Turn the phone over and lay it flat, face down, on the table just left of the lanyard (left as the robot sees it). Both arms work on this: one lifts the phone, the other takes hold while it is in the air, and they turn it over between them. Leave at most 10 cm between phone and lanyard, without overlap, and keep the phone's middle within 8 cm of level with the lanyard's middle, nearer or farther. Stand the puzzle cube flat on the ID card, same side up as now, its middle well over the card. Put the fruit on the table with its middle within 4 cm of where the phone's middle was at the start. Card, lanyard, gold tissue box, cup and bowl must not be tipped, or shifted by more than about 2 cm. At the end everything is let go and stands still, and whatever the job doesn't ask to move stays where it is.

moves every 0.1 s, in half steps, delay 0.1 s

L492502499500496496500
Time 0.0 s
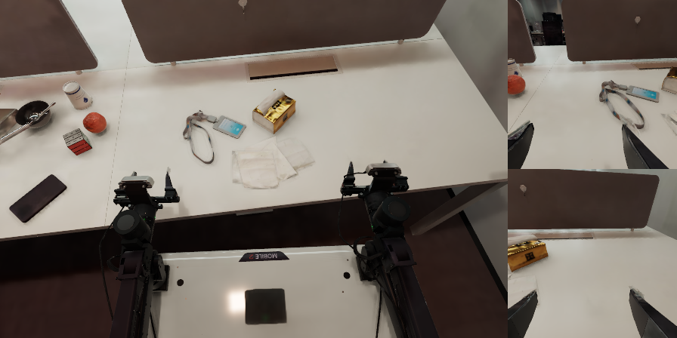C562 R575680352499508600600497501087 L422682343496507600600505504088

L484502500499492494500
L462506500498480484500
L443510498497470476500
L423508496499458468500
L411508498500452464500
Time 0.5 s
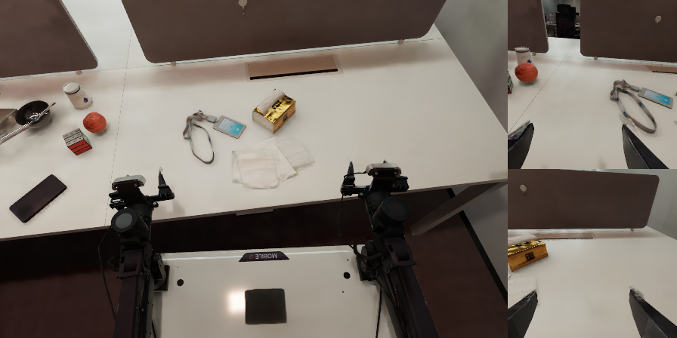C562 R575680352499508600600497501087 L413686343480513597597492521088

L403504497502448462500
L401500497504448459500
L401498497504448459500
L401500497504446461500
L401502497502446462500
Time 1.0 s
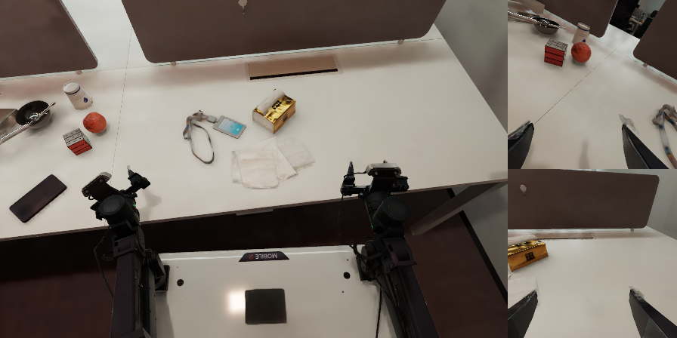C562 R575680352499508600600497501087 L390690342448530580573466559088

L401504495502446462500
L401506495502444462500
L403512493500444460500
L404516490498444460500
L406518488498446460500
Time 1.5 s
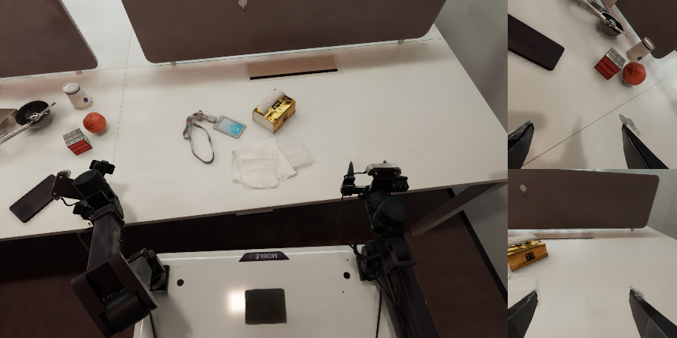C562 R575680352499508600600497501087 L367693342432551552528452583088

L408520488497446458500
L408520486495444458500
L410522486493444458500
L412524484493444458500
L413524481493444458500
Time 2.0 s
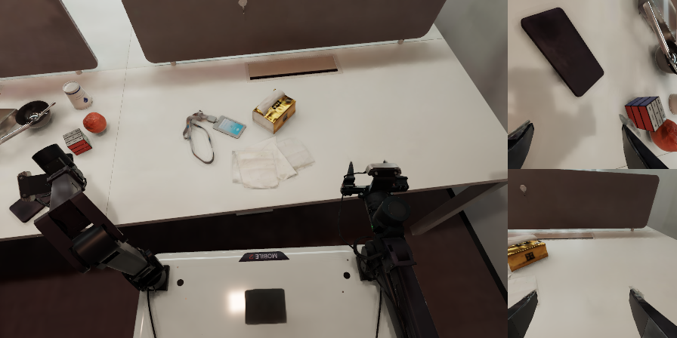C562 R575680352499508600600497501087 L347697341435572525481453586088

L415522479493444458500
L421522480493446458500
L432522481494450460500
L448518484494458464500
L462514484495466470500
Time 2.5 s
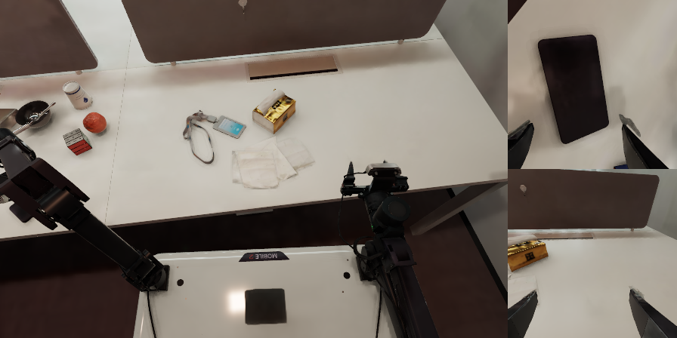C562 R575680352499508600600497501087 L325701340455590499436469570088

L480510486496476478500
L491506487494484485500
L501502490495492490500
L505498491498496496500
L505498491
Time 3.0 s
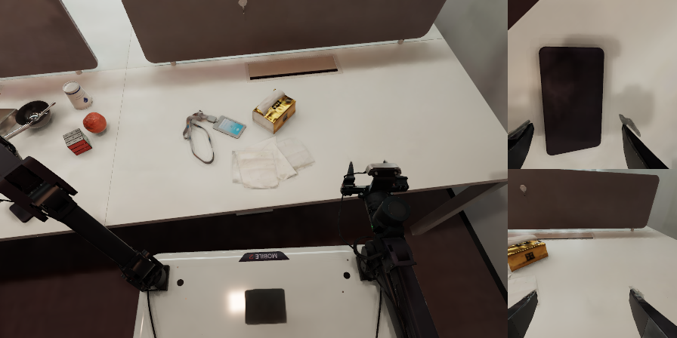C562 R575680352499508600600497501087 L320703339468594491423479561088

L503498492
L501496494
L501494494
L501494494
L501494494
L501494494
L501494494
L503494494
L502494496
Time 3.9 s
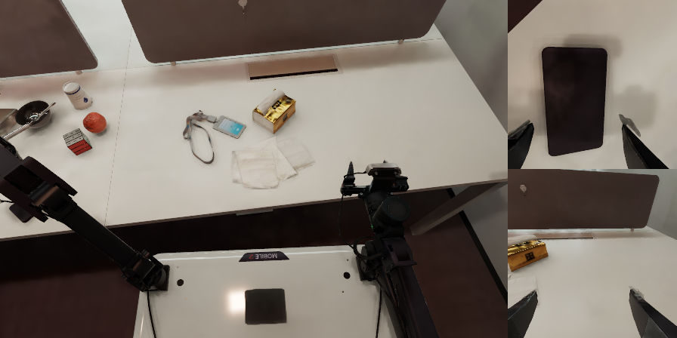C562 R575680352499508600600497501087 L320704339468594491423480561088

L502496498
L502498498
L500496498
L502496498
L502496498
L500496498
hold
L502496498
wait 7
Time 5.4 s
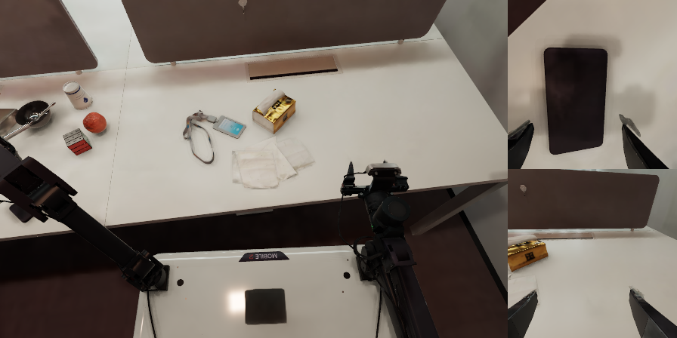C562 R575680352499508600600497501087 L320703339468594491423480560088

hold
L497518494498496500500
L497536488498494500500
L495550492
L494556497
L492538503
L494534503
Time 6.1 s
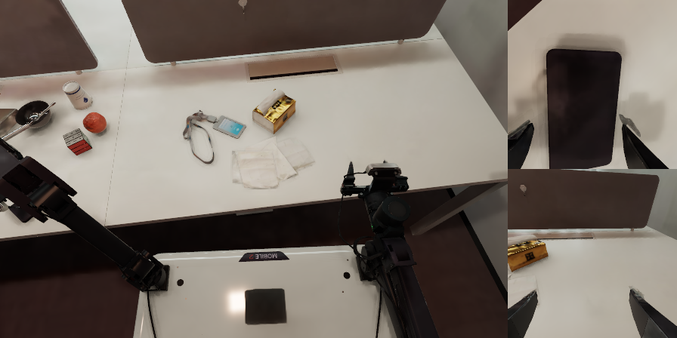C562 R575680352499508600600497501087 L320711337469594489421481559088

L494536503
L492532505
L489522509
L487512511498500496500
L485508512495500494500
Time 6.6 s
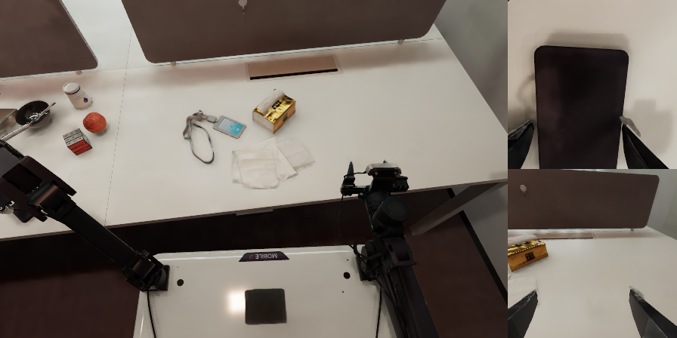C562 R575680352499508600600497501087 L318716338468594489421480558088

L491514507491500487500
L491516507488500483500
L496514504493500487500
L502514502491500487500
L498514504488500483500
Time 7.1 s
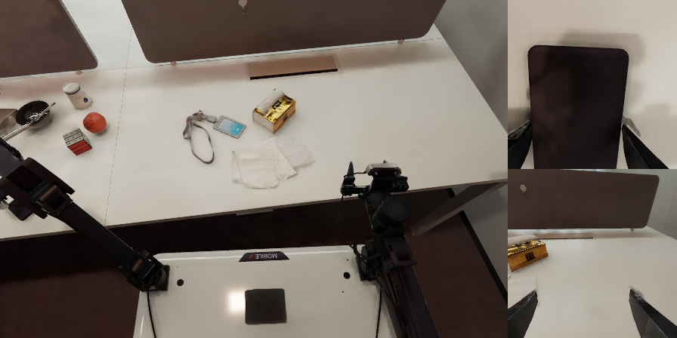C562 R575680352499508600600497501087 L316717340476596484420490559088

L502520502488500483500
L508522495490500485500
L508516495493500491500
L506512497495500494500
L506510497498500496475
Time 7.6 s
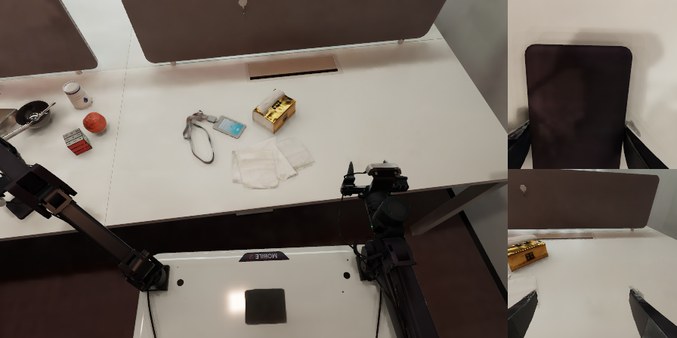C562 R575680352499508600600497501087 L315718341483596479419499559088

L504510498498500496475
L504512500500500496478
L504512500500502498478
L504510500500502498478
L504510500
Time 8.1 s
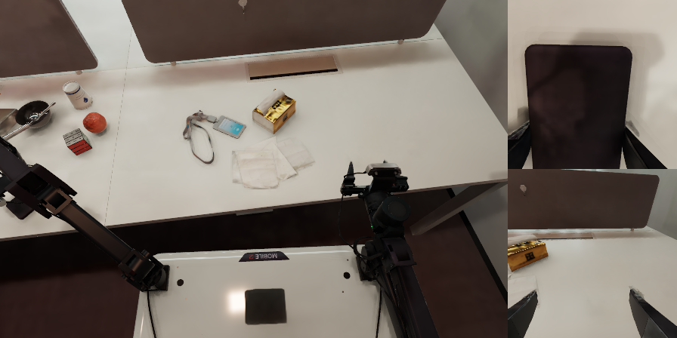C562 R575680352499508600600497501087 L315718341483596479419499559086

L504512500
L504512498
L504512500
L504512500
L504512498
L504510500
L504512500
L504512500
L504510500
L504512498
L504512498
L504512500
L504510498
L504510498
L504512500
L504512500
L504512500
L504512498
L504512498
L504512498
L504510498
L504510498
L504512500
L504512500
R488500499498498504500 L506500499500500498490
R476500501495496507500 L510488499500500502490
R448498502490494515495 L524456499505504508490
R426492500486492524495 L531424507510508515490
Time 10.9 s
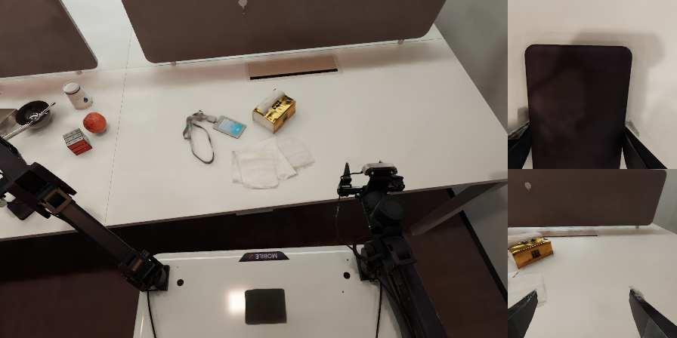C562 R570681352495512599600499505086 L317718340483596478419499559086

R398484501484488536491 L557410526516522518490
R384480503481488544494 L583420539518536516490
R369480502479488549491 L610448552513552509490
R365480503479488551494 L621464559513560505490
R364482503480486553492 L623470559513562505490
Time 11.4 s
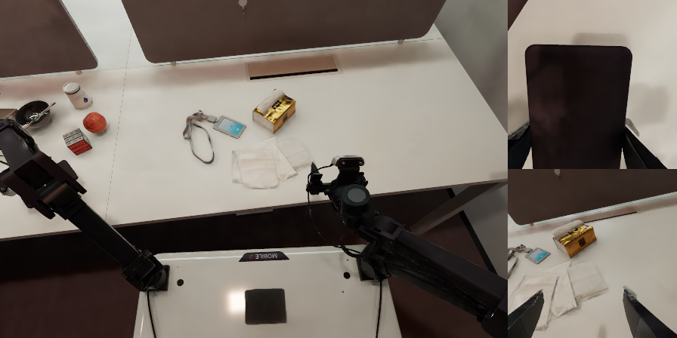C562 R539681352474528592594529518072 L341701346472596494440488579086

R362482503480484555494 L623468559513562505490
R359482501480480555492 L623466559513560505490
R355484498482478556495 L627468558512562503490
R353484498482478556494 L627470558512560501490
R351484496484478558500 L629470558512562501490
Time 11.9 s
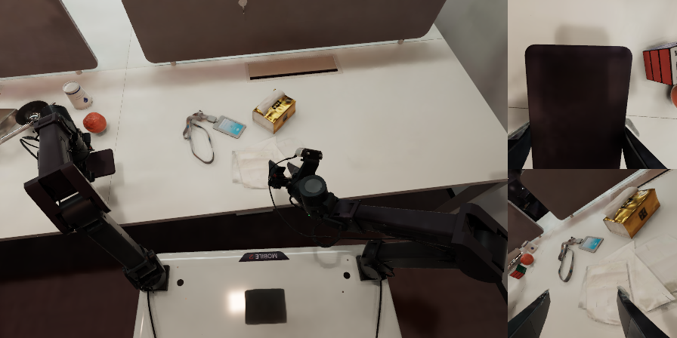C562 R509681352452529582576561523062 L369694356473595513479481596086

R353482496486478560494 L629470558512560503490
R353482496488476560500 L631470556512560503490
R353480500490478559500 L631470558512560501490
R355478502490478559500 L633470558510560501490
R367480517493482547500 L627470555510558501490
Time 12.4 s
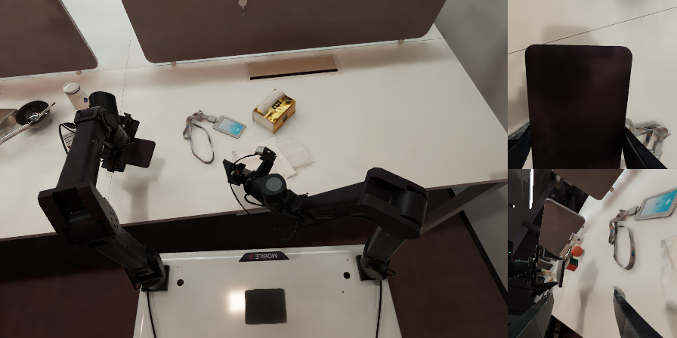C562 R474683352429514569541588524056 L401688367483594530525474593086

R381478533496488537500 L622468551512556501490
R408480540498494522500 L599474543510546501490
R430486540499496512500 L583478539508538499490
R457490529499498506500 L554486530506526499490
R472498519 L537492522506518499490
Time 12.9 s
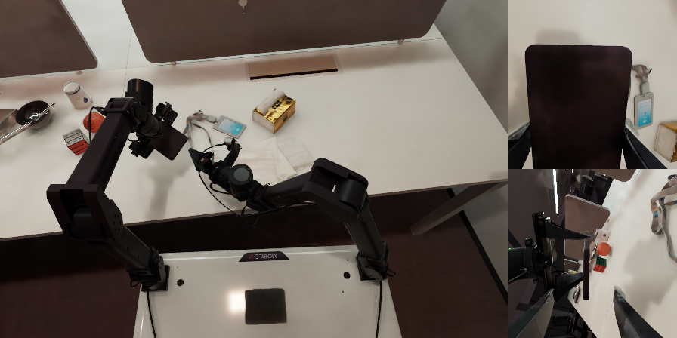C562 R450680361423500564519595524056 L426683376497592539558470575086

R487498507 L520494516504510500490
R494498503 L510494515504504500490
R498496500 L506496513
R498494500 L505496511
R498494500 L505498510
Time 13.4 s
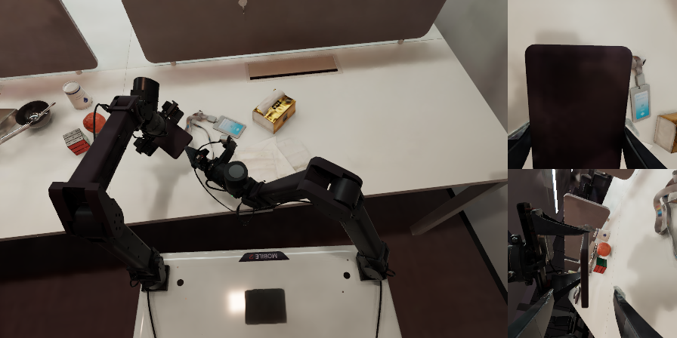C562 R448681362423500564519595523056 L428682376498592540561470574086

R498496500 L503498510
R500496500 L503496512
L503498512
L503498510
L503496510
L503496512
L503498512
L503498510
L503496512
L503496512
L503498510
L503498510
L503496512
L503496512
L503498510
L503498512
L503496512
L503496512
L503498512
L503496512
R490498505500500500495 L503496512
R483498510500500500495 L503498510
R464500522498498500495 L503496512
R449512532 L503496512
R446518536496498496484 L503498512
R450516536498498496485 L503496512
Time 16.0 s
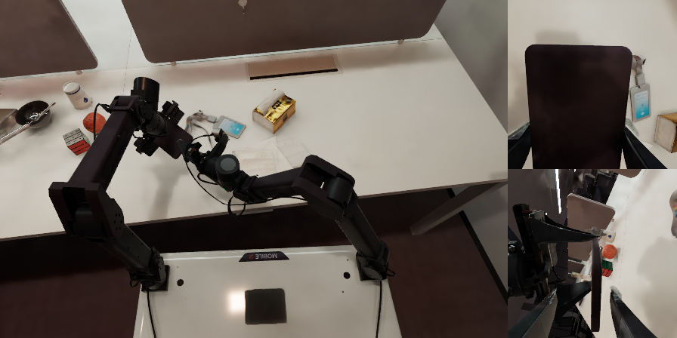C562 R441678367422498563517596523046 L428682376498592540561470573086

R465516526498500496487 L503496512
R476514519498500496494 L503496512
R487512507498500496467 L503498512
R494512505498500496469 L503498510
R496504498500498500483 L503498510
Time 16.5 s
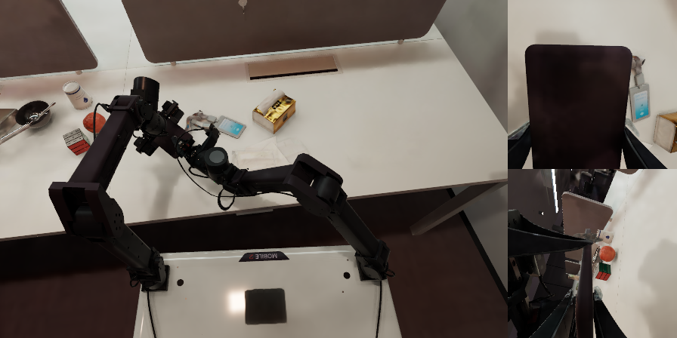C562 R435681372423501563519596522013 L428682377498592540561469573086

R494496497502498502491 L503498510
R494496497502498502491 L503498508
R494496497502498502491 L503498508
R494496497 L503500508
R494496497 L503498510
R496498496 L505498510
R496498496 L505500508
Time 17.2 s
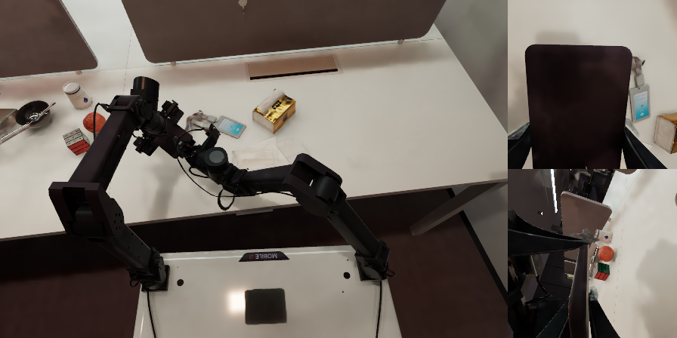C562 R435681372423501563519596522009 L428682377497592540561470573086

R498498496 L505500508
R498498496 L505500508
R498498496 L505500508
R498498496 L505500508
R498498496 L505500508
R498498496 L505500508
R498498496 L505500508
R498498496 L505500508
R498498496 L505500508
R496498496 L503500506
R495498494 L502498504
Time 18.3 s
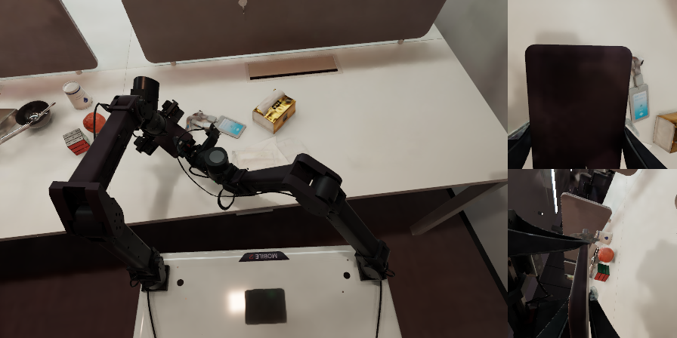C562 R435681373423501564519596522009 L428682377498591541561469573086

R495498494 L502498504
R495498494 L502498504
R495498494 L502498504
R495498494 L502498504
R495498494 L502498504
R495498494 L502498504
R497498494 L502498504
R497498494
R497498494
R497498494
R497498494 L502498502502502500514
R497498494
R497498494
R497498494
R497498494
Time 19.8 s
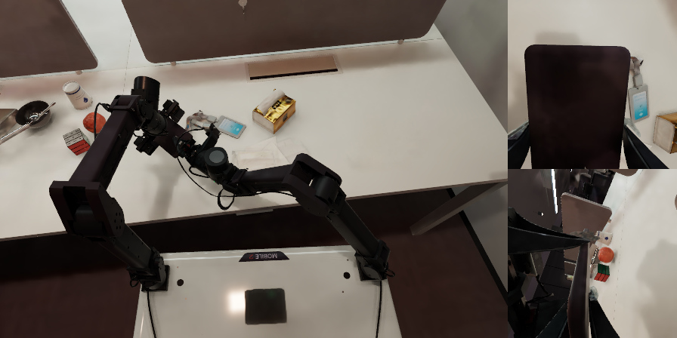C562 R435681373423500564519596522009 L428682377497591541561469573088

R498498496
R498500496 L500492498498502496500
R498500496 L498484496495502494500
R498500496 L494466487491504487500
R498506498 L492452481484506484500
R498514500510500483491 L491446477482508482500
R502524502523502469491 L495452472482510482500
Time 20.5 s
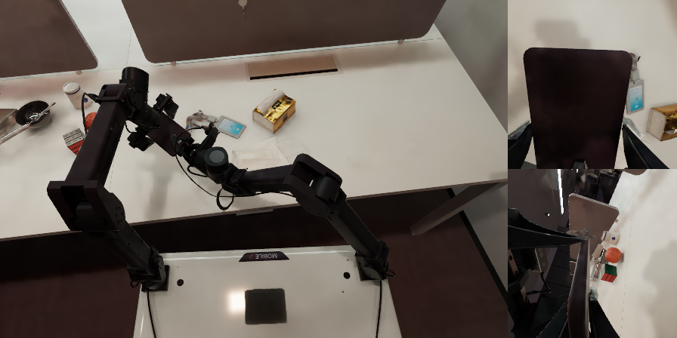C562 R434677371422496562516595525009 L426675377505593536560468573088

R507526509551506450491 L497472470483508488500
R522506534576516443491 L492496461477504494500
R529498547595522433491 L493506469482500498500
R530496549603522428491 L493508473486500500500
R527496545607522426491 L493510477488498501500
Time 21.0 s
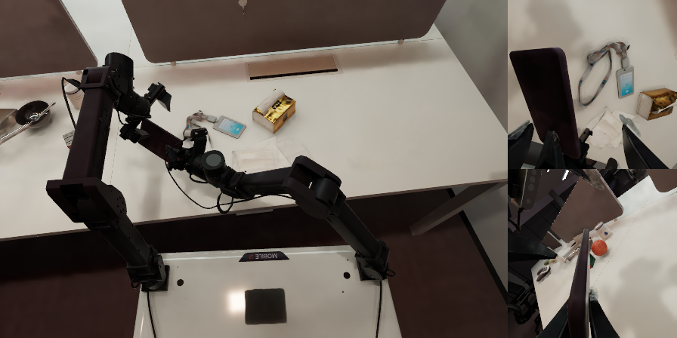C562 R431681366417501555545559567009 L427667376515593533561465571088

R527496543608522424491 L493512477488498503500
R527496543608522424491 L493512477488498503500
R525496544608520424491 L493510477488498503500
R525496544608520424491 L494510479488498503500
R525496544608520424491 L492510479488498503500
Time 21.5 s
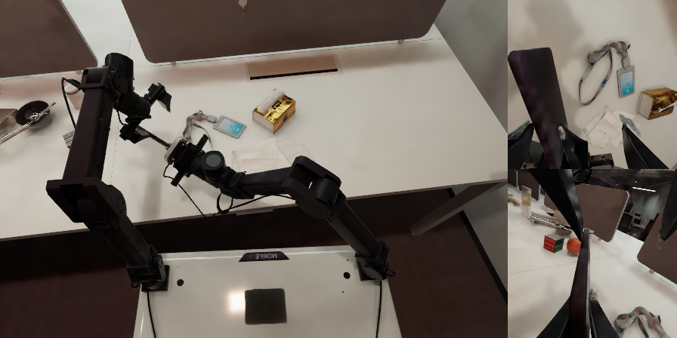C562 R431681365417502555548452574009 L427668376516593533561465571088

R525496544601522429491 L492510479488498503500
R525496544594520435491 L492510479488498503500
R525496542571520452491 L491510477488498503500
R525496542552520464491 L491510477488498503500
R525496544528520483491 L494508483490498501500
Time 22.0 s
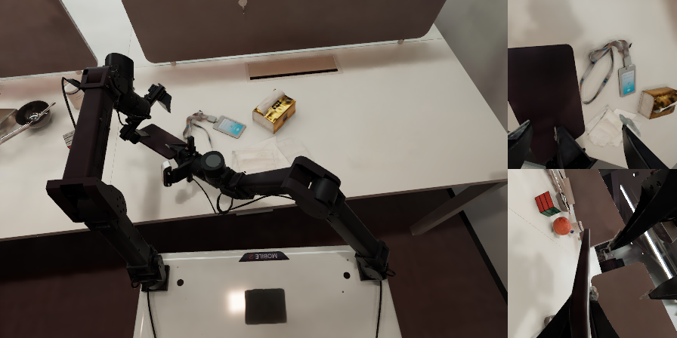C562 R430681365417502555516405528009 L427668375516594531561466571088

R525496542513520494491 L494508485492498501500
R525496542504520502491 L494508487492498501500
R525494544502520502491 L494508487492498503500
R527492543500520504491 L494508487492498503500
R527494543500520504491 L494508487492498503500
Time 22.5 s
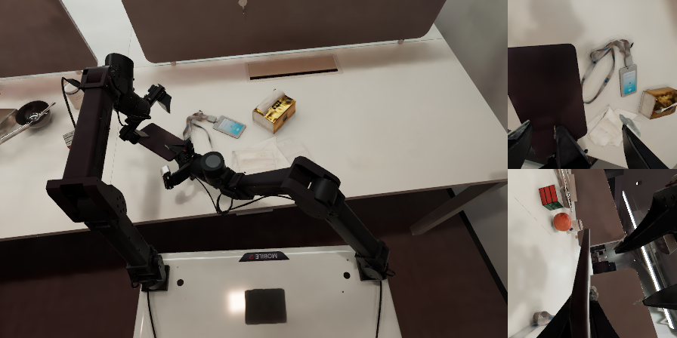C562 R430682365417502555510402519009 L426668375515594531561466572088

R527494543500520504491 L494506487492498501500
R527492543500520504491 L494506487492498501500
R527492543500520504491 L494508487492498501500
R527494543500520504491 L494508485492498503500
R527494543500520504491 L494508485492498503500
R527492543500520504491 L494508487492498501500
R527492543500520504491 L494508487492498501500
R527494543500520504491 L494506487492498501500
R527492543500520504491 L494506487494498503500
R527492543500520504491 L494506485494498503500
R527494543500520504491 L494506487494498503500
R527494543500520504491 L494504487494498501500
R527492543500520504491 L494504487494498501500
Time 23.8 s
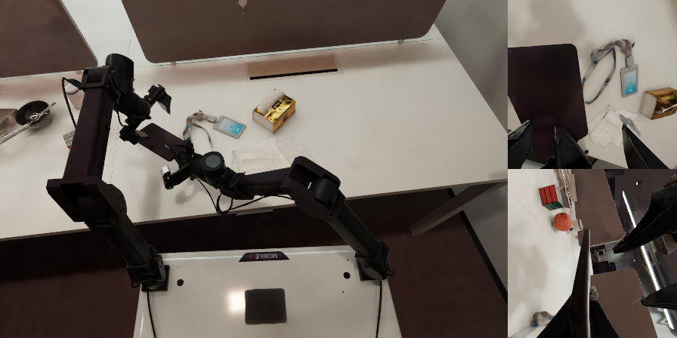C562 R430682365417502555510402519009 L426668375515594530561467572088

R527492543500520504491 L494504487494498503500
R527494543500520504491 L494504487494498503500
R527494543500520504491 L494504487494498503500
R527492543500520504491 L494504487494498501500
R527494543500520504491 L496504486494498501500
R527494543500520504491 L496504486494498503500
R527492543500520504491 L492508481494494501500
R527492543500520504491 L487514477494490501500
R527492543500520504491 L482522468494484501500
R527494543500520504491 L480528462494478501500
R527494543500520504491 L480524468494480501500
R522492536500516504491 L483516476494484501500
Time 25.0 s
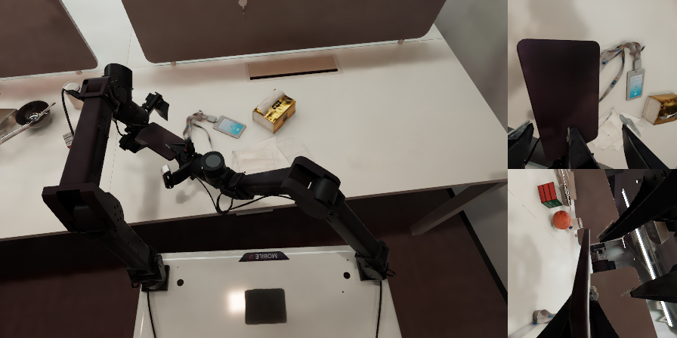C562 R431682367418502557511402519009 L424673370513594530553467578088

R517494530500514504491 L490510483494490501500
R517494528500512504491 L492506485494494501500
R517494528500512504491 L495504489
R517494528500512504491 L494504487
R517494528500514504491 L494504487
R517494528500514504491 L494504487
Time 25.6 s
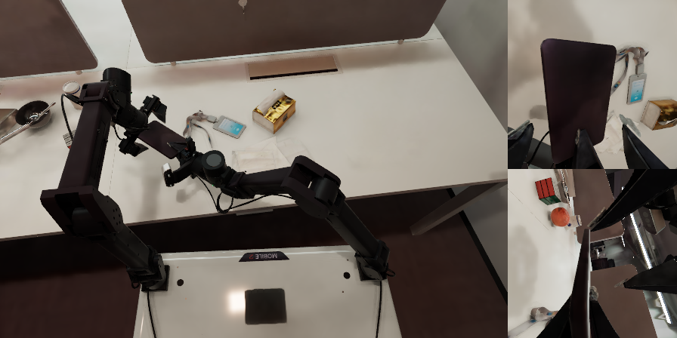C562 R432682367419502558511402519009 L423673370513594531551467580088

R515496525500512502491 L494504487
R510498519500508502491 L494504487
R510498519500508502491 L497504488
R510498519500508502491 L499502492
R510496519500508502491 L499502494
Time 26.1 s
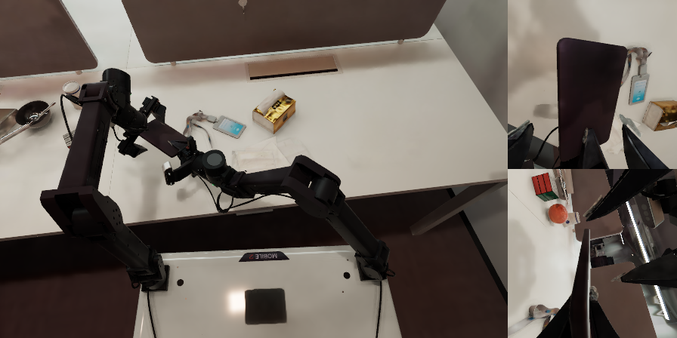C562 R432682368420502559512402518009 L423674368512595529550469581088

R510496517500508502491 L500502496
R510496517500508502491
R510496517500508502491
R510496517500508502491
R510496517500508502491
R510496515500508502491
R507498511
R502500504
hold
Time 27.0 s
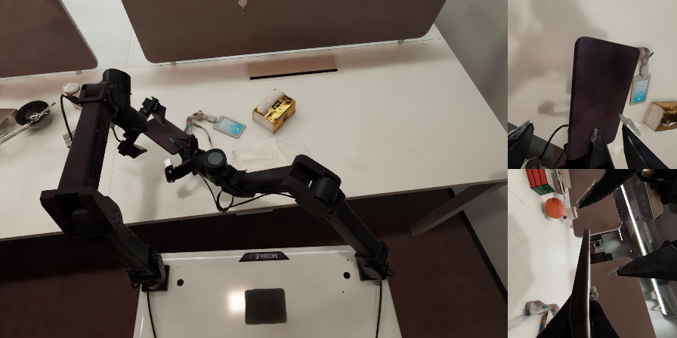C562 R433681370422501562513402518009 L423674368512595529550469581088

hold
L503504508502502502500
L508508515502504502500
L515514531504510502500
L521522542504512504500
L521530544504512504500
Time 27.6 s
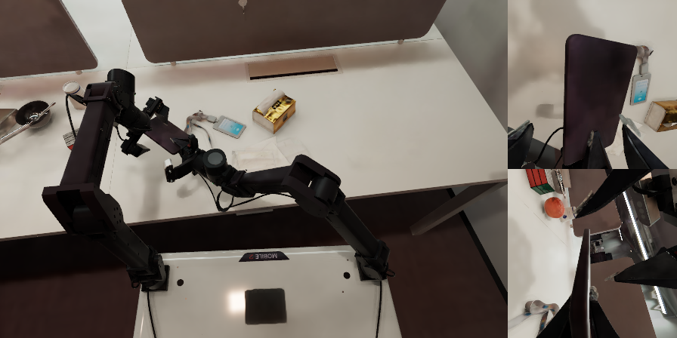C562 R434681370422501562513402518009 L425676370512595529553469579088

L517532540506510503500
L511538531504506502500
L509542523
L506534517
L504524514
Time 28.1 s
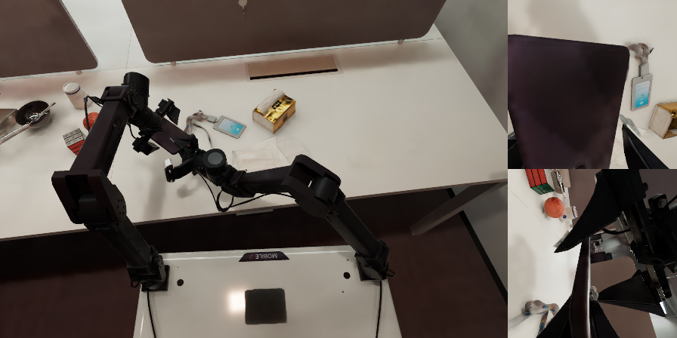C562 R434681370422501562513402518009 L428684376512595529557469576088

R500500500513500489491 L501506510
R500500500528500477491 L500494504
R500500500544500465491 L498484500
R500500500554500456491 L496478498
R500500500548500461491 L496480498
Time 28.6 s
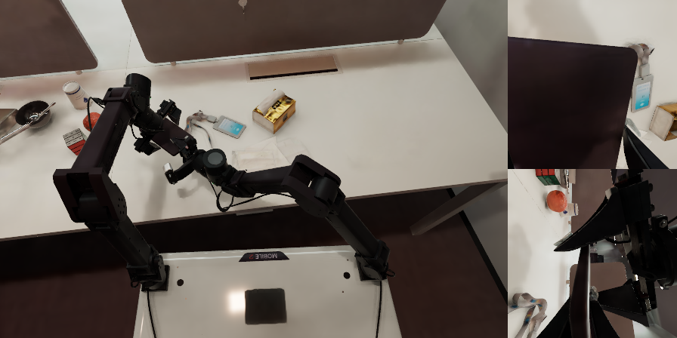C562 R434681370422501562496400496009 L428684377512595530557469576088

R500502500541500467491 L496482496
R500502500524500479491 L498488498
R500502500513500489491 L500492500
R500502500506500495491 L500494502502500500475
L500496502502500500475
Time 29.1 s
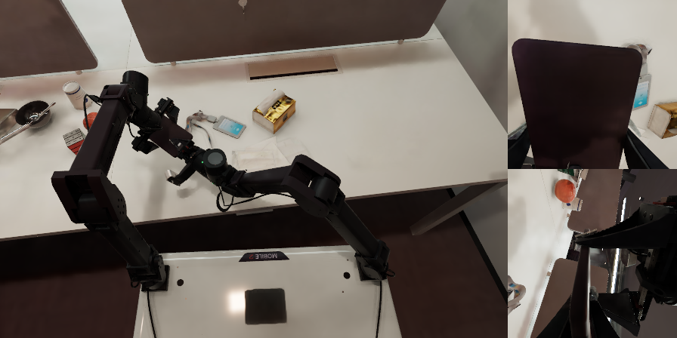C562 R434681370422501562482404479009 L428682376512595530557469576087

L500496502502500500478
L500496502502502500478
L500496502502502500478
hold
hold
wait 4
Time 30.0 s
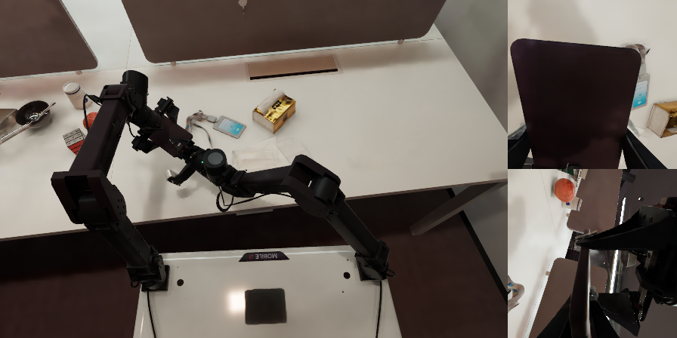C562 R434681370422500563482404478009 L428682377512594530557468576086

R500502500500500498531
R500502500500500498531
R500504500498500498523
R500512500496500498505 L502498504
R500512500 L502498504
R500512500
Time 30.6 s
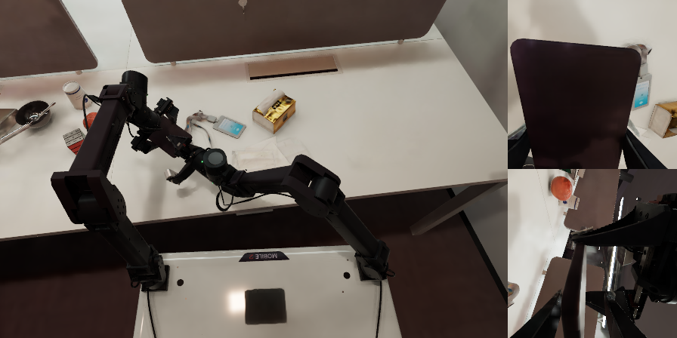C562 R433679371422498563483405475039 L427682376512595530558469576086

R500514500496498496500
R509516493496498496500
R519516486496500496500
R541516467494500497506
R557506451496500498506
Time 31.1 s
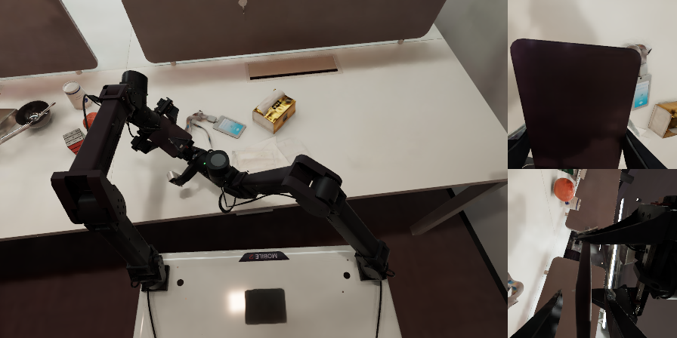C562 R436681369422499562482405476040 L427682376512595530558469576086

R582500439492502503510 L496502504500504500490
R601502435489504505507 L491508507498508502490
R612500458474510519509 L479520514495520507490
R615496483463516530506 L468532518491530511490
R620494511450524540509 L456542525488542515490
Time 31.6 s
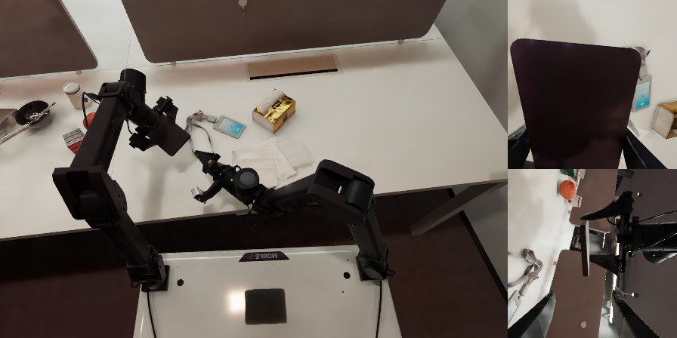C562 R457680356424499564488402484054 L425684379512595529563471572086

R621496525441526547506 L449548528486552518490
R622498531437528551508 L441554531486558522490
R622506529433528552506 L439554529484560522490
R622510527431528550508 L439556529484560522490
R624514529431528550506 L441560529484560522490
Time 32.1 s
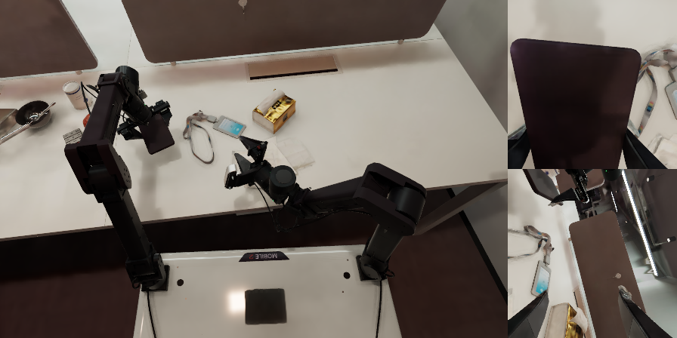C562 R489672363441503580532409527068 L411696389506599516591488539086

R624518527431526550508 L450572520486552518490
R621524525431526548506 L459582515487542513490
R615524522433524546508 L477576509493526509490
R611526518433522546506 L487564506497514506490
R596530512438518539506 L494544501498506502490
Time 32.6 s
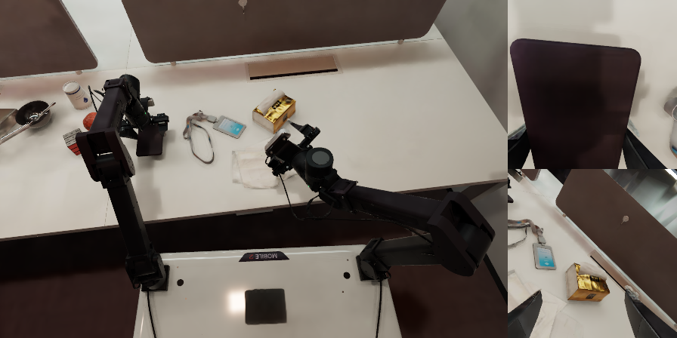C562 R515669370454517587568443547079 L403711393501600509599498514086

R581526509446516536500 L496534498
R563524505455512529500 L499528494
R551524503460510522500 L499526494
R532524499469508515500 L499518492
R520524496477504511500 L499512492
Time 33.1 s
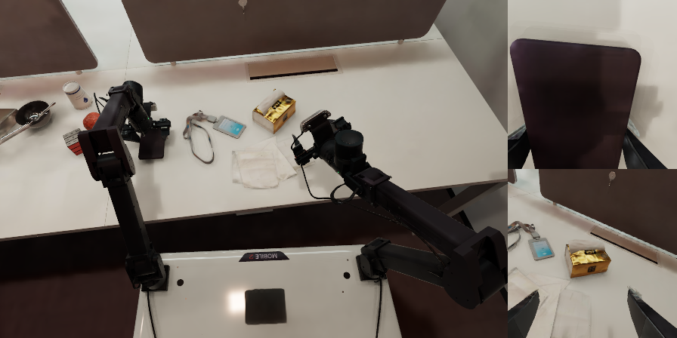C562 R532668374458532585584477550084 L403717394500600509599499512086

R509522493484502504500 L499508492
R505518493488502501500 L499506492
R503518494490502501500 L499506492
R503518494490502501500 L499506492
R503520494492502499500 L499506492
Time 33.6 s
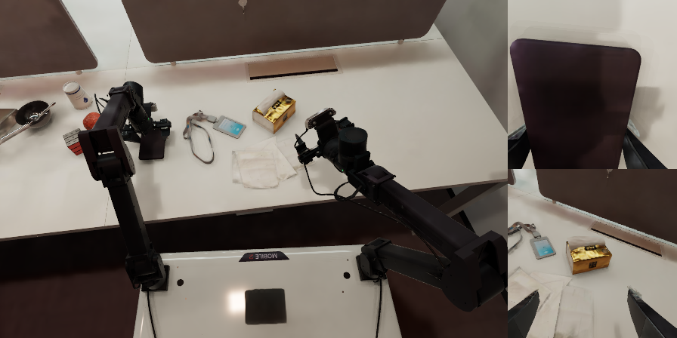C562 R534669374458534584585483550084 L403717394500600509599499512086

R503520494492500499500 L499506492
R502520496492500499500 L499506492
R502520496492502499500 L499504494
R501520494492502499500 L499504494
R504518496492502499500 L499504494
R504520496492502499500 L499502494
R504520496492502499500 L500502496
R504518496492502499500 L500502496
R504518496492502499500 L500502496
R504520496492502499500 L500502496
R504520496492502499500 L500502496
R504518496492502499500 L500502496
R504520496492502499500
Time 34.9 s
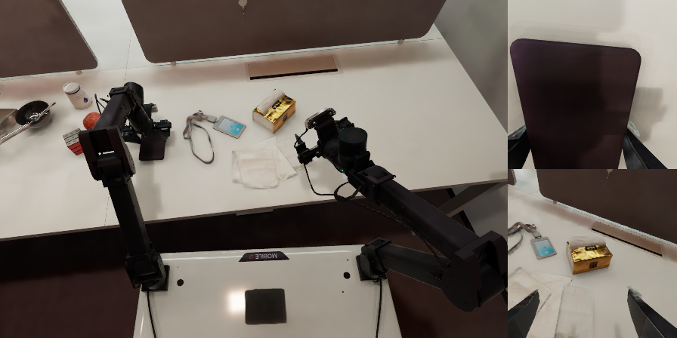C562 R534669374458534584585483550084 L403718394501600508599498512086

R504520496492502499500
R504518496492502499500
R504520496492502499500
R504520496492502499500
R504518496492502499500
R504520496492502499500
R504520496492502499500
R504520496492502499500 L500500500500500500514
R504518496492502499500
R504518496492502499500
R504518496492502499500
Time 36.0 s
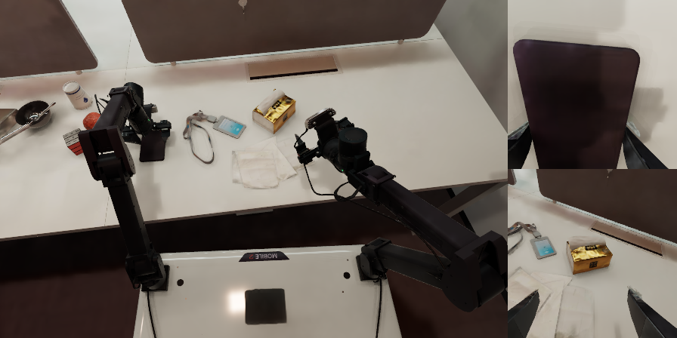C562 R534669374458535584585483550084 L403718393501600508599498512087

R504516496492502499500
R504516496494500499500
R504514498494500499500 L500486500
R502512498 L500474498
R502512496 L494442497
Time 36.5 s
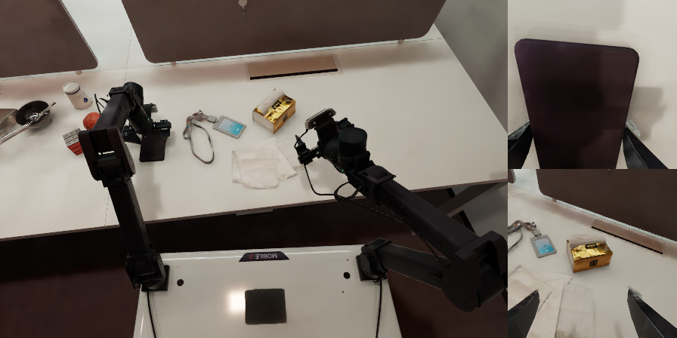C562 R534670374458535584585483550084 L403717393501600508599498512087

R500512496 L485414496502498502500
R500514496 L453406489508488503500
R502512496 L423418480513482505500
R502512498 L385448474517474506500
R502514498 L365466477521470508500
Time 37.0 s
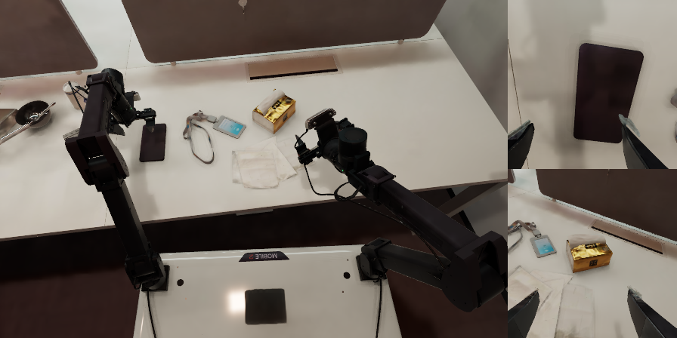C562 R534670374458535584585483550084 L392701391498599513598500520087

R502514496 L357478481523470510500
R502512496 L357480483525470509500
R502512496 L366478487525472509500
R502512496 L372478488525472509500
R502512496 L397480493521478508500
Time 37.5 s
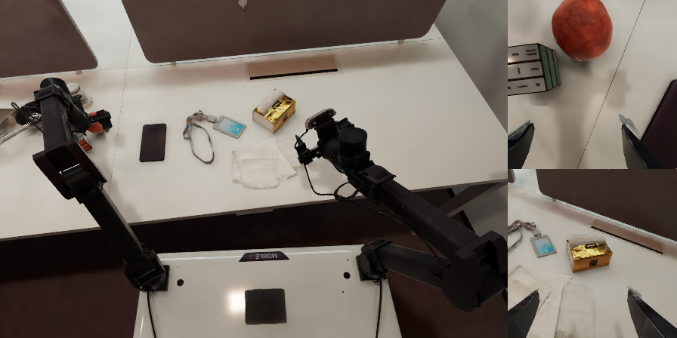C562 R534670374458535584585483550084 L358696385485595526589501545087

R500512496 L413486497519482506500
R500510496 L444494502512488503500
R502506498 L464496506510492501500
R502506500 L485496508506496501500
R500506500 L495498509
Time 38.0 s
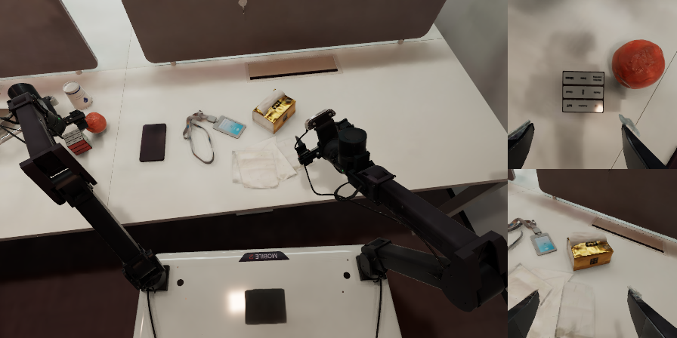C562 R534670373458537583585484550084 L342694383478592533584500555087

R500506498 L497500506
R500506498 L497498506
R500506500 L497500506
R502506500 L499500506
R502504500 L499500506
R500504498 L499500506
R500506498 L499500506
R500506500 L499500506
R502504500 L498500504
R502504500
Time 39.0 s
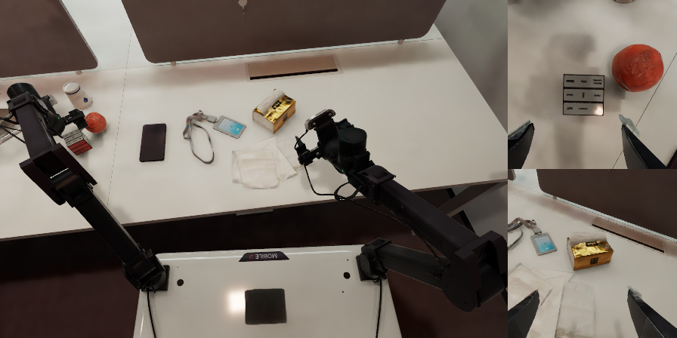C562 R534671373458537583585484550084 L342693383477591534583500555087

R500504498
R500504498
R500506500
R500504500
R502504500
R502504500
R500504500
R500504498
R500504500
R500504500
R500504500
R502504500
R502504500
R500504500 L496512504
R500504498 L495524509
R500504500 L490552519
L489572525
L487572528
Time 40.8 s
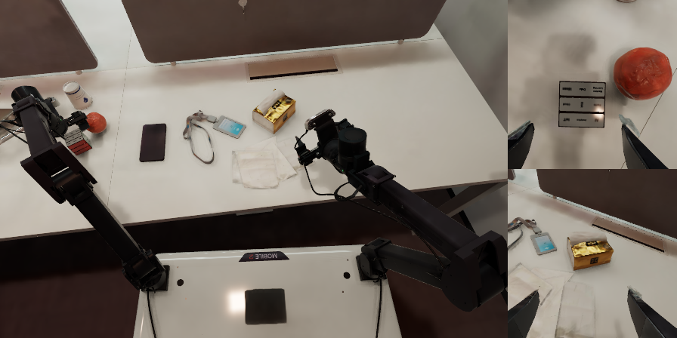C562 R534671373458537583585484550084 L341700386478591535583500555087

L488558523
L488536517
L489524513
L493510507502498502460
L494500503500498502460
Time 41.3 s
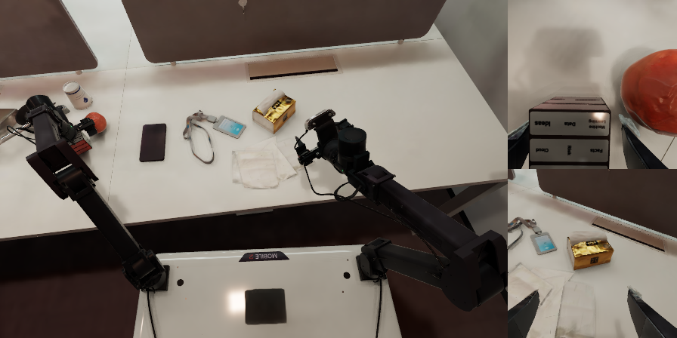C562 R534671373458537583585484550084 L339712390478591534583499555080

L498496500500500502463
L500498500500500500481
L500498498500500500480
L500498498500500500480
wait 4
L502486500
L504476500
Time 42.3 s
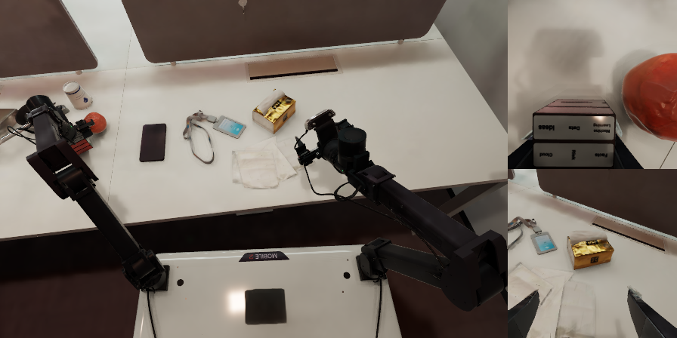C562 R534671373458537583585484550084 L339712390478591535583499555057

L516444500
L525416505500502502490
L558402512502510502490
L588408514500518502490
L621446517498526500490
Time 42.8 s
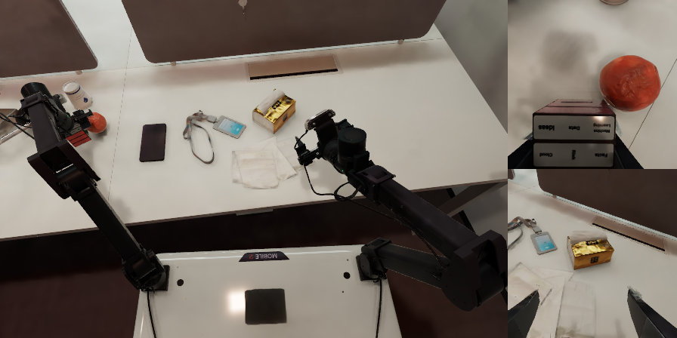C562 R534671373458537583585484550084 L345698392479591536585499553057

L637476517498532500490
L641492521500536502490
L638490527504536504490
L636488529504536504490
L638488529504536504490
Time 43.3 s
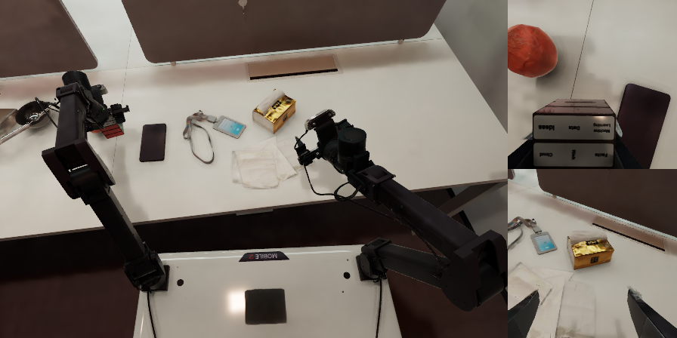C562 R534671373458537583585484550084 L382694396491592539597499526057

L638492527502536502490
L636492525502534502490
L636492525504534502490
L637492523504534504490
L638490525504536504490
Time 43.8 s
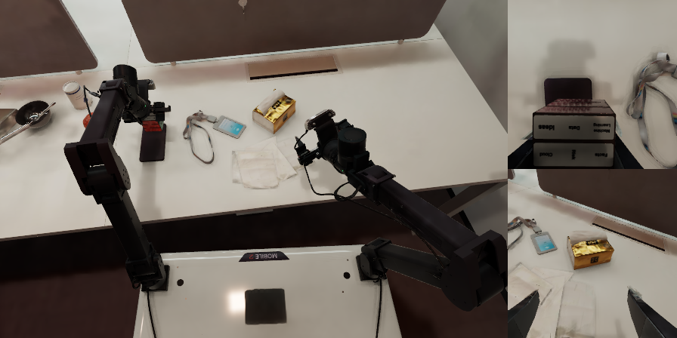C562 R534671373458537583585484550084 L412694401502592540600498500057

L638492525502536504490
L636496525500534502490
L635502521498534502490
L637504519498534502490
L637506519500534502490
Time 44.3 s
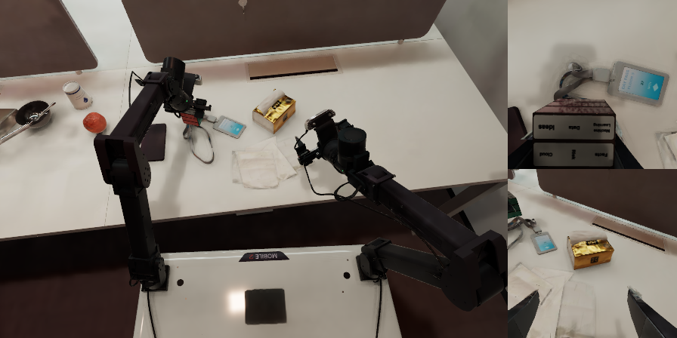C562 R534671373458537583585484550084 L446693407513591539596498472057

L619530517500528502490
L600554513500522502490
L562564513500514502490
L538562514502506502490
L517544512
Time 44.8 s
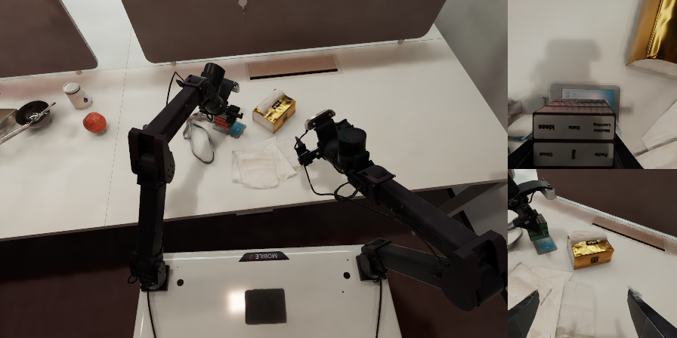C562 R534671373458537583585484550084 L469703410520592535589498454057

L509534509
L505522508
L505520506
L502512504
L502506504
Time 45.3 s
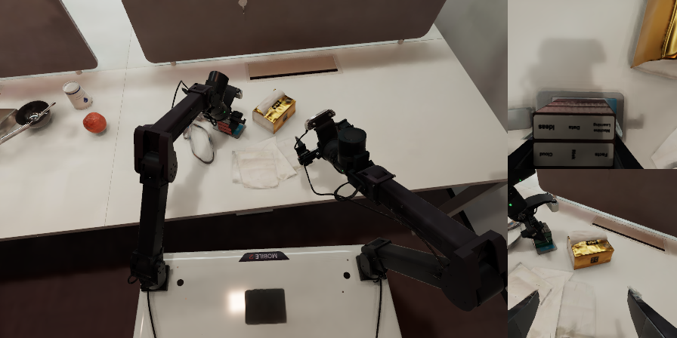C562 R534671373458537583585484550084 L471710411520591536589499454057

L502500504
hold
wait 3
L502500502502500502531
L500500502500500500531
L500502500500500500524
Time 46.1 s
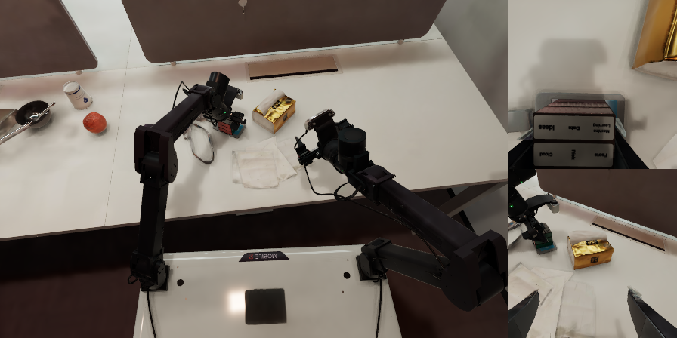C562 R534671373458537583585484550084 L471711411519591537589500454073

L500502498500500500505
hold
hold
hold
L498486496
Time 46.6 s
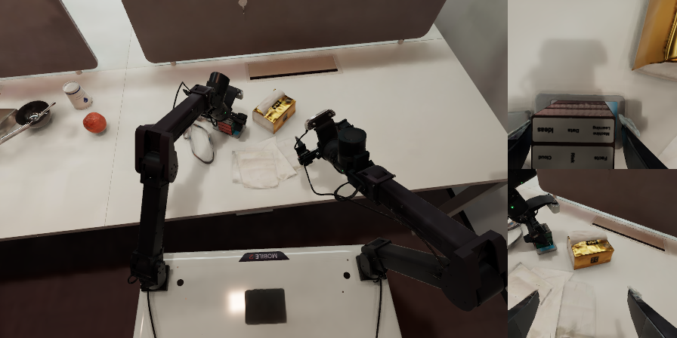C562 R534671373458537583585484550084 L471711411519591537589500454087

L497474494
L491440489
L484412486
L454414483502492500500
L426432482502484500500
L385468482502472502500
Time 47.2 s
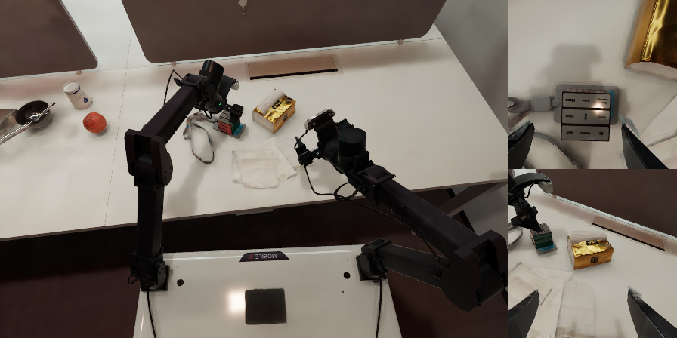C562 R534671373458537583585484550084 L466697409519590539590500456087

L364490485504466502500
L354496490508464501500
L355492496510464501500
L355490496512464501500
L356492494512464499500
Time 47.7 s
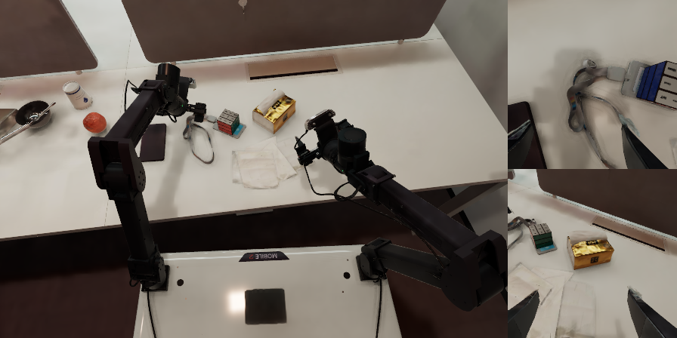C562 R534671373458537583585484550084 L434695406506589545598502483087

L354492494510464499500
L356492494510464499500
L358494491510466499500
L358494491510466501500
L356494492512466501500
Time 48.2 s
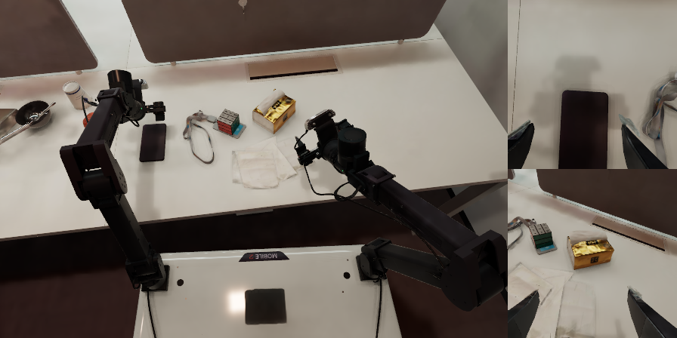C562 R534671373458537583585484550084 L398694403491586551599503513087

L356496492510464499500
L362500493508466499500
L369500494508468499500
L393500496508474499500
L411500496506478499500
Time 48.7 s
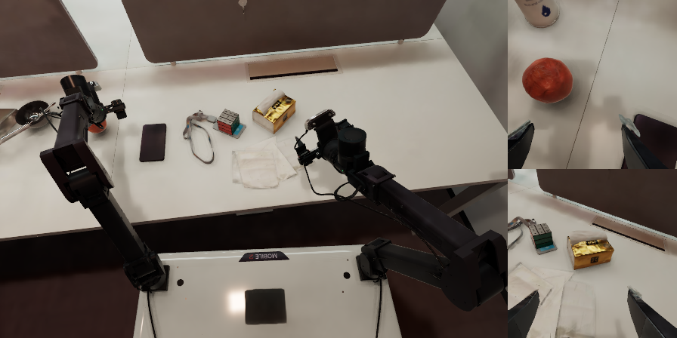C562 R534671373458537583585484550084 L363694401475582552590501543087

L443500498504486500500
L466500500504492500500
L484500502
L492500503
L496500502
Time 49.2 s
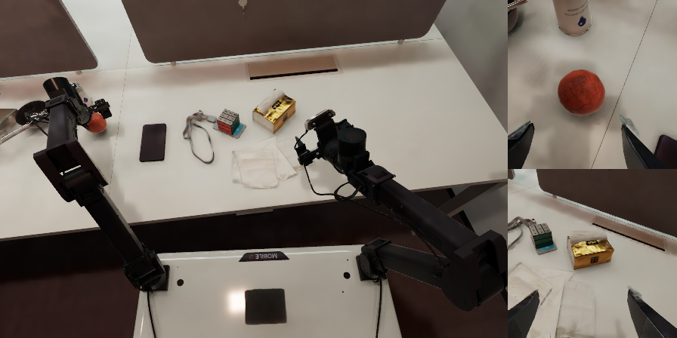C562 R534671373458537583585484550084 L355694400471581551587500549087

hold
hold
hold
L495508507
L493516511
L486534524
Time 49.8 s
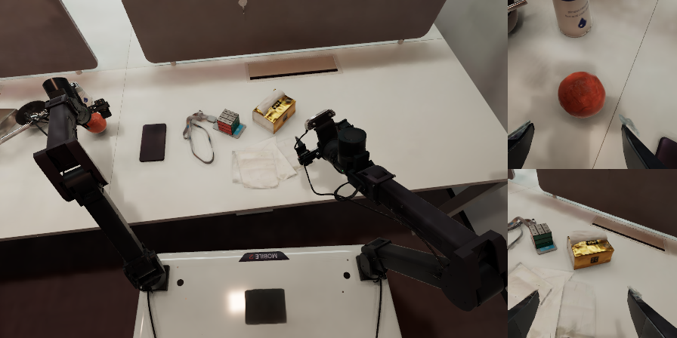C562 R534671373458537583585484550084 L354695401471581552587500549087

L481548532
L478558539
L478558539
L482544534
L485534530
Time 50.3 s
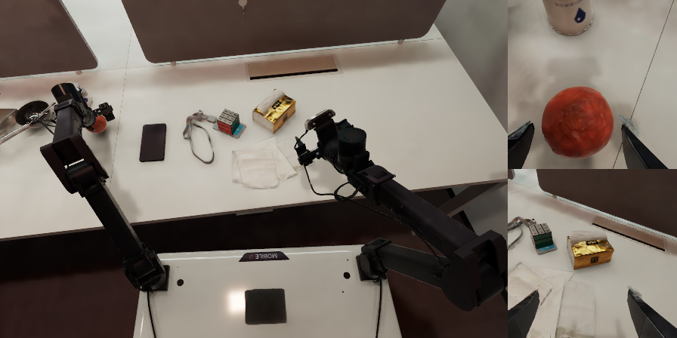C562 R534671373458537583585484550084 L350708408472581551587500549087

L490522521
L494514517
L497506510500500500461
L499500506500500500461
L502498500500500500475
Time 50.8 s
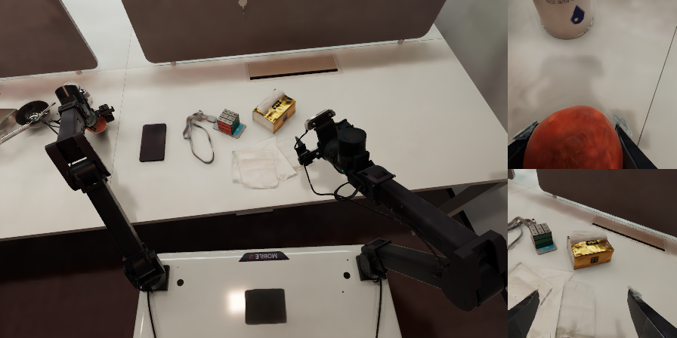C562 R534671373458537583585484550084 L348712412471581552587500549073

L504500500500500500477
L502500500500500500477
L504498500500500500477
hold
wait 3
L502488496
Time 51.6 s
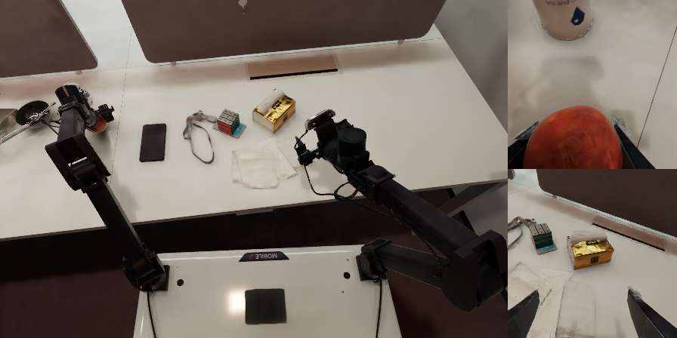C562 R534671373458537583585484550084 L348713412471580552587500549072

L499478492
L494450479
L487424469
L469422439
L459436416
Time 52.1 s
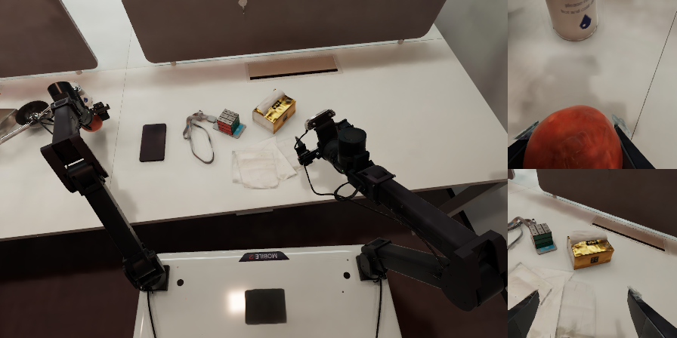C562 R534671373458537583585484550084 L347705407472581551587499549072

L448470389498500502490
L445490379
L442496378
L443492380
L441488382502504504490
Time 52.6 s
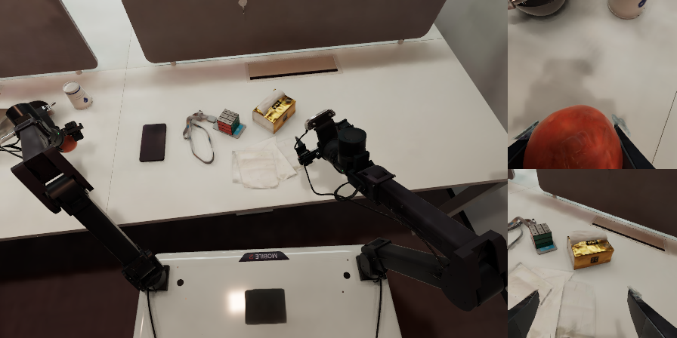C562 R534671373458537583585484550084 L333700376471582550586499551072

L443490384500504504490
L447494383500506504490
L449498381500506504490
L457516398500506502490
L465534417
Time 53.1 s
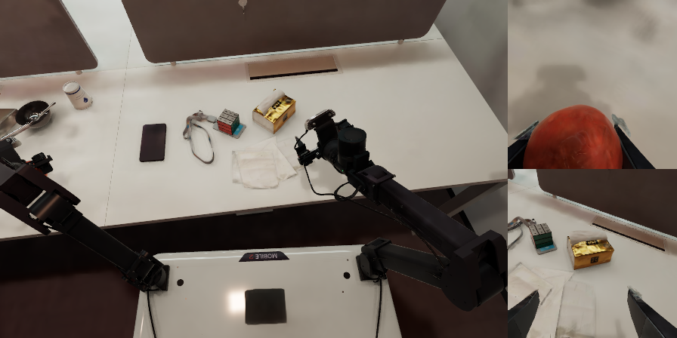C562 R534671373458537583585484550084 L321700350470581550585500552072

L479548452502506502490
L487554473
L493544491
L494530499
L494520503
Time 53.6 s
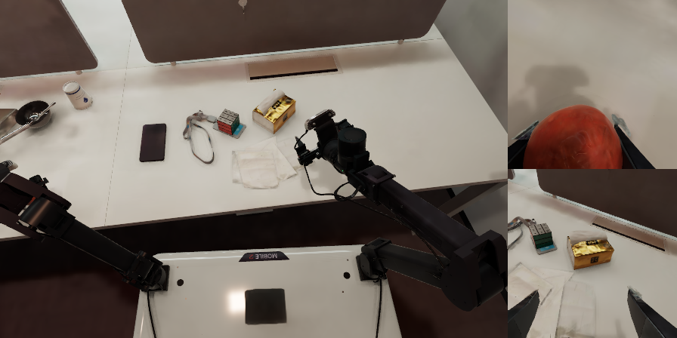C562 R534671373458537583585484550084 L317710340470581550586500551072

L496520502
L498514502
L498506502
hold
hold
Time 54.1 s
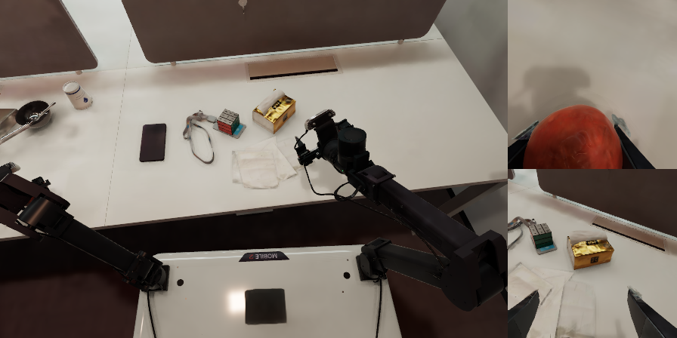C562 R534671373458537583585484550084 L317712340470581551586500551072

hold
hold
L500502502500502498517
L500502502500502498517
L502502500500500498513
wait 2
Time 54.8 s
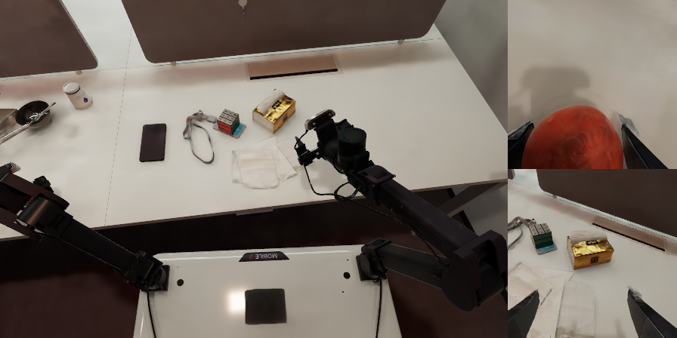C562 R534671373458537583585484550084 L316713340471581551587500550087

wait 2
L504488498
L505476493
L510444483
L514414476
L536404466
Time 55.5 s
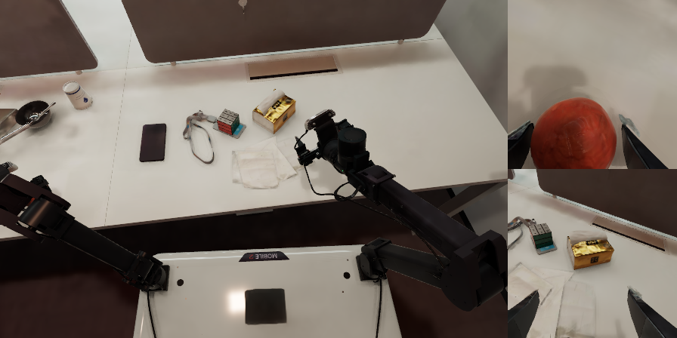C562 R534671373458537583585484550084 L318707338471581551586499550087

L560408457
L568432458
L565452465
L548474477
L531484485
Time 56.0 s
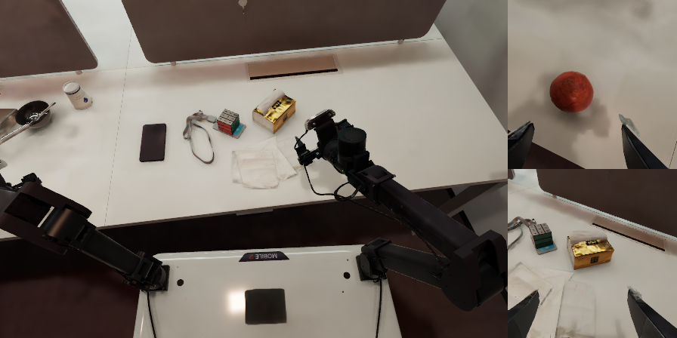C562 R534671373458537583585484550084 L330689330470580552586500550087

L513494491
L508498495
L504498498
L504498500
hold
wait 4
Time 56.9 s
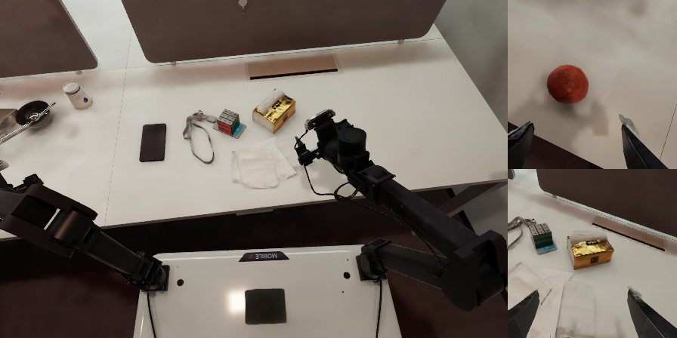C562 R534671373458537583585484550084 L332688329471581551586499550087

hold
hold
hold
hold
hold
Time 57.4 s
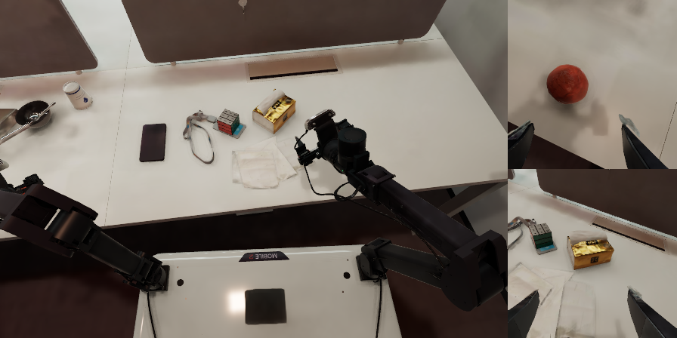C562 R534671373458537583585484550084 L332688329471581551586499550087

hold
hold
hold
hold
hold
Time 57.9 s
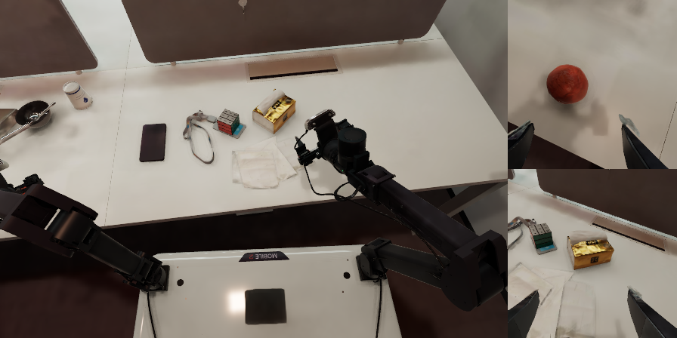C562 R534671373458537583585484550084 L332688329471581551587499550087

hold
hold
hold
hold
hold
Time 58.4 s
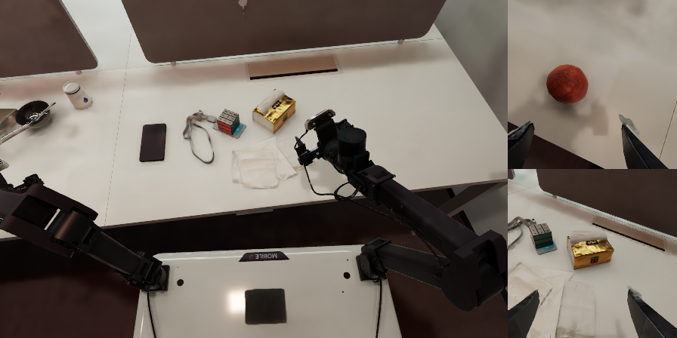C562 R534671373458537583585484550084 L332688329471581552587499550087

done
